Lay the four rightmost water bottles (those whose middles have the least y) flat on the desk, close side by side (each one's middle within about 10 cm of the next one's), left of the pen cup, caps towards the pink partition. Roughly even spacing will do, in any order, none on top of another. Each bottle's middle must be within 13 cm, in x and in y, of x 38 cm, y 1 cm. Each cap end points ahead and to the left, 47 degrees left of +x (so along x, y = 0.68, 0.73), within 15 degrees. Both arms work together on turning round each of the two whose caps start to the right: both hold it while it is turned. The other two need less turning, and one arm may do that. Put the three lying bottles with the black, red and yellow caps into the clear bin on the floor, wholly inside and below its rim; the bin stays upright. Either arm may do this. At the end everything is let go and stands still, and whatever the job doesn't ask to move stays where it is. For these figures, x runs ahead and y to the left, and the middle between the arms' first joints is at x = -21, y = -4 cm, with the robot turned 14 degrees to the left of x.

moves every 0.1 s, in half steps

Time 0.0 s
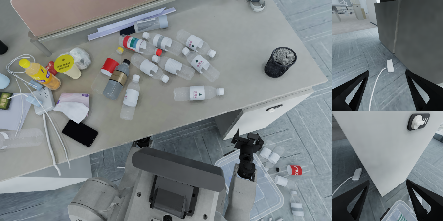C569 R576754310527540587595500470089e524739159 L458753347527537589595502470089e415740193

R502500497 L501508491496504507467
R502506492498498503500 L502518478494508515466
R506506485499494506500 L503534460491516527480
R510506478496494507500 L505544445489522535500
R512506477496494507500 L502558429486526543500
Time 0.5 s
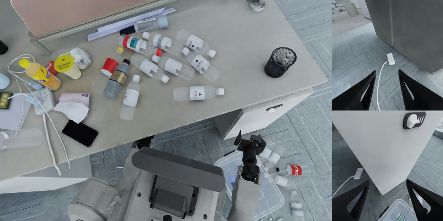C569 R578754307524541588596504472089e526739157 L460761340529549582589517459055e405738194

R508506479496494507500 L498564425489528547500
R506506485498496503500 L496566421491532546500
R503506490498496503500 L494566420494532545500
R501506491 L490566419500534544500
R502506492 L489564421501536542500
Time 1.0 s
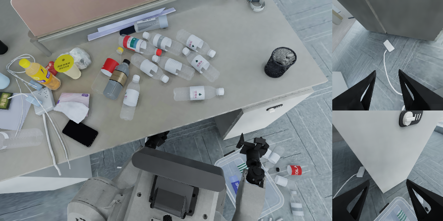C569 R580754304520542588597506475089e528737154 L460776322527564572563545436055e381728196

R503506490496498502500 L478564424503536539500
R501506491497496505500 L474558429505536535500
R503504490 L473554431507538532500
R504506489498496503500 L470550433508540530500
R502506489498496503500 L466542436509540528500
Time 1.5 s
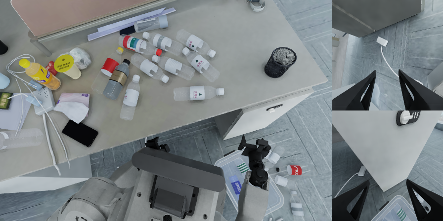C569 R581754302517543589597508478089e529736153 L454789307530569566525562425055e361716203

R504506489498496503500 L463536436507540527500
R503506490 L464528435506538522500
R504506489498496503500 L463522434505536519500
R503506488497496505500 L462510431503534518500e429426558
R505506487495496504500 L466502429501532517500e429422569
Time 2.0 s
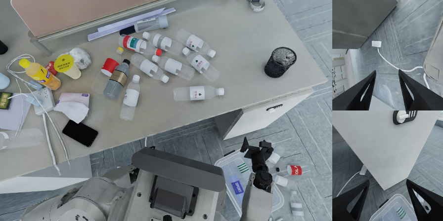C569 R583754299513544589597511480089e532735151 L446795293536572560491566426055e345702213

R504506489498496503500 L466484429503530515500e431416573
R504504489498496503500 L468470428504530514500e437410572
R505506487497496505500 L473456424500526512500e443408573
R505506487497496505500 L480448421498522511500e451410575
R505506487 L486434429498516508500e458412575
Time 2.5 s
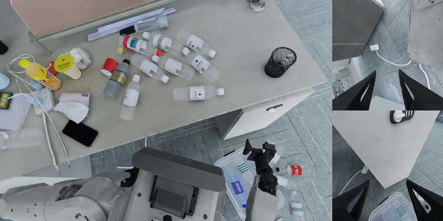C569 R585754296509545589598513483089e534734149 L440788279538575554471566430055e333684229

R504508486497496505500 L490428434495512504500e466416577
R505508484497496505500 L498422445496508500500
R507508483497496505500 L500420453496506500500
R506508482497496505500 L503418464495502497500e487430585
R506508482497496505500 L505420473493500496500e494430596
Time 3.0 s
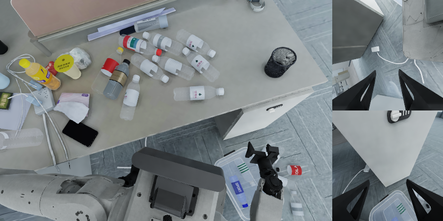C569 R586753293505545589598517486089e537733146 L439770268540577550469562428055e328667245

R508508482497494505500 L503418495496498495500e501428605
R508508482496494507500 L502410520503496495500
R512508479494494506500 L499414521502496497500
R510510478496494507500 L493422517499498497500e518416599
R512510477496494507500 L488432509499502497500e522410592
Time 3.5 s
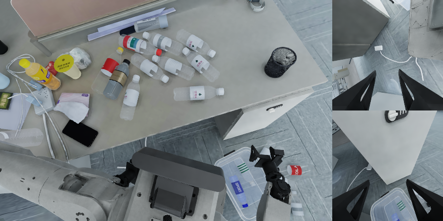C569 R589753289498546589597521491089e541730143 L439753271539576551474563427055e330650267

R513512475496494507500 L487428518504504498500e526400585
R514510473496494507500e507494492 L493428512508518498500e532392584
R515510471495494509500e507494492 L497438489505530499500e537392575
R516510472497494510500 L501454454501546498500e543398572
R516510470497492510500 L503466432498558496500e547408570
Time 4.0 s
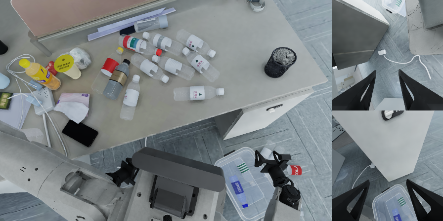C569 R592753283489547588596527497089e544728140 L438741270551573545461567436055e336630282

R518512469495492509500 L502472410491566495500e553416568
R517510471495492509500 L496476400488566493500
R515510471495492509500e510494494 L495466406485560486500
R515508471495492509500e506496497 L489458412481554484500e553426543
R515508474496496507500 L488444435478544482500e551412523
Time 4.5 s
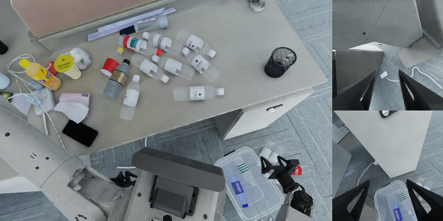C569 R597753276480548586594533504089e548725138 L438732247572569504440565454055e350612297

R513510478496496507500 L492436463478534478500
R512510477495494509500 L499428495478522478500
R513508478496494507500 L495428504477516484500
R513508478496494507500e504500500 L500426523478510487500e570392495
R509508480496496507500e498504503 L507422539479506488500e566384471
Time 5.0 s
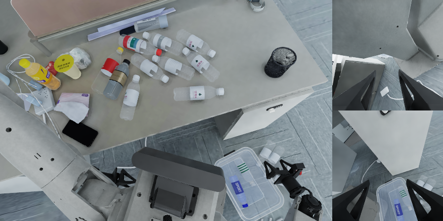C569 R599753271472548583592538509089e552723136 L437717247581556481443566451055e365591300

R512508484497498505500 L515418553481504489500e568378456
R508506486499498506500 L517418559483504493500e573378448
R506508485499496506500 L517420559488504497500e574382434
R509506485497496505500 L517424559491504499500e566390423
R512506484497496505500e500504504 L518426560496504502500e564396412
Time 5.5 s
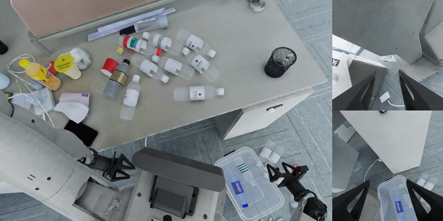C569 R601753268468548582590541511089e553723136 L441701260582550473444562445055e378567287

R509506485497498505500e494508506 L516426563500506504500e567404407
R510508487497500505500 L510428569506508510500e577406401
R506506485499498506500 L506432576512510514500e585412399
R507506483499496506500 L494438596524514521500e592420399
R511508481497496505500 L484446614534516525500e593434406
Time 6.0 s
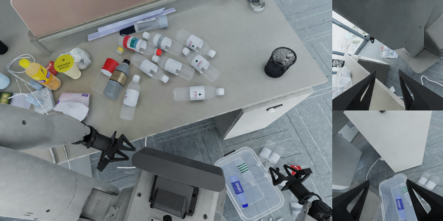C569 R603754264464547581588545513089e554722136 L443686278575560472434561456055e395549267

R513506482497496505500e504504505 L475452629541518529500e586450425
R511504486497496505500e500506507 L471460636543518530500
R511506490 L468466632539516528500
R506506490499498506500 L469472631535516528500
R504506489499498506500 L470476629530516527500
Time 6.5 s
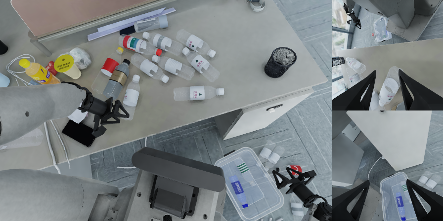C569 R605754261460547579587547516089e556722136 L436676312553584488416552489055e411541257

R506506490 L472478630529516526500
R505504491498498503500e496506507 L470484629524516526500
R503504490e495508509 L470488629522518525500
R507506492 L472494630518518525500
R504506493498500503500 L473496628515516525500
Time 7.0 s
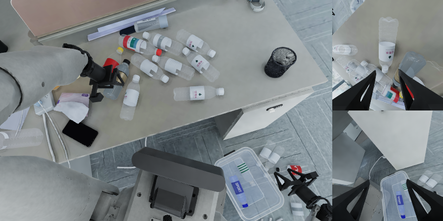C569 R606753260458547578586548517089e557722136 L430670347533594502406533513055e418543268

R505506491 L472502630515518525500
R505506491497498505500 L472504630514518524500
R506506485499496506500e503504506 L474506631512518523500
R511506481498496508500e506504506 L474510631512518523500
R516506481496498507500 L473510616510516522500
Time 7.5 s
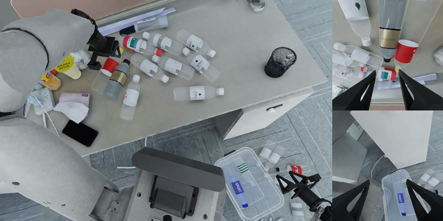C569 R608754256454546576584551519089e558722136 L424667381514598514406509531055e423550285

R513504482496496507500 L477510602509516519500
R509504485497496505500 L481510575507512516500e527530553
R510504487 L487510553503508511500e528524540
R505506491498498503500e495508509 L491510532499506509500
R501506494e491512511 L492510521500506507500
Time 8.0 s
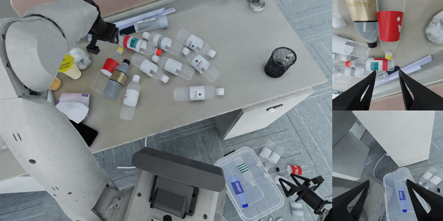C569 R610754254450545574581554522089e560721136 L421666398505598520408496540055e427555295

R504504500 L494510506
L497510498
R499506497 L497510494
R499506497 L497510494
R499506497 L497510494
R499506497 L496510495
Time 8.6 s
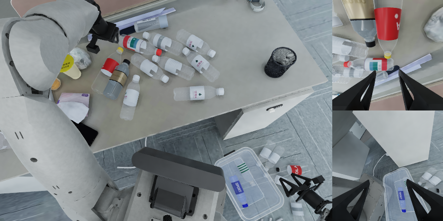C569 R610753254450545574581554522089e560722137 L421667399504598520409495541055e427556296

R499506497 L499508497
R501504498 L499504497
hold
hold
hold
L500518504499500497500
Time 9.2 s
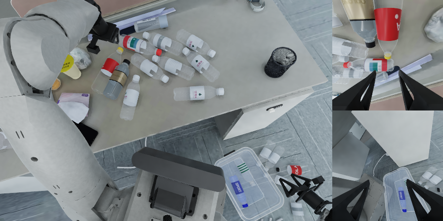C569 R610754253450545574581555521089e560722137 L421667399504598520409495541055e427557297

L500536512498500496500
L501568517495500492500
L503588523495500492500
L503588515497500494500
L501580505
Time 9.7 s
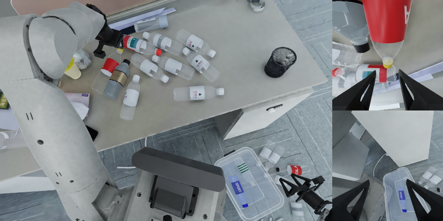C569 R610754253450545574581555521089e560722137 L421683403508598518409500542055e425564306

L501560503
L502546504
L502532504498498499481
L502526501498498499481
L499516502500500500490
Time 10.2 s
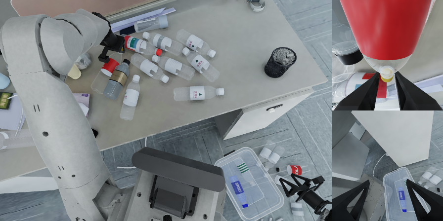C569 R610754253450545574581555521089e560722137 L422692403508598517409500542037e425568311

L500510500
hold
hold
hold
L498500499500498500463
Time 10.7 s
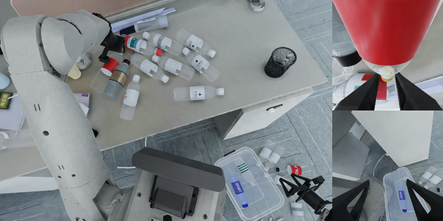C569 R610754253450545574581555521089e560722137 L422692403508598517409500542036e425569311

L498498499500500500463
L497482501500500500466
L496466502500500500466
L495444504501500498465
L491424507
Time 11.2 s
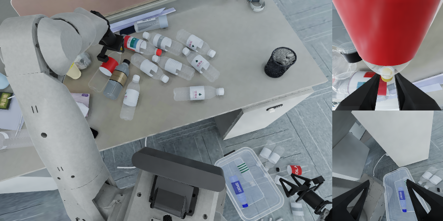C569 R610754253450545574581555521089e560722137 L421688403509598516409501542035e425567309

L492426509
L496438507
L501458503
L502470501
L500482500
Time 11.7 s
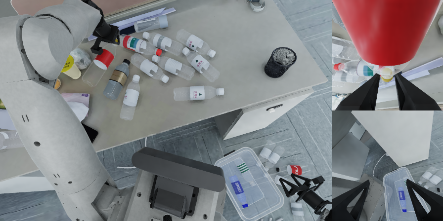C569 R610754253450545574581555521089e560722137 L420677404509598517409501542035e424562304

L498490499
L498496499
L500496500
L500496500
L500496500
L500496500
L500496500
L500496500
L500496500
hold
R485490505504498505500 L509486489498504499490
R471480510508494510500 L520476477497508498490
R444462520514488515500 L540454461494516494490
R427450529519486518500 L555440446493522491490
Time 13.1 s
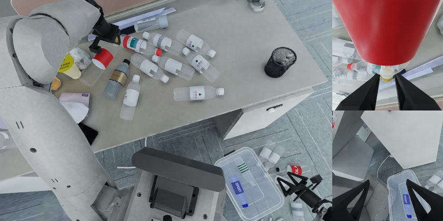C569 R604749256444537574576559529089e558723138 L425670398512598513413505549035e423559299

R415440533522484522500 L570434432495522488490
R413440532522484522500 L578434427496520486490
R416442527520486521500 L592450419498516480490e457462431
R422444526517488519500 L599464419502512478490e442470433
R426448523516490516500e484504500 L600474413501508470490
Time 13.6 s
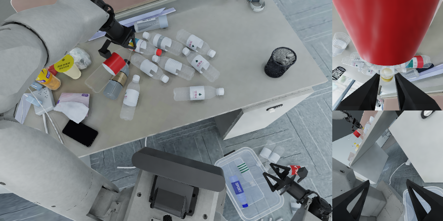C569 R583735263430512570559566548089e552727141 L448658379529595507423519562035e418550284

R428450523516490516500e489500498 L588480417503506472490
R430452519514490515500 L599482419505508473490
R433456519512492514500 L608482415503508472490e452490455
R432452520514492515500 L603482417503506472490e446496461
R431450522514492515500e485506505 L600482417503504467490
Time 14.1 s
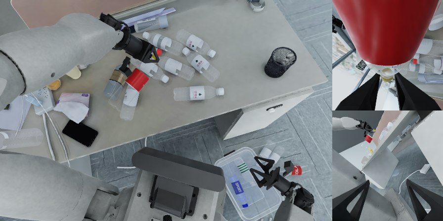C569 R565723268424493564544567560089e547729142 L474654358552585507434535566035e410546272

R432448520514492515500e489504503 L592488419506504471490
R432450518513492513500 L602488414506508474490
R429450518513492513500 L606488411507508472490e464506490
R427446522514494515500 L600494417508506470490e459512503
R422442521513494517500e478508510 L598498414509508466490
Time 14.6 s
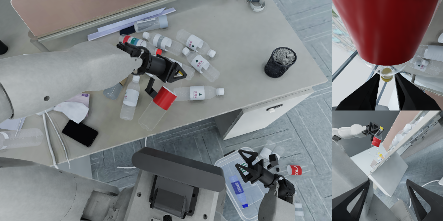C569 R547711274422476557531565570089e541732145 L500650337573568510449544573035e404546269

R421438520513494517500e483506506 L594504416513508466490
R415438517511494516500 L597510411517510468490e491520543
R417438518511496516500 L594516412517510468490e499526564
R430442517511496516500e476510514 L577518425511508469490
R438450514509496512500e495504509 L564518438508506475490
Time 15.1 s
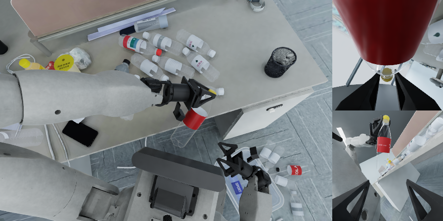C569 R527697278424459551518562576089e533734148 L523651317590542511469543584035e404550278

R458468508506498506500 L547516456507504483490
R469474505504498505500 L536512466504502489490
R481482505e512500500 L523510481502500492490
R485484505502500504500e523498497 L515506486
R493490500 L507506492
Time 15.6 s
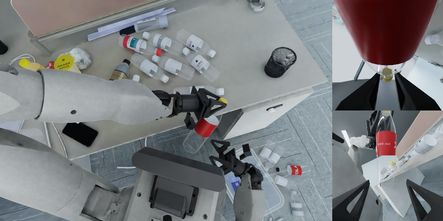C569 R520693280425456549514561578089e535734149 L531652311593534511474542587035e410551285

R498496499 L504504498e496508511
Le494508510
hold
hold
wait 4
R489490507
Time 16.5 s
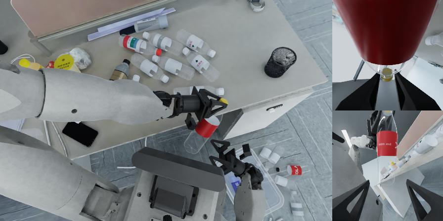C569 R520692280425456549515561578089e535735149 L531653311593534511474543587035e410552286

R477480515498502503500
R462464524
R455456529497502505500e493516528
R458460528e509516528
R463470523
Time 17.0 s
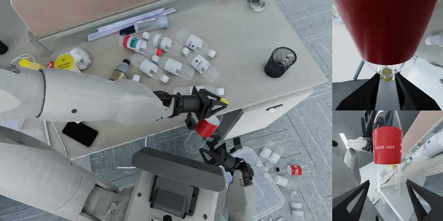C569 R510684286427455551514564576089e533737154 L531653311593534511474543587035e410552286

R473480521
R477484519e516512524
R480486514502500501460e526508515
R486490508503498499460
R494496506501500498460
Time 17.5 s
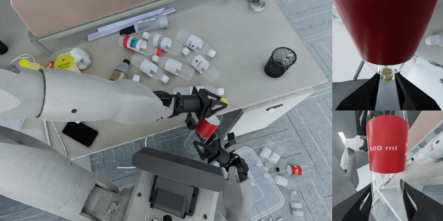C569 R506681290427455551514563576059e536740159 L531652311593534512474542587035e410552286

R498498503500500500460
R500498500500500500460 L498500499500500500527
R500498500500500500460 L496500500500500500527
Re520498498 L497500498500500500523
Re520498498 L498498499501500498506
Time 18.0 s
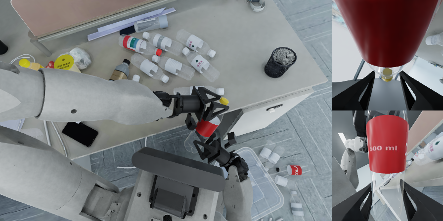C569 R506681290427455551514563576059e537740159 L531652310593534511474543587059e410552286

hold
hold
hold
hold
R506510497499500497490 L487494499
R513520494499500495490 L473490498
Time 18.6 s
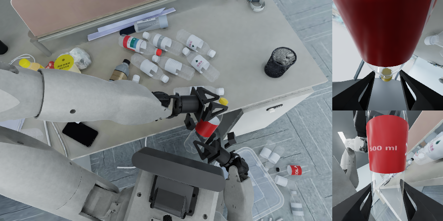C569 R506681290426455551515563576059e541739158 L529653311593534512473543586060e408552285

R531554486497502485490 L454482496
R544580480497502477490e575466451 L444470492
R561610476492502470490e590454442 L438474498501500503500
R568622468492502467490 L439478506500498504500
R573626467493502465490 L435490520497496510525e432508450
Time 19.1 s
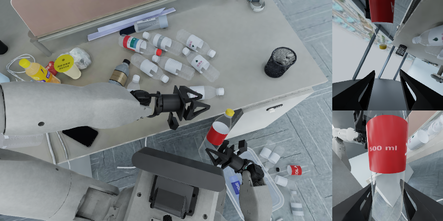C569 R520702285420473554531558575059e556731148 L514650311592538513471543586065e394552274

R570628465492502467490 L429498530495496513525e434510454
R571626466492502467490 L424502541491492515514
R571622466492502467490 L421504546492490518500
R572624464488500465490 L421506551492490521500
R573622462486498464490 L419510554490490524500e478500462
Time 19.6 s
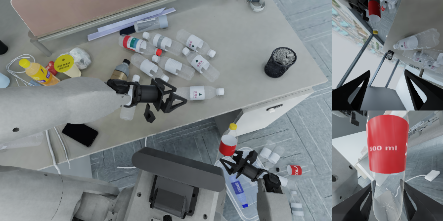C569 R538732277417501556549550571059e570720139 L493654321583554514457545579084e384552263

R575620460485496463490 L416514560491486527500e485500470
R576620461483496462490e537470489 L417514562491486527500
R575620460482496464490e532476493 L413516565488486528500
R575618463482498464490 L412520566489484531500
R574618458480496463490 L410522565488484532500
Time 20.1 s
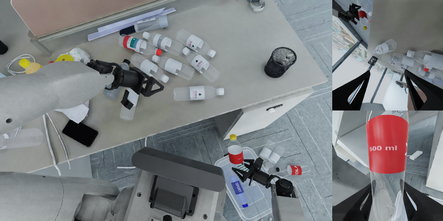C569 R557761268422536551562541567059e580713137 L471658337564575517437539567084e385551259

R578616455479496460490 L410522563488484532500e515496514
R577614453479498460490e524480498 L410524563486484531500e512500523
R575612447478498459490e517484499 L412522559485484529500
R574610442476500458490 L410522558487482530500
R572610433473500459490 L409518555488484532500
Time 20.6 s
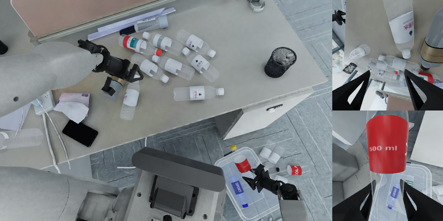C569 R576789257441570540574527562059e586708137 L448664351540591514419527552084e391549264

R574606430473500456490 L410516554488484532500
R574604430473500456490 L409516555489482531500
R565592436476500462490e502500501 L420516548490484529500
R561582443478500466490e498506503 L429516542489488526500
R547562460486502473490 L447512531492490518500
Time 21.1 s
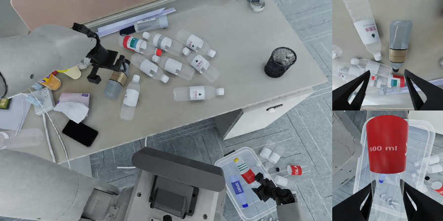C569 R592813241470593523581511558059e589706138 L427668363515598509409511539084e402548273

R534544474489502479490 L461508526495492513500e560494528
R521530480491502488490 L472504516497494510500e568490519
R517520487495500492490 L484502511498498511500
R511512493 L500500507
R508506495 L500500504e514498504
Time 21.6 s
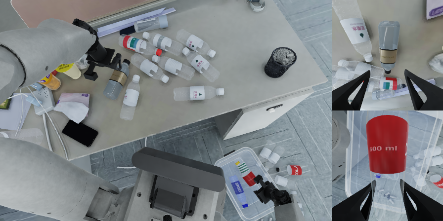C569 R596819238478596519582508557059e589707138 L422669365508599506407505536084e411548277

R504502498
R504502498
R504502498
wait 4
R501520498 L502504501
R503540495499500497490 L502510501
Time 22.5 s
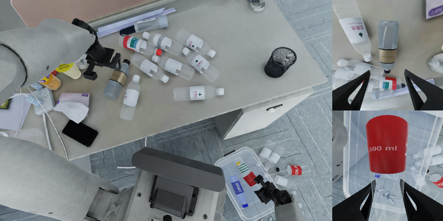C569 R597821237479596518582507557059e589708140 L422669366508599507407505536084e413548278

R506570494 L503518502498502499500
R503590495503500499490 L505524503e542504523
R506612494504502498490 L504530505497502501500e553504529
R509622493 L498534503496502507500
R508624495504502498490 L509534505
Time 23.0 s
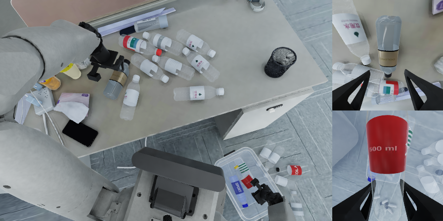C569 R599847234482596519582504558059e583719148 L423675367507600505407505538084e419549283

R507620500 L505534503499502502500
R505602503501500498490 L501540503e522514529
R505586508 L502544501e523516532
R500566512 L501550498
R497554512 L501552498
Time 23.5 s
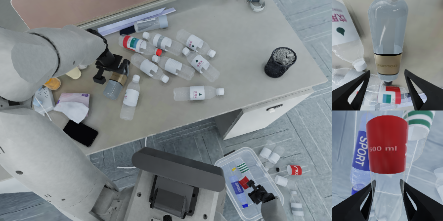C569 R600870232483597519581503558059e577732162 L424685369507600506408504538084e423552290

R498540508 L499544497
R500532504 L500538496
R496524502 L499526497498500499486
R494518503 L501518498498500499486
R495508504502500501518 L501510498500500500492
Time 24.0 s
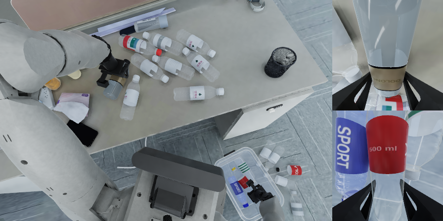C569 R601876233483597520582502558059e575735168 L424692368507600505408505538069e423555295

R495500504503500499518 L501504498
R496498502503500499516
R495500497
R495500497
R495500497
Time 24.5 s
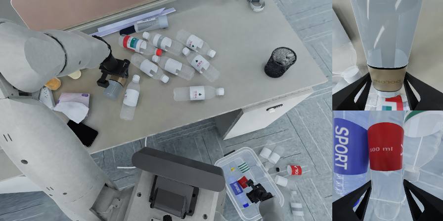C569 R601876233484597521582501558075e575735168 L424692368507600505408504539069e423556295

R494500499
R497502498
hold
hold
R499498502 L500500500500500500460
L500498500500500500460
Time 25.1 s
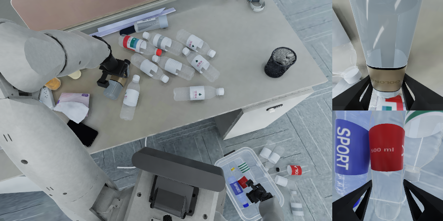C569 R600876233484596521582502558075e575735167 L424692368507600505408504538056e423555295

R498486499 L500488500498500499460
R498474499 L500480500500500500460
R500448500 L499462502500500500460
R505430499 L499444502500500500460
R498406511502500508515 L516438496502504497490
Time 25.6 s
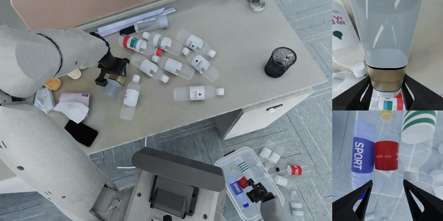C569 R599865235482596522582502557078e577730160 L425686367508600503408506538056e422553291

R484396519504502516515 L531440491504506493490
R471386534509502524508 L550446478503510490490
R460382539512502528500 L561452471503512488490
R457382542512502530500 L566458467504512486490
R456384539512504530500 L564460466505512484490
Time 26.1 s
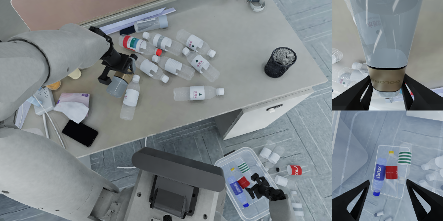C569 R590836246461586532582516555089e582721149 L438674361518598505412514546056e421547280

R453386540512504530500 L569466462505514484490
R452386539512502530500 L573472462506514482490
R451384540514502531500 L577480460507514481490
R449384539514504531500 L578484458505514480490
R449384539514504531500 L582488456506516478490
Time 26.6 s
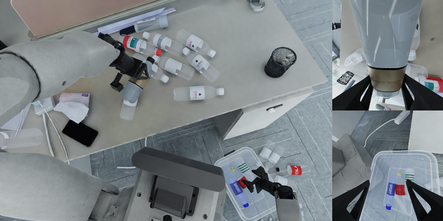C569 R579805257441568544577531556089e582716143 L458669351534594506423525558056e419544272

R444386539516504532500 L582490456508516479490
R442386540516504532500 L584494452506516478490e458504492
R441386537516504532500 L584496452507516476490e454508499
R443384538516504532500 L584496452508514475490
R444382539516504532500 L580500452508514479490
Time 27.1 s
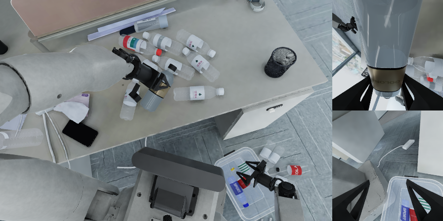C569 R565775268427541554568544559089e576717140 L480668339553584506438534570056e412545271

R446380540517504531500 L583500449508516479490
R447380538517504531500 L582502451508516479490e472516528
R445380537516504532500e446530505 L577506453508516479490e469522537
R446378536517504531500e442534512 L575508451507516476490
R449374539518504532500 L573512450506516478490
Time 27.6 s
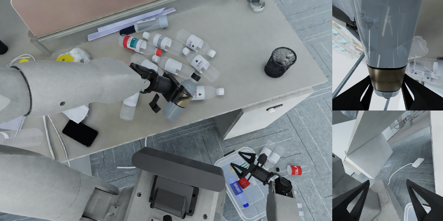C569 R552745277421512560556553563089e565723141 L502668327570572504456538582056e408548277

R449372535518502532500 L573514448507516481490
R452374534518500529500 L571514451508514482490
R450372533518500529500 L569516450508514482490e510528557
R452374534518502529500 L569516450508514482490e514532562
R450374533518502529500 L570516448508516479490
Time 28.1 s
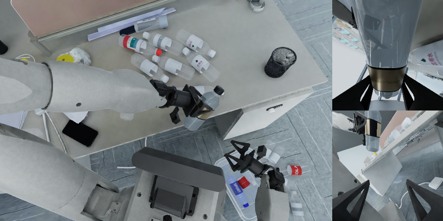C569 R540714285423482561542557571089e554731147 L521669315582557500475536590056e413553289

R457386530515502525500 L560518457506514482490
R463398527515502523500 L554518460505514487490
R473424519510500518500 L539514470505510491490
R480442514508500514500 L529510478504506493490
R488462509505500508500 L519508488503504495490e511514521
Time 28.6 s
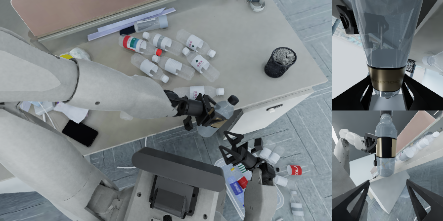C569 R533694290427465559534556575089e543738155 L532672307587549496486533593056e421557297

R491472507503500506500e501504510 L513506489e506512517
R495486504e508500502 L506506494
R497496501
hold
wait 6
R485492514501504498500
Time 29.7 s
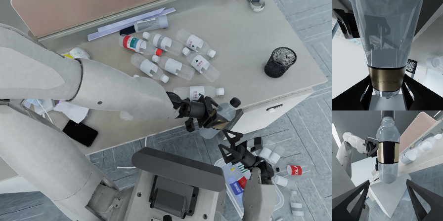C569 R532692291428463559533557575089e542739157 L534673306587548495487533593056e422559299

R468486527501508498500
R454474538503506499500
R451468543
R461472538
R469474528e499514534
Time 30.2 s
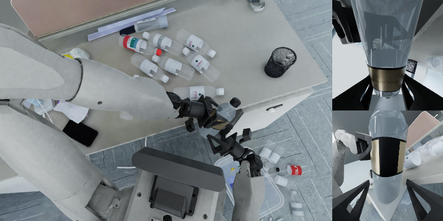C569 R521686300430463561536556575089e538742165 L534672306587548495487533593056e421559299

R478482522501502503460e507508520
R484488516502502501460
R491494507500500500460
R498498503500500500460
R497500501500500500460 L499498497501502498533
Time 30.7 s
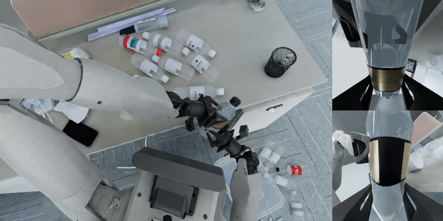C569 R519684302431462562536556575058e538744168 L534672307588548496487533594057e421559299

R497500501500500500460 L497498498500502500533
L498500499500500500528
L499500502500500500509
hold
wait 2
R505510496499498497490 L486494504
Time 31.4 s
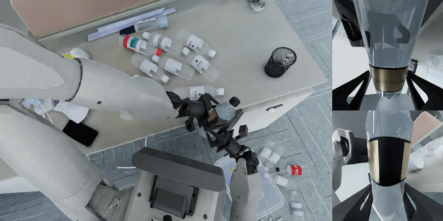C569 R519685302431462561536556575058e539743167 L533672306588547495488533594086e420558298

R508520491496498495490 L475486504
R518552481491498488490 L455476506
R527578470487496483490 L446464505
R535604460483494478490e577458429 L439468517503500502500
R537614457482494475490e579452428 L439474529506502506500
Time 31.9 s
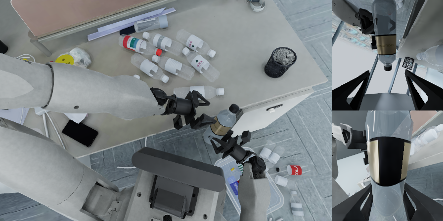C569 R524699296425476562541556572058e549738158 L521668308587549494488533594086e408556291

R540622452480494472490 L429484558512506514500
R543626451480494472490 L418490579520510521500e453488454
R542622448479492473490 L412492601524510526500e464490463
R542620448479492473490 L414494602522512525500
R545618448478492471490 L415500605521512527500
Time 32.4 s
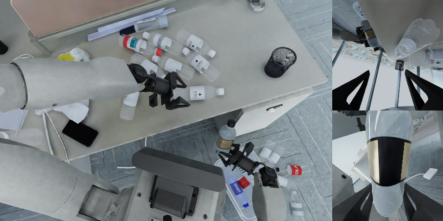C569 R534729285419506559552556565058e566726145 L499667328574567494494515599086e400553283

R547620444475492471490 L417504604522512529500
R549620441473490470490 L417506604523512532500
R547620440473490470490 L419506605523514532500e511502509
R550618439473490470490e547460484 L424508606523514532500e509508519
R550616439473490470490e543464490 L425510604520514528500
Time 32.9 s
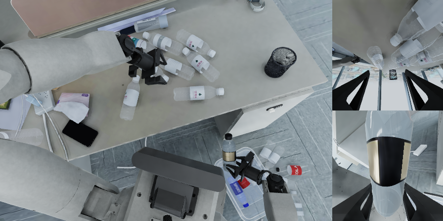C569 R546758272422539548562553558058e579715139 L478668354553585502506494600086e404552283

R551614437472490469490 L419514601519514530500
R552614436470490468490 L422512600518514532500
R554612432470492468490 L428506602518514532500
R554610428470492468490 L428504602517516531500e530514536
R556604421471492467490 L425502600514516531500e525520540
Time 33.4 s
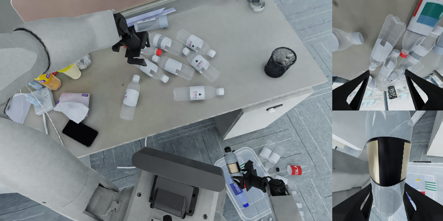C569 R559786256434569529572547551058e589707139 L458670379528596511523483596086e413554290

R555600419471492467490 L425498600510516529500
R554598416471494467490 L423498599509514528500
R555598414471494467490 L429496597510516529500
R549584425473496470490 L438496584508514526500
R546572434476496474490 L446496575506512525500
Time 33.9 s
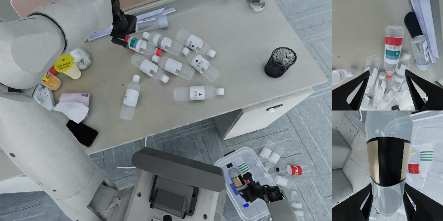C569 R571811236456590506582537544057e595703140 L439668402506598517540482590086e419560300

R535552456483496481490 L460500555506508517500e541518529
R529538471489498487490 L471502541504508514500e541514522
R521524480492500490490 L485500526502506508500
R515518486493500491490 L495500520501504505500
R510510492 L496500511
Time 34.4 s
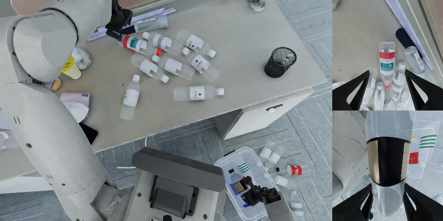C569 R576818230465594498584532543057e596704141 L433668410498598519545484588086e424563305

R504504498e509496505 L499500506e515500502
Re510494503 Le514500499
R505500499
R504500498 L504500500
R504500498
R504500498
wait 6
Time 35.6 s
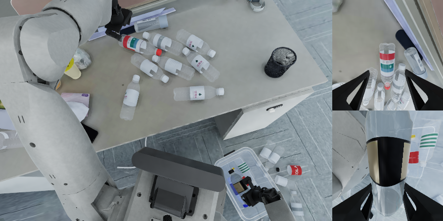C569 R576819229466594498584532543057e596704142 L432668410497598519546485588086e426563305

hold
R499518497 L501506503
R500536496501500498490 L500514504
R502566497502500497490 L499528506499500502500
R498584496505500496490 L499538506e527516518
R495604497505502496490 L499546509500500504500e532520524
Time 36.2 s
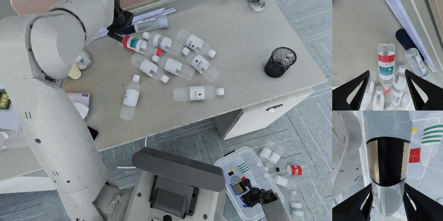C569 R578833226469595498585529544057e593710145 L433674412497598519545485588086e428565308

R498612496505502496490 L501548510499500506500
R497602501503502495490 L504550509
R496588507 L498552508
R494568510 L494552506
R496554514 L495552504
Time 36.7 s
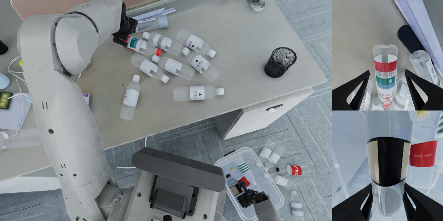C569 R577855224471596499586526543057e584722152 L434685414495598519546486588086e432571313

R500542512 L494544503e511522521
R498536508 L492538502
R495526509 L493528500499498502483
R490520508 L499520502501500503483
R491508507502500501515 L501510503502500501491
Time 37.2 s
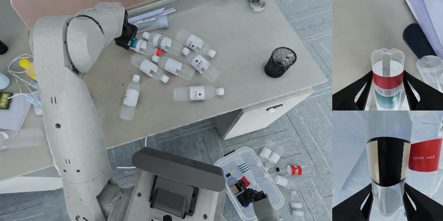C569 R578862225472596499587526543057e582726156 L433693414495598518546486588069e433575317

R494500506502500501515
R495500504502498501514
R495500501
R496500502
R495500504
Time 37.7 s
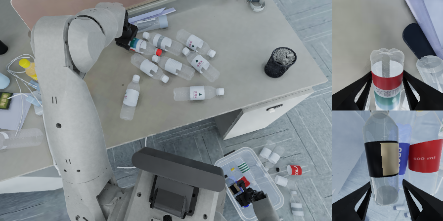C569 R578862225472596499587526543071e581726156 L433693414494598519546486588069e433575317

R495500501
R496500502
R495502501
R495500504
R495500504
R496500502
R495500504
R495500504
R495500501
R496500502
R496502502
R496502502
R495500504
R495500504
R495500504
R495500504
R495500504
R496500502
R496500502
hold
R499500502 L500498500500500500460
R499498502 L500496500500500500460
R502480504 L500484500500500500460
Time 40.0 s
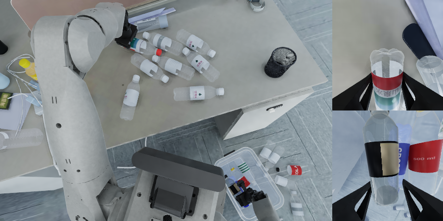C569 R578862226472596500586526543071e582725156 L433693414494598519546486588058e433574316

R507464504 L500474500497500501460
R513440505 L504454498498500499460
R524424503 L507436500
R517408515503502506519 L531436479501496494490
R506400529507502516519 L553446457502492489490
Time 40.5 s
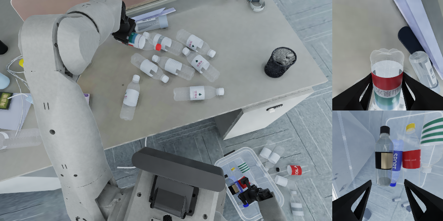C569 R580844231468595503586527543084e588718150 L435682412496598518544485589058e433569311

R499388541510502522511 L579454433501490487490
R498380550513502526500 L586456421499488486490
R496376554514502527500 L592456415497486485490
R495376553516502528500 L590458414496486484490
R488378551516504528500 L591464410492486482490
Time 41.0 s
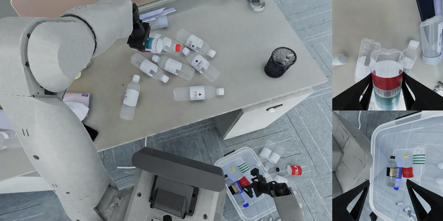C569 R580813246447583516579542544089e597708147 L458674392508598516531483594058e435557297

R487378550516504528500 L589470409491486481490
R482378550517504531500 L588474406491486481490e476468451
R481378552517504531500 L589476404488486481490e468474456
R483378553518504529500 L590476402485486477490
R483376553519504530500 L584480405485484477490
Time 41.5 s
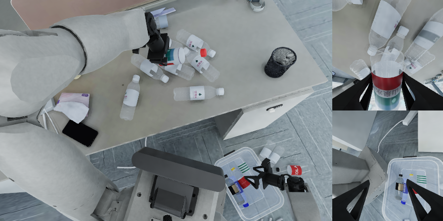C569 R577781261428562531568554549089e599704145 L482668368524597507516489598058e432550286

R483376553518506532500 L585484404484484479490
R480378553518506532500 L590488402484486479490e466490480
R480376553518506532500e469536505 L588492406485486477490e459496490
R481372556521506531500e466542510 L584494405484486476490
R483370557521508531500 L577504409483484478490
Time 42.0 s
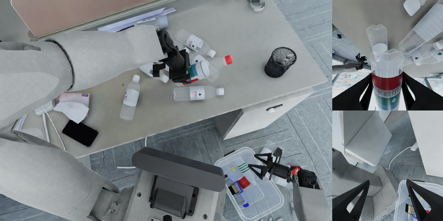C569 R573749274417534543554563556089e594710147 L505666343542591498502501600058e426548283

R482370554521508531500 L583510407484484479490e486506508
R482366550521508531500 L583522407483484478490e488512523
R482366545522508529500 L577530413482484475490
R483364541522508529500 L571546419481482477490
R483362541524510530500e479532527 L572554413480484479490
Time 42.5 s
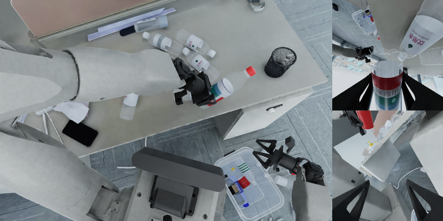C569 R570714286415502553541565564089e587720152 L527672322560580495488515598058e427551288

R483364541524510530500e486530531 L576554410481484477490
R483366536521508527500 L574558414482484480490e533548573
R487376534521508524500 L565556422482486483490e535552574
R487384530521506524500e497524540 L559548428482486483490
R491416523515506518500e520500521 L541538450487488487490
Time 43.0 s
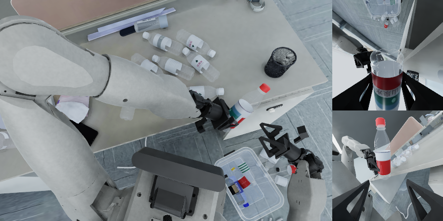C569 R567684294423472557531561572089e583728161 L545683303574566494480531593058e435561302

R493442517508502510500 L530532462491492492490
R494464510506500506500 L519518476494496494490
R498470508506502506500e524486503 L515512483496496495490
R496486502e523482493 L507506492
R497500498 L502504497
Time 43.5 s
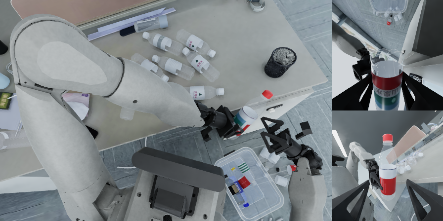C569 R566676297425466557529560575089e588726163 L549686298577563494478535591058e440565306

hold
hold
hold
R487492511498502499500
R476484521498504496500
R461470530e525498529
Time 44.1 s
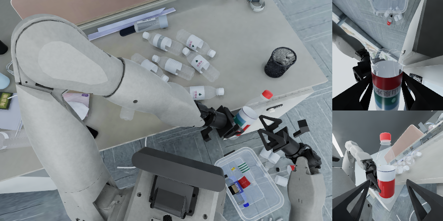C569 R563675300426469559532561573089e589726165 L549686298578563494478535591058e440565307

R453464537501502498500e529498541
R455470536
R465470528
R475478522
R478484517e515498525
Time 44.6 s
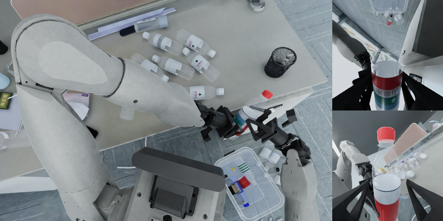C569 R554670307426469560533561572089e593727173 L549686298578563494478535591058e440565307

R484486511504500500460e516494516
R488492509503500499460
R494494506501500498460
R499496502500500500460
R500496500500500500460 L500498500500500500530
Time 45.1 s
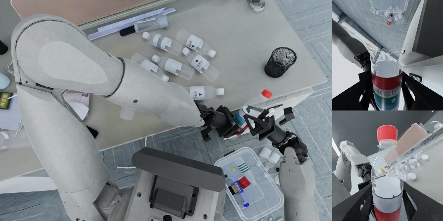C569 R552669309426469560533560573059e594727175 L549686299578562494478535591059e440565307

R499496502500500500460 L498498499500500500530
L498498499500500500526
L500498500500502500508
hold
hold
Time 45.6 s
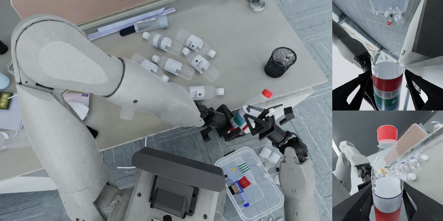C569 R552669309426469560533560573059e594726175 L549686298578563494478535591086e439564306

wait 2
R502512497500498496490 L487488499
R506524494500498493490 L477480500
R514558488496498484490 L459464506
R524588484492498479490 L451452508
R532614477488498472490 L456452523499484497500
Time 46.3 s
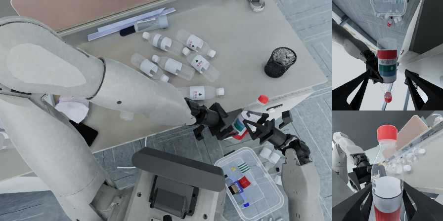C569 R554680306421480558539557573059e598721170 L540680299577563495477536591086e430561303

R534626474489498468490 L465458535499472495500
R534626474489496468490 L474470552495456492492
R532620473489496468490 L480476565493444491492
R532616473489498468490 L486482571491440492495e465516516
R531614472488496470490e518464473 L488484567490442494500e472520520
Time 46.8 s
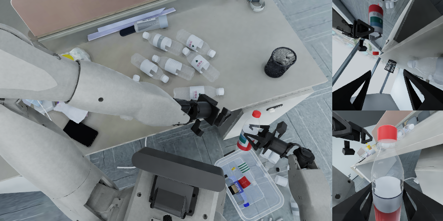C569 R561709300418508556552549570059e605710160 L535673314576560526443542571078e419560301

R532622465487496467490e515466474 L488488572483444497500
R537628464486498464490 L486492578479446499500
R534632458482498464490 L489488582478450501500
R535634456480498463490 L490486580477454503500
R535632456483498462490 L488488579476458505500
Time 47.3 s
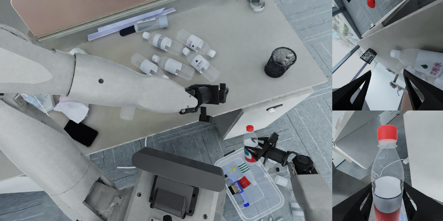C569 R569741291424541551565538566059e610701156 L531671333558568545418550529078e416564305

R537630457483498462490 L489490577474460505500
R538628455481498461490 L487492576473462507500
R538626455481498461490 L486492578473464507500
R539624453481498461490e504494500 L484492579473466507500e493524524
R540624452481500458490e499502502 L482492578471468506500e494526526
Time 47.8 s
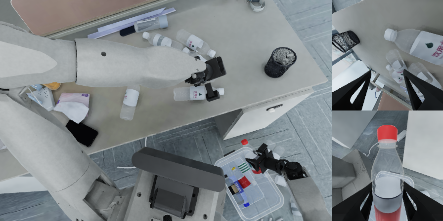C569 R578774279444573540575523562059e613696155 L526669352537583542411545489078e415568309

R542620453481502458490 L476496576469472505500
R538616451479502460490 L470496578468476507500
R542614448479502460490 L465496579465478507500
R546612450481502458490 L465496579465478507500
R541600459483502462490 L469498572468480507500
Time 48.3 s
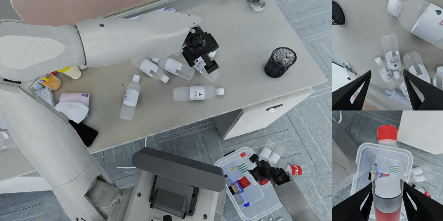C569 R588804265476594525581504559059e612699157 L518668370524595521414531460078e414574315

R532590465484504468490 L474500564474482505500
R523566477490504478490 L481502547480486502500
R516548484493502484490 L485502533485490503500
R513530489495502488490 L491502520489494503500e520500502
R512522495496502491490 L495502513492496502500e520492498
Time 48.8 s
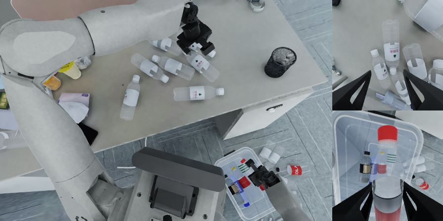C569 R593818259493598517581495558059e608705158 L513668380520598508418521447078e416579319

R505512499 L499500506
R502506501 L506496501
L504496500
hold
hold
hold
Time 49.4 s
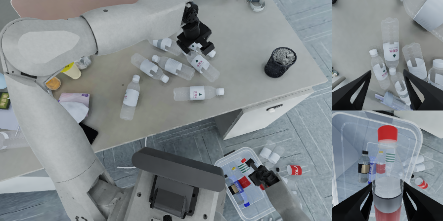C569 R594819259494598517582495558059e608706159 L513669380519598507418520447078e418578319

hold
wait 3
R501518498 L500506500
R499538497 L497514501500498500500
R498568496 L496524502498496499500
R495586497 L496532502497494498500
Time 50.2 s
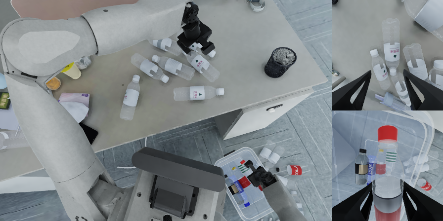C569 R594829258495599516581495558059e604711161 L514669380520598507418521446078e419579319

R497606498 L494544503495492497500e513504505
R497616498 L491552504494490499500e518504506
R497604501 L494550503496494502500
R495590504503504499490 L508546498498496499500
R496568507 L505552499
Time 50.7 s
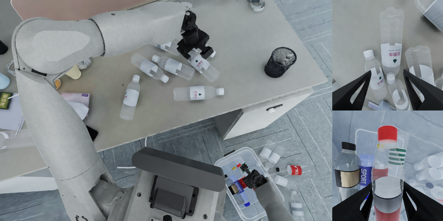C569 R593854255496599516582494557059e593724168 L513680382521598506422520441078e422581321

R497556510 L503556499
R500542507 L500552500e529504506
R503532506 L500544500e534498501
R500522504 L504528498499502502488
R501518505 L512516495501502498488
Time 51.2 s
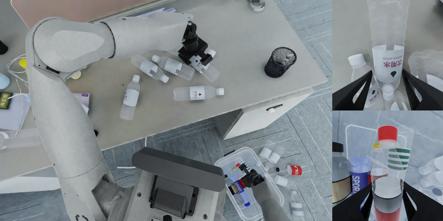C569 R594863256496598517582493556059e588730172 L514691381520598505422519440069e427583323

R498508503501498503514 L503510499501500498493
R497500501499500502513 L499504502e519486491
R501496503500500500512 Le519486491
hold
L508494498
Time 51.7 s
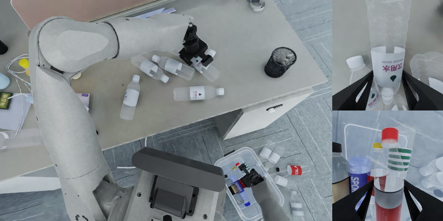C569 R594864256496598517582494556070e588730173 L514692381521598504423519440066e429582322

L499496502
L496500502
L496500502
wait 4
L500500500500500500460
R500498500 L500498500500500500460
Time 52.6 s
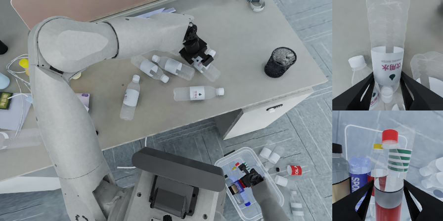C569 R594864257496598517582494556070e588730173 L514692381521598505422520440055e429581322

R498482499 L500486500499500502460
R497466498 L500474500499500502460e512478484
R498440492 L503450499500500500460e510466476
R505422484 L505432499
R504414486 L538426483509508501490
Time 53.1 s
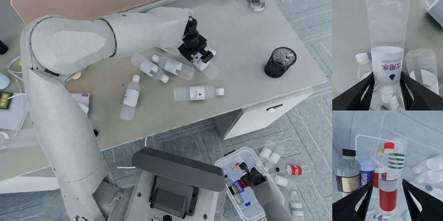C569 R592851258496598518582493556070e593724167 L514684381520598505422518440054e431576318

R503416490499498502500 L557430474515512502490
R501410498501500503500 L595450456513520501490
R503404502501500503500 L621470448511526502490
R506404501501500503500 L633496456503528499490
R504406500500500504500 L636518462495530497490
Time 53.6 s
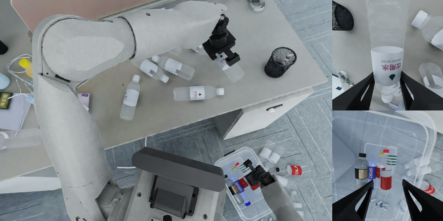C569 R593827260493598520583495555070e603712160 L541672371523597509412524459054e445572313

R503416499500500504500 L625528469490526497490
R501426498 L610530475492522498490
R500446496499500502500 L586522481495516497490
R499460495 L566514483495514497490
R499476495 L542510488496510500490
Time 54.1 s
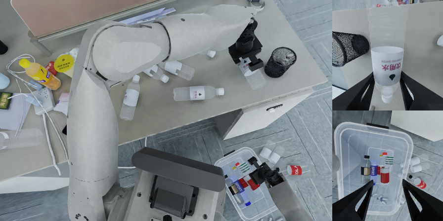C569 R594811262491597521584496555070e609703157 L563677365526597500407525473054e460582317

R501484494499502502500 L529508494
R500492496 L514504496
R500500493 L506502497
R500500496
hold
R500502496
R502502497
R502502497
R504502498
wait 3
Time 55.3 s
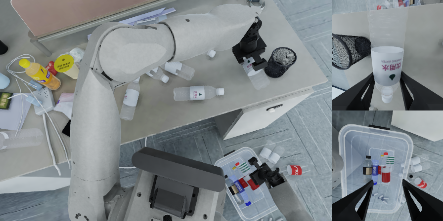C569 R593810261490597521584497554070e609702156 L565677365526597499407525473054e462584318

L500516500
L501532498
L499548497
L498554499500502500490
L496550500
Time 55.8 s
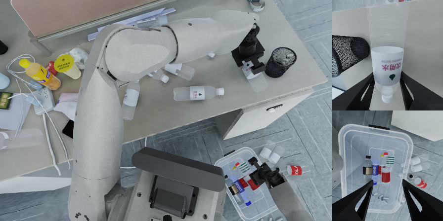C569 R593810261490597521584497554070e609702156 L566684365527596499407526474054e464586319

L496542500
L497528501
L499522502e515502495
L499510502500500500518e514496492
L498502499500500500518
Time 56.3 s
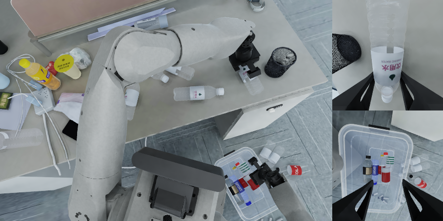C569 R593810261490597521584497554070e609702156 L565692365526597499407525473061e466589320

L505494496500502500516
L502494501
hold
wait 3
R498496503501498498500 L496480500
R496492507505498496500 L493464500
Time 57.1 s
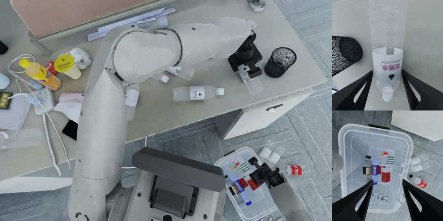C569 R593809262491597521584496554070e609702156 L565690365525597498406524474070e465587319

R495482513512498491500 L492438502501502498500
R486474520516498489500 L487422502502504497500
R483474518515498490500 L472436500510518492500
R483476518515498490500 L460456493516534489500
R484478516512498491500 L446476485521544489510
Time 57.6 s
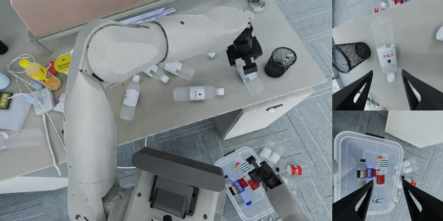C569 R592803266500595532582481555070e608701153 L560676363531595501405531494072e457578315

R484480516512498491500 L442482484522548487510
R484478519514498492500 L443484483521548489506
R487480518514500492500 L446484482518544490500
R486480515512500491500 L451486480517544491500
R483478518515498490500e494502494 L454490480517542491500
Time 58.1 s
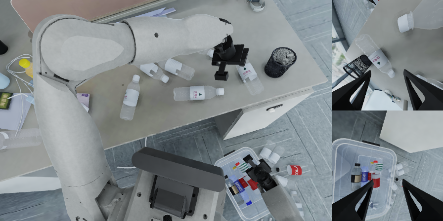C569 R590798271508590543579468552070e605702151 L548674359540591503416536540079e441572313

R482472522516498489500e494500494 L457492479516542493500
R484470523516498489500 L456494476515542495500
R483466525519498488500 L458496477515542497500
R482466527520498486500 L459496476515544497500
R479466527520496486500 L460496474514544499500e453500498
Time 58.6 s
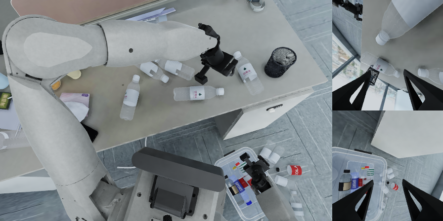C569 R588789277519580557573450547070e603703149 L538673352544590500441529575079e426573315

R479466527522496487500 L458496473511544502500e458496492
R483464529523498485500 L454494475512544507500
R481464528521498484500 L459488471510544506500
R478466526519498488500 L457486475509544508500e476484481
R482464531522498487500 L453486477510542511500e490472471
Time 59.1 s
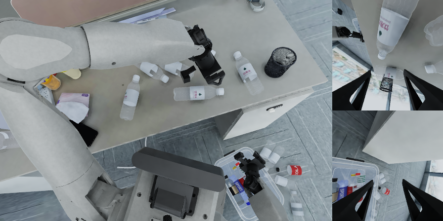C569 R583781283527566570563433539070e600706148 L526672346536593492474518595079e418572313

R487466530519498488500 L460486481512538512500
R486470527518498490500 L474482473508536507500
R488476521514498492500 L476490481506528506500e512468468
R491482515510500494500 L476496490504520505500e521460461
R493486512506500497500e481514496 L484494495507514504500
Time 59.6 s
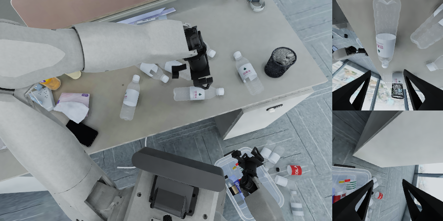C569 R582775288531555577557424532070e597708148 L519670342526596490498511599079e419565306

R494488510506500497500e481514496 L503488488504512500500
R492494505 L497498494500506500500e511486486
R496498502 L495502501e511490490
R496498502
R496498502 L505498496
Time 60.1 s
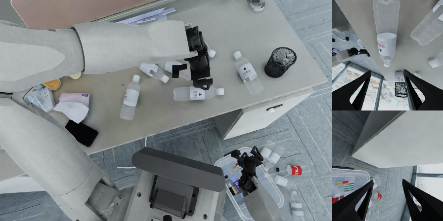C569 R581774289532554578556423530070e596710148 L519669341526596490502510600079e420563304

R498498503
R496498502
hold
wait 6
L502518497
L504538493
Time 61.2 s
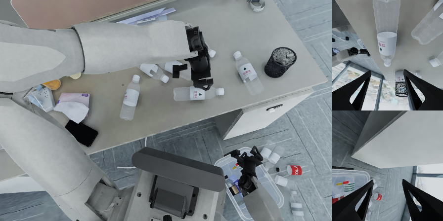C569 R581774289532553578556423530070e595710148 L519669340527596490502509600079e421563304

L507562488499500497500
L508584482e527524530
L506582482e531526530
L504570489
L506552494
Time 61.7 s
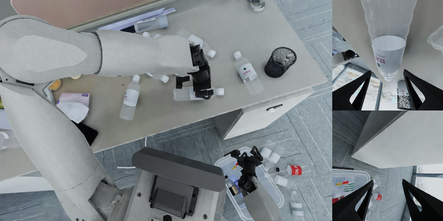C569 R581774289532553578556423530070e595710148 L521686338528596490503510599079e426568310

L505542496
L504532498500498500486
L504526498500498500486
L501514498500500500492
L498506499
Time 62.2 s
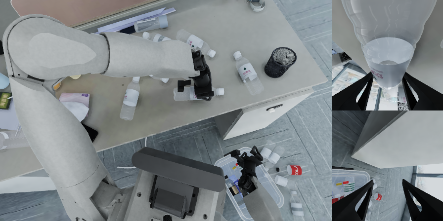C569 R581774289532553578556423530070e595710148 L522692337528595490502510599065e428571313

hold
hold
R500498500 L499500502500500500460
L499498502500500500460
R498488503504500498520 L499482502500500500460
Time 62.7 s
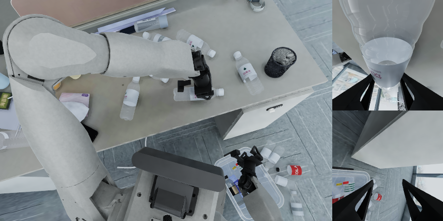C569 R581774289532553579556422529075e595710148 L522692337528595490502510599056e428570313

R496478507508500495520 L499464502500500500460
R487450513519500488511 L503446499500500500460
R479428520527500481500 L506432501
R467404525537500477500 L526440492504500493490
R465388528540500475500e458528492 L540454487504498489490
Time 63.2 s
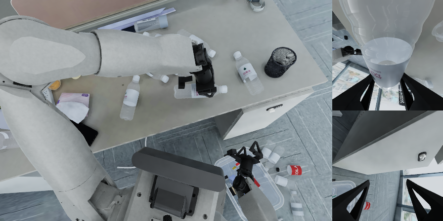C569 R576756294538527589542410510089e592713147 L525680335530595490503510599056e427566308

R464374530544500473500e455532497 L553470473503498488490
R461370526549500473500 L559476467503500488490
R462370524550500471500 L565482462500500488490
R463370523548500470500 L569484457499500490490
R462368522550500471500 L577484457497500489490
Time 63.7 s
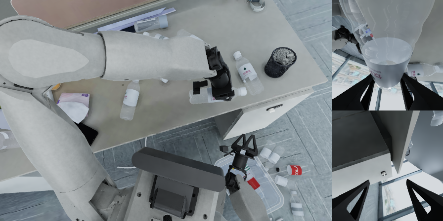C569 R566722300538477590516406469089e584720150 L541674326540591490503509600056e432565307

R459366518550500471500e456548532 L579486456496500491490
R452370511548502475500e437556532 L588482454492500493490
R445374502548504477500 L595480449488502497490
R444390500543504482500 L591480452488502500490
R455398501540504484500e445548546 L582484456488502500490
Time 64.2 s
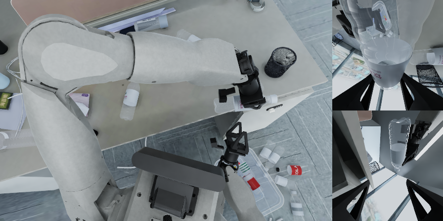C569 R553691301528436571496425434089e574731159 L563668314545588483504517598056e445566307

R471422502529504487500e438540533 L562488467490500501490
R475444499523502493500 L546492476493500500490
R481466500515502495500 L529496487
R487474502509502496500e470516512 L519496491
R497486501e473510503 L510498494
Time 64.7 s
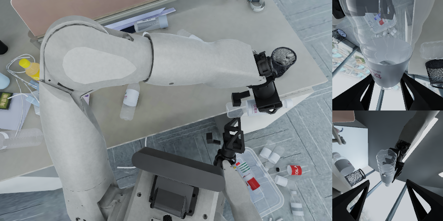C569 R548679300524422558489438422089e565737165 L572666310545587479504521598056e453567306

L504498498
R499506502
R501504503
R501504503
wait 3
R503492511
R507480520
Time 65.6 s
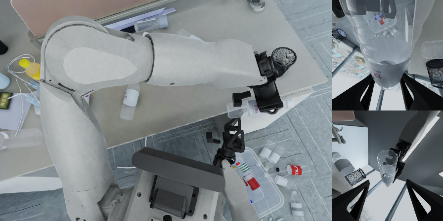C569 R548679301525424559490437423089e563739166 L572666309545587479504521598056e453567306

R511460532
R514446539
R515446537e500516551
R515452530e497514545
R510464522
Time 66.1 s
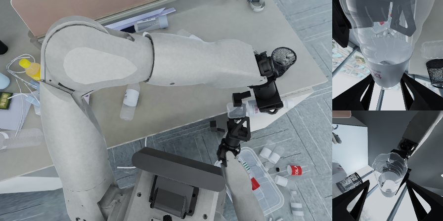C569 R552668310525423559489437423089e565742177 L572666309545587479504521598056e453567306

R506472517
R505478512501500498477
R502482508501500498477
R501490505500500500488
R501496503
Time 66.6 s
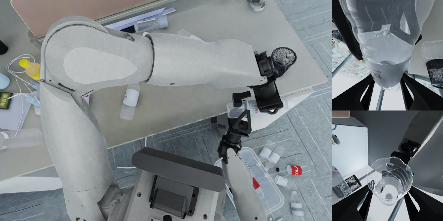C569 R552665313525423559490437423065e566743181 L572666309545587479504521598056e453567306

hold
hold
hold
R501500498500500500460
R501500498500500500460 L501500503
R498502499500494496460 L501498503498496496490
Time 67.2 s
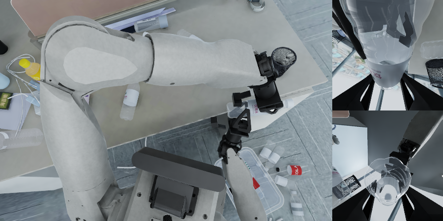C569 R552665312524423559490437423053e567742180 L572666310545587480504521598056e453567306

R498504499501488491460 L501498503500490493490
R497506498501478487460 L499496509501478487490
R496508495503472483490 L498494511503472483490
R495506492504466481490 L497492512503468483490
R497506494505462480490 L497490517503464483490
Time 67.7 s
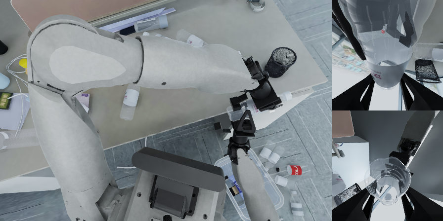C569 R552666312503420561502439420053e578737178 L572666314557582494483520597056e449565305

R496504495504456481490 L492488521502458485490
R495500497502454485490e563464500 L488488523503454488490
R496492500502454489490e549472508 L485486526500454493490
R495492501501452494490 L484486528499454495490
R494488506498452499490 L481488533496454500490
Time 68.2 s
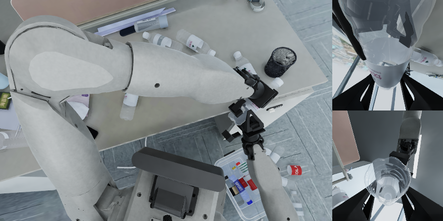C569 R550666312472421554531439427053e592729179 L568664322560577520446521581056e445561301

R494480506497452501490e535484528 L481486533494454503490
R494476510492454505490e521494531 L475484530490456506490
R489476510491456507490 L473484530489456507490e496492491
R488472512489456510490 L467484532487456511490e493496496
R488470516488456509490 L468484530487458511490
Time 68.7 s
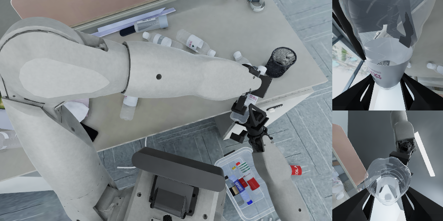C569 R548661314458422546562438452053e600725187 L560661331541584534416521550056e445558298

R487466518487458511490e535480546 L466482531485460510490
R485462517487460513490e534478548 L464482530484460511490
R483464518486464515490 L461480526485462514490
R483466518486466515490 L462480524485466514490
R484464519486468515490 L464482521483468513490
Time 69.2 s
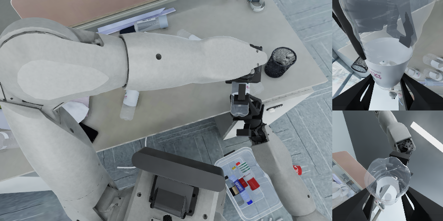C569 R543653318453422541582444486053e608720198 L548658338517593531402513515056e445558297

R483464520485470517490 L463482520482470515490
R478464522485470517490 L459482518481470517490
R478462522484470519490 L458480517480470518490
R475462522483472520490 L456480516480472518490e497512517
R475464522482474519490 L457480514480474518490e497514521
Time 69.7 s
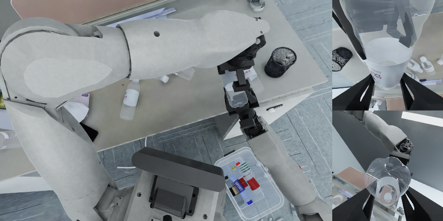C569 R537645323456420541590460517053e612717209 L536653342493598518401495487056e445558298

R477472519485480517490 L465488512482480515490
R482480515487486513490e487510525 L473490510487484511490
R487486511492492509490e484516516 L482492503490490508490
R490494508493494508490 L487496502492492505490
R497498505495498504531 L496498500
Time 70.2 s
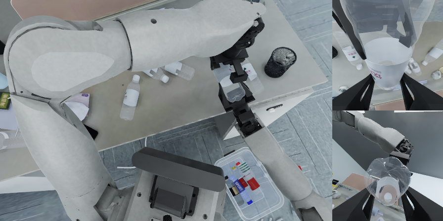C569 R533641326459420544591470530054e610718214 L530651344483598507404485478056e445560300

R501500503497500501531
R501502503500500500527
R502502501500500500507e492508498
Re492508498
hold
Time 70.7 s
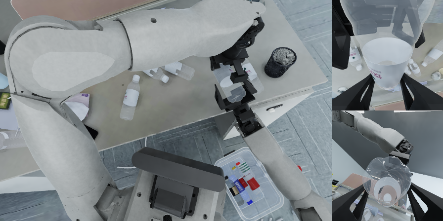C569 R534641326459420543591470530082e609718214 L530651344483598506404485477056e445560301

R502504501
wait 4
R505512496
R511524490
R519544479
R527556470e497506438
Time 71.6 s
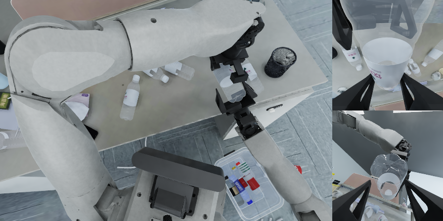C569 R536646323460419543591471531082e610719209 L530651344483598506404485477056e445561301

R528556472497502498500e495508434 L503508511503502499490
R523554477496502500500 L507518520506504497490
R511538481492504498500 L518546543514506488490
R507520488489508496500 L526572562520506482490
R505506491491508495500e498498471 L538596562521498480490
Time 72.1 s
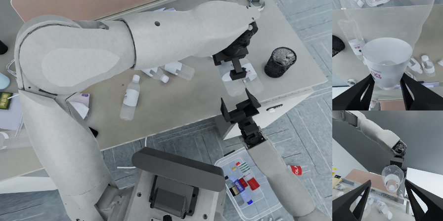C569 R540655319460423550592471528082e610718198 L535659355496598519402500479056e447564304

R499502490495504497500e493504477 L551612551519492479490
R499506495494504499500 L555610533516492481490e538556550
R493506496 L550602522511492486490e537558547
R496500495 L531586511505496491490
R499498497498502499500 L510574506502498497490
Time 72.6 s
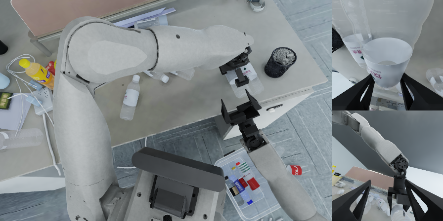C569 R540655318460425553592471527082e609719194 L546683363507595530405516474056e454575313

L504556500
Re488510493 L503542499
Re487512495 L501530498
L501526498
R496502500 L500514500500500500517
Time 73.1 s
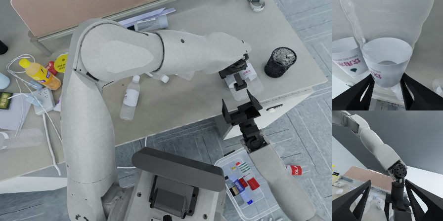C569 R541655318461425554592471526082e608720194 L547690363508595530405517473056e457578316

L498506499499500502517e511494493
L498500499500500500515e511492490
hold
L505496496
L502498497
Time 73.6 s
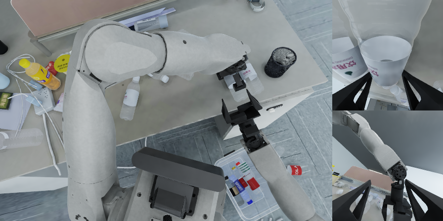C569 R540655318461425554592471526082e608720194 L546692364507595531405516473070e458578315

hold
hold
R500500500499502497500 L499478497
R498502499499504497500 L499460495
R496502500501512494500 L499436495502504501500
R493504500502516492500 L494422499504508500500
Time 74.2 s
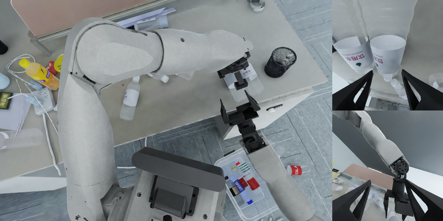C569 R539656318460427556592466521082e607721193 L547684362508595531405516475070e456574313

R496504500503516495500 L481438517512524503500
R496504500503514495500 L470458531519540504500
R497504501503514495500 L459478541522550506500
R497502501503512495500 L454486542521552508500
R497500501503512495500 L456488544520554509510e450492503
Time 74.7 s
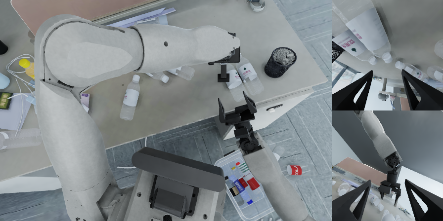C569 R537657319463428559591460509082e602725192 L539675371518589542402512517072e447568308

R497502501503514495500e476518493 L459490541519556511510e450496505
R497502498503512495500e475518492 L461492542516554512506
R497502498502512497500 L460494544514552515500
R497502501501512494500 L465496540513550517500
R497502501503512495500 L469498537513548517500
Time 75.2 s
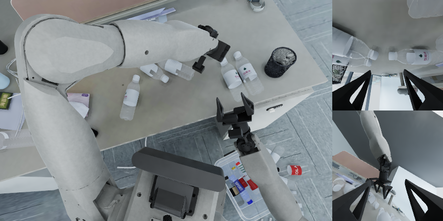C569 R536657319465429561589454498082e597728191 L531674380528586542423494563079e438568310

R498500499503512495500 L470500538513546517500
R497502501502512497500 L468502539510546518500
R497502501502510497500 L468502539509546519500
R497502501502510497500 L468504539509544519500
R498502499503512495500 L468504539509546519500
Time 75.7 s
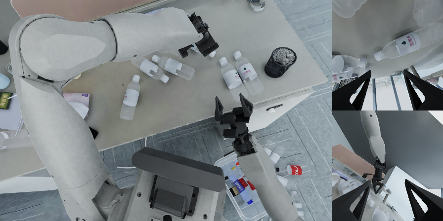C569 R535658319468429563586450488082e594730191 L524673389531587538460476588079e434569312

R497502498503514495500 L468504539509550519500
R496502500503514495500 L466500542510552522500
R496502500504514493500 L466498542508552526500
R496504500502516492500 L467490543506552529500
R496504500502516492500 L472488539505554531500
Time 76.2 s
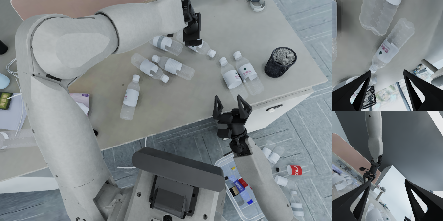C569 R534659320471430565579444475082e591733190 L514672399527592528512468594079e436570313

R494502499504516493500 L476484537503554530500
R493502500504516493500 L473484538502554532500
R495502501503516495500 L472486535503548530500
R496502500503514495500 L477488531504542525500
R498502499503510495500 L485492521501532517500
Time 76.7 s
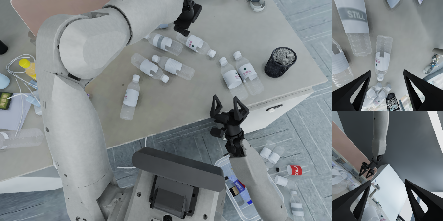C569 R532660320475430567571440463082e587735190 L507668407514597522557474578079e443572313

R498502499502506497500 L488496516501524514500
L491500511499516509500e524504498
R500500500500504500500 L492500509500510507500e524500495
L501502503500506504500
L505502499
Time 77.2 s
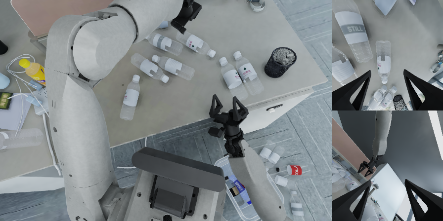C569 R532660320476430567569439461082e586736190 L506667409510597520567478571079e447572313

hold
L499504502
L499504502
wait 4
L513506487
L525508473499500497500
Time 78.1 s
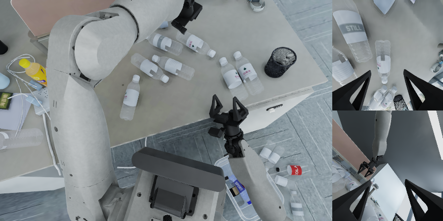C569 R532660320477430567569440461082e586736190 L506668409510597520567479571079e448573313

L547510451496500495500
L562516434494500494500
L559520444497502494500
L547526456499502495500
L524550479
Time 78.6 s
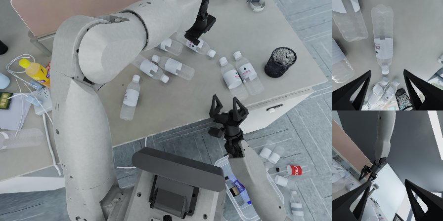C569 R532660320477430567569440461082e586736190 L520674396515597517568477570079e452572311

L509570496
L503576502
L499574502
L503554502
L503540502
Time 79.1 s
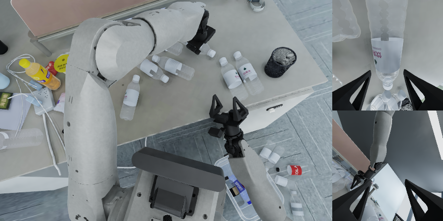C569 R532660320477430567569440461082e586736190 L521690396515598515567478571079e455578316

L501528503500500500486
L499522502500498500486
L499512502500498500493
Le491506507
Le492504505
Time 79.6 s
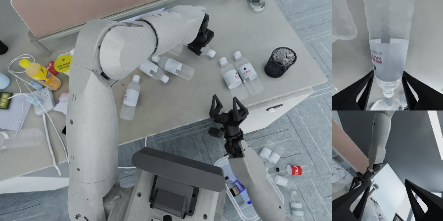C569 R532660320477430567569440461082e586736190 L521693396515598516567478571065e456580317

hold
L498498503
L498498503
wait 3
R498500499 L497498501500500500460
R497500501 L497498501500500500460
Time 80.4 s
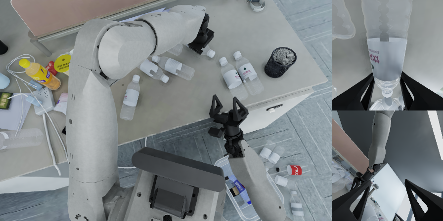C569 R532660320477430567569439461082e586736190 L521693397515598516567478571055e455580318

R495500504499504497508 L500482500500500500460
R496500507498508492508 L500466500500500500460
R488498516495516485500 L501446498501500498460
R481494524492524479500 L503428499
R473490530490532471500 L512424479502496492490
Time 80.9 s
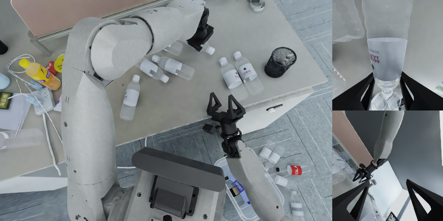C569 R529661324478437574554429455089e585736193 L521684396515598516566478572055e453576315

R471488534490538466500 L517430459505494487490
R471486537490540466500 L525434434504494486490
R473486538490542466500 L526438420501492487490
R475486534492540467500 L538436409501492487490
R479486532493538468500 L540436401500492488490e468450448
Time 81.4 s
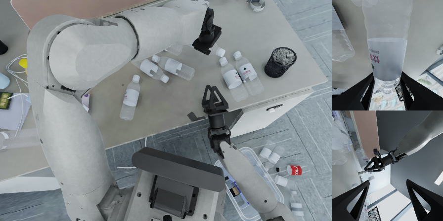C569 R521661333490452587510413452089e583738206 L528670378525595518558471576055e447563303

R484488528494536471500 L542438397498492492490e473456451
R485490526495534474500 L543442400495492492490
R487494525495532476500e465512551 L537446406495492497490
R487498525494532478500e450518542 L540448405495494497490
R487502522494526483500 L539454414495494497490
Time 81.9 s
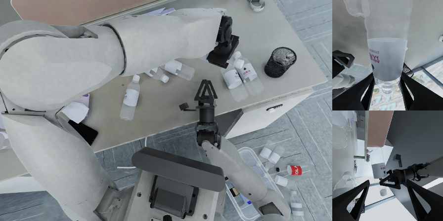C569 R518661338506458590475412460089e578740219 L539657353529595515551472581055e444555293

R484500519496520484500 L532462426496496500490
R494496515498516487500e458514517 L522474448497496501490e493490484
R495496513499512490500e455516509 L516480461e487496495
R492506509496508495500 L512486472
R491510507495506497500 L503490483498498499490
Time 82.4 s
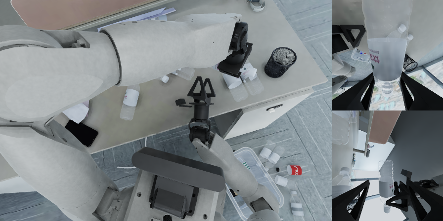C569 R516661341513458590462414466089e570742223 L544652342529595513550474583055e443552288

R498504503 L501496491
R498502503 L500496496
L502496497
L501494498
L501496498
L501496498
L502496497
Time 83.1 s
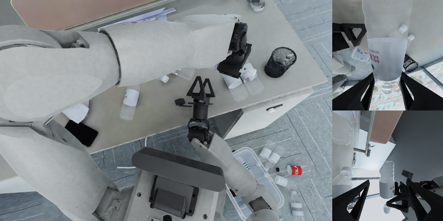C569 R516661341513459590461414467089e569742223 L544652341529595513549474583055e443552288

L502496497
L501496498
L501496498
L501496498
L501496498
L501496498
L501496498
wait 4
R503494515
R505486531498498499500
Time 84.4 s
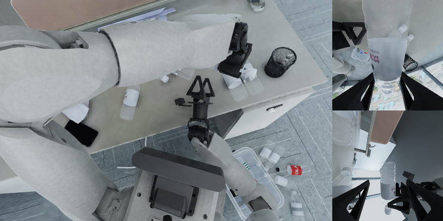C569 R516661343513460591461414467089e569742225 L544651341529595513549474583055e443552288

R509474552
R512464563499498497500
R509466563
R507468555
R505474542
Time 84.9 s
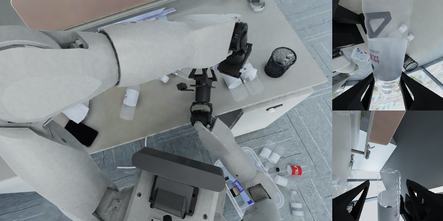C569 R518655357512461591460414468089e569739237 L544651341529595513549474583055e443552288

R501482533
R502486524502500501477
R502488520500498500477
R501490510501498498488
R502494504e494502503
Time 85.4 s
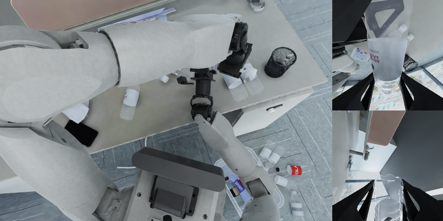C569 R519653362511461591460414468065e568737242 L544651341529595513549474583055e443552288

Re491504499
hold
hold
hold
hold
R498500499500500500460
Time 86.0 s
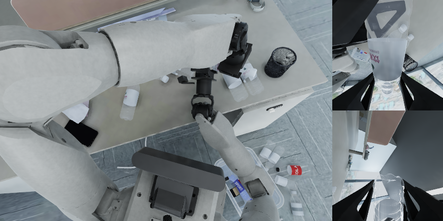C569 R519652362511460591460414468060e567738242 L544651341529595513549474583055e442552288

R498500499500500500460 L498500499
R491508492494494499460 L496502500494492499490
R482516487486486496460 L493502500487484495490
R470530475475476492460 L487506499476474490490e466516533
R468540467469470489490 L486508496470470487490
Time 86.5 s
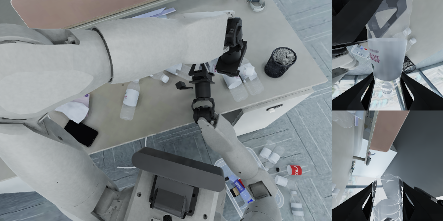C569 R514655359498470595461412471054e571737240 L541651341530595507537482591055e438553290

R468546460465468484490 L483512497465466484490
R471548455465468484490 L481512496465466484490
R471546450465468484490 L480512495465466481490
R472546449465468481490 L478512494465466481490e434532540
R474546445466468480490 L475514492466466480490
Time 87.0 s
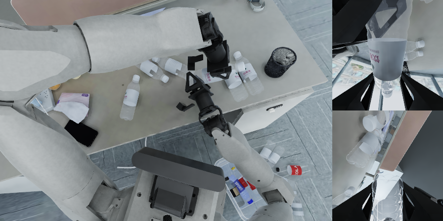C569 R505666346466501594456411485054e584732235 L535654340543589490506508599055e425559299

R480544444467468478490 L476514490467466478490
R482542440468466476490 L474514489468466476490
R485538440468468476490 L471516485468466476490
R488536435470468475490 L472516481469466474490
R487536432470466475490 L471516478470466475490
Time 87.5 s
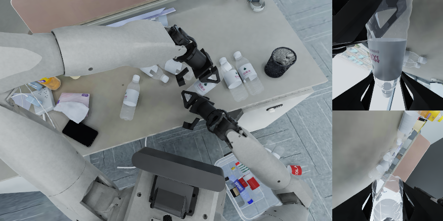C569 R499676330443534575443418494054e596724236 L526659337564575483480537591055e406566304

R491532429472464477490 L470516475470464475490
R494530427472464477490 L468516472472464477490
R497524426474464478490 L469516470472464477490
R498522425474464478490 L468518465474464478490
R502516427474462480490 L467514462474462480490
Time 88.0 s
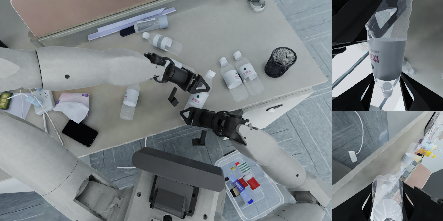C569 R497683311432561541431428493054e607713240 L517665331581558490463563568055e388574304

R502510427475462483490 L467512462475460483490e421542488
R506506431477462484490e527456521 L468512460477460484490e425544488
R506504431478462487490 L468514460474460485490
R505500436477462488490 L468514460473462486490
R510496441477464488490 L471512459475464487490
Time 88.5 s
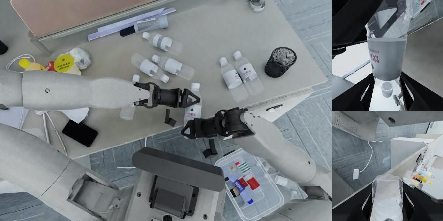C569 R498685293433574501427434484054e613702245 L508671321587549507452580536055e372583301

R510490448477466491490e535430528 L474508461477466488490
R510490452479470492490e532430524 L476508462477468491490
R511490462484476495490 L483504469481476493490
R508488475490484497490 L490498478487482495490
R504494486492490498490e515462509 L493502484490490497490
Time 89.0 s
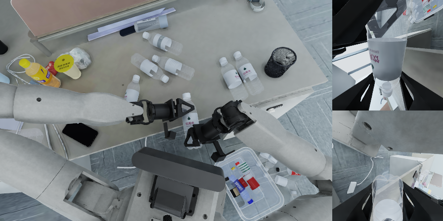C569 R500683282439575474428434479054e618691250 L503674314586548519450586512055e364589298

R502498489495492497490e518460508 L496500491493492496490e486518501
R504494498499496497530 L500494496498496496490
R504494500501500498530 L503496499
R501500498500500500525
R501500498500500500506e506488497
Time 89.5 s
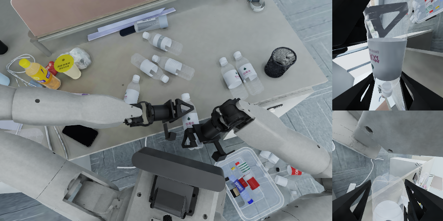C569 R500682281440575471428434478082e620686251 L503673313586546520451587509055e362591298

Re506488497
R504498500
R506498501
R503500502
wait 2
R511488504
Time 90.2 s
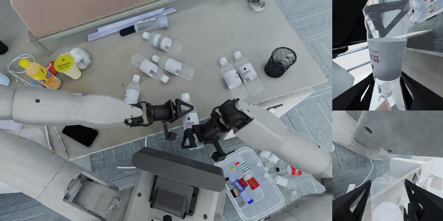C569 R500683281440574471428434478082e621684251 L503673313586546521451587509055e362591298

R521476508
R536454517
R549444527
R541452524e528440488 L507504520497496512490
R528468516502504497500e523450488 L514508539492494525490
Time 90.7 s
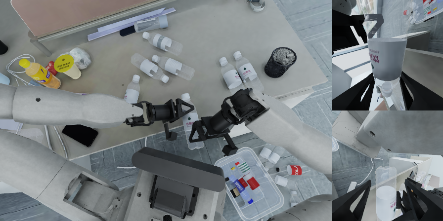C569 R508672285440575471428434478082e625676250 L503674315584551521447585506055e365589299

R518480506 L523508555491494534490
R512482503501504498500 L525510564492492537490
R509488501 L523514563494492538490
R507490500498504499500 L523514563492492537490
R504488498 L526510566492490537490e593458523
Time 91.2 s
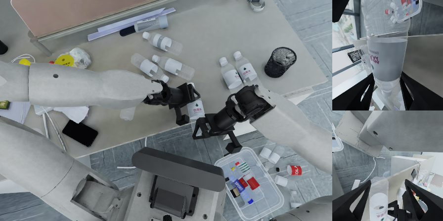C569 R511670286441576474426436479083e627671249 L508677328560578519422562495055e386574302

R500486493496504502500 L530506571492488537490
R500488496e509476493 L532506568492490537490
R505490499499504497500e511474493 L529512557489494538490
R508488502502504497500 L532510552488494537490
R506488501501504498500 L535508551488494537490
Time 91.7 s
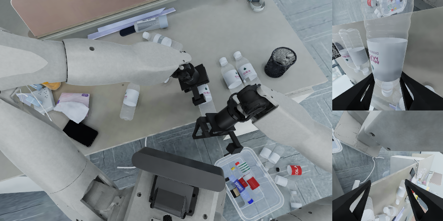C569 R511667286440576474426435481083e628667248 L515678344530594515407533482055e411568307

R504492498499504497500 L539504551487494539490
R504492498499506497500 L541502548485494537490
R504490498 L545502545485494537490e615524529
R504492498499504497500 L546504544485494537490
R504490498499506497500e509478493 L543512537486496531490
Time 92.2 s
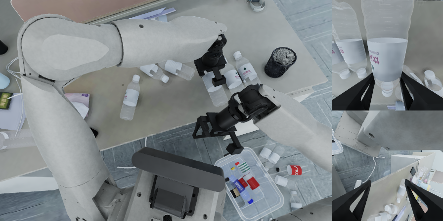C569 R511665285440576476425436484083e629666248 L524677355497600502404498473055e438571313

R504488498499506497500e510476492 L538518530486496527490
R505486499501506498500 L525536517490498517490
R504490498498506499500 L515554509495500509490e554526511
R502494497 L501554503e537516504
R502496497 L497544501
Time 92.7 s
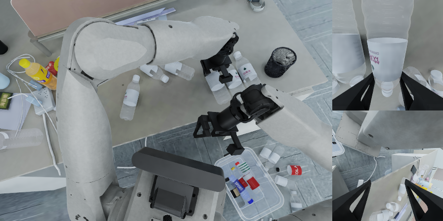C569 R512663285440577477423437487083e630662247 L527688359485599496405485472055e452578317

R501496498 L508528495
L502522497
Re506484494 L500510500500500500518
Re506484494 L500502500500500500518
R503496499 L497500501500502500516e511492490
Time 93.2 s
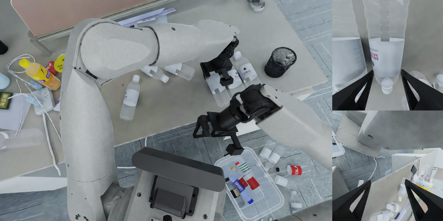C569 R512663285440577477423437488083e631661247 L529691358487599496405486473069e454580318

R503496499 Le511492490
hold
L504492498
L502492501
hold
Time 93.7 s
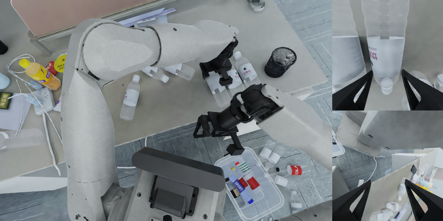C569 R512663285440577477423437488083e631660246 L528691359486599496405486473070e455579317

hold
hold
L501484498
L503466499
L505438503
L507420504
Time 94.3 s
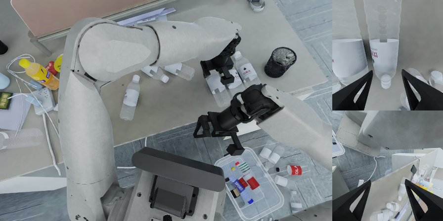C569 R512663285440577477423437488083e631660246 L529685357485599495405484474070e453576315

L484424516504488498500
L463438523505478496500
L427460533506464497510
L400474539508454498510
L385482541510446499506
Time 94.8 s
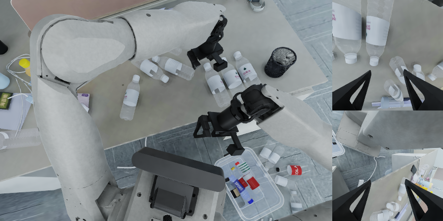C569 R512663285440577477423437488083e631660246 L514673364488599497415488448079e442569311

L385480541511444497500
L401480534510450494500e414484489
L414484528509458496500e422492491
L435490520506468497500
L449496516503476499500
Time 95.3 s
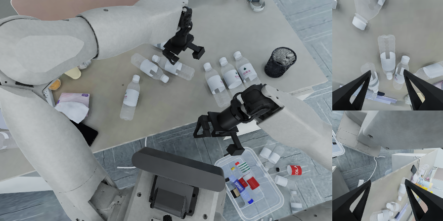C569 R512663285440577477423437488083e631660246 L492670372491600500441495419079e425566308

L472496509503486499500
L482496508503490499500
L489498503501494498500
L495500501
L495500501
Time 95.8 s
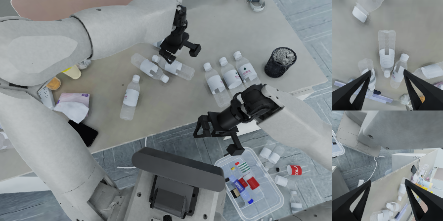C569 R512663285440577477423437488083e631660246 L489669373492600501446496416079e423565307

hold
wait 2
L505518496
L511538493501500498500
L515564486500500496500
L517586482
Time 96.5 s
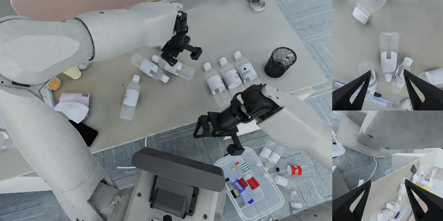C569 R512663285440577477423437488083e631660246 L491676373495600504446500416079e423567309

L510586483
L501576491e502538536
L498556496e497530528
L499544497
L498534499498500499486
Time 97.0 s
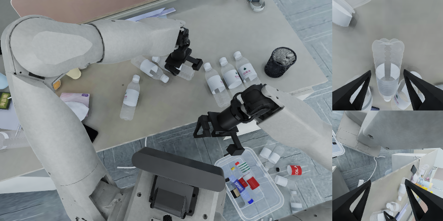C569 R512663285440577477423437488083e631660246 L492690371495600502446499416077e424574316

L498526499498500499486
L497516501500500500492
L497508501
L500504500
hold
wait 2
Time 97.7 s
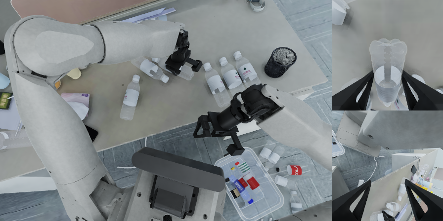C569 R512663285440577477423437488083e631660246 L492693371495600502446499416065e424575317

hold
hold
hold
hold
L500500500500500500460
L500498500500500500460
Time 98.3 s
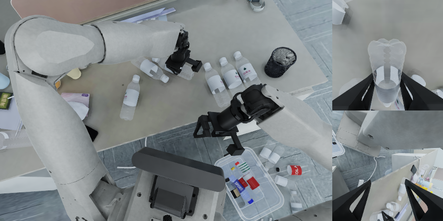C569 R512663285440577477423437488083e631660246 L492693371495600502446499416052e424575317

L500482500500500500460
L500468500500500500460
L501444498500502500460
L504424500501502498460
L520434482501514498490
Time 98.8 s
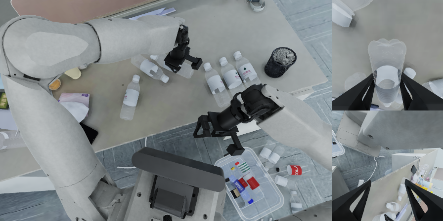C569 R512663285440577477423437488083e631660246 L492684370494600501445498417051e423571313

L534450467501524498490
L547474440500538500490
L556490417500548500490
L561498404500554500490
L562498402499554502490
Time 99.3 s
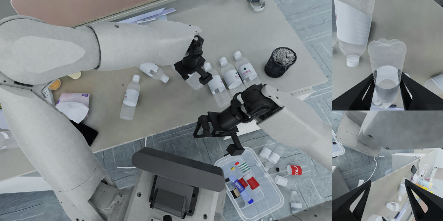C569 R512663285440577477423437488083e631660246 L505680352496600503418498443051e426566309

L553494418502548501490e518492492
L549496429502542501490e514496496
L532500449498528499490
L519502465499520502490
L513500478500514500490
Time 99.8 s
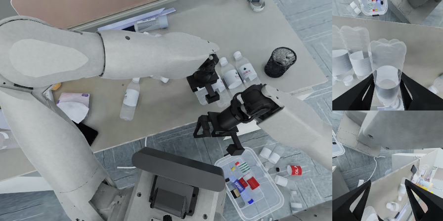C569 R512663285440577477423437488083e631660246 L515679339497600505405499468051e430565307

L514498480500512500490
L507498488500506500490
L500500496
hold
hold
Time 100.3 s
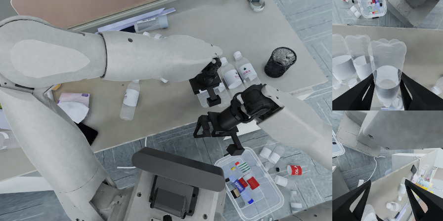C569 R512663285440577477423437488083e631660246 L516679337497600505404499472051e431565307

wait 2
L500514500
L500530500
L500542500
L498552496
L498546496
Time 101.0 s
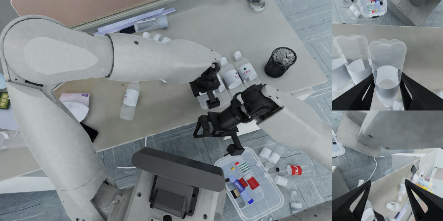C569 R512663285440577477423437488083e631660246 L516687337498600505404500473051e433567310

L499538497
L501526498
L500522500
L500510500500500500521
L498502499500500500521
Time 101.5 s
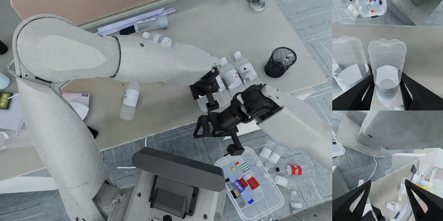C569 R512663285440577477423437488083e631660246 L516692337498600505404499473060e435569312

L500500500500500500519
hold
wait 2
L500482500
L500466500
L501444498
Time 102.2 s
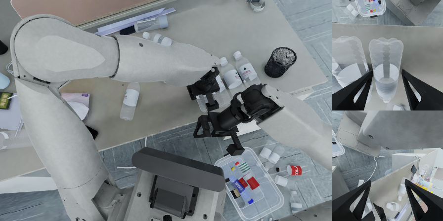C569 R512663285440577477423437488083e631660246 L516689336497600505404498473071e434568310

L504422498
L504400500
L504386505
L505392508
L505406508e466484480
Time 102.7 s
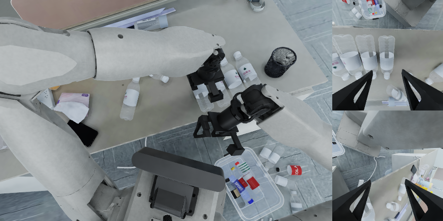C569 R512663285440577477423437488083e631660246 L516666336497600505404498473071e428561302

L502434504e473494491
L502454504
L496470502
L501476498
L499486497
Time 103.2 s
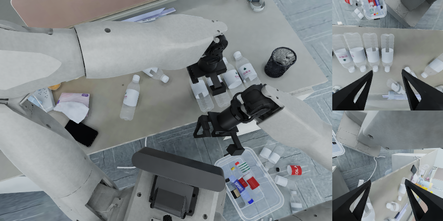C569 R512663285440577477423437488083e631660246 L517657337497600505404499473071e424560301

L501494498
hold
hold
hold
hold
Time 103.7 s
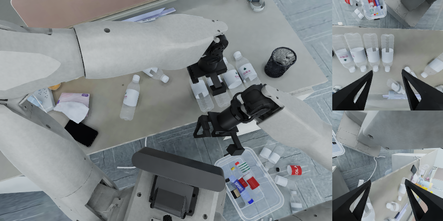C569 R512663285440577477423437488083e631660246 L517656337497600505404499473071e424559300

hold
hold
hold
hold
hold
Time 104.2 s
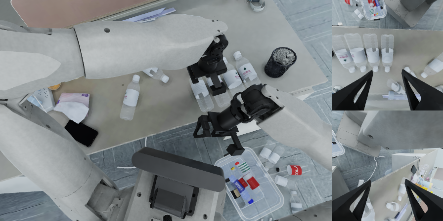C569 R512663285440577477423437488083e631660246 L517656336497600505404499473071e424559300

hold
hold
hold
hold
hold
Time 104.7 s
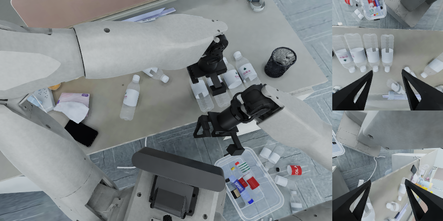C569 R512663285440577477423437488083e631660246 L517656336497600505404499473071e424559300

done
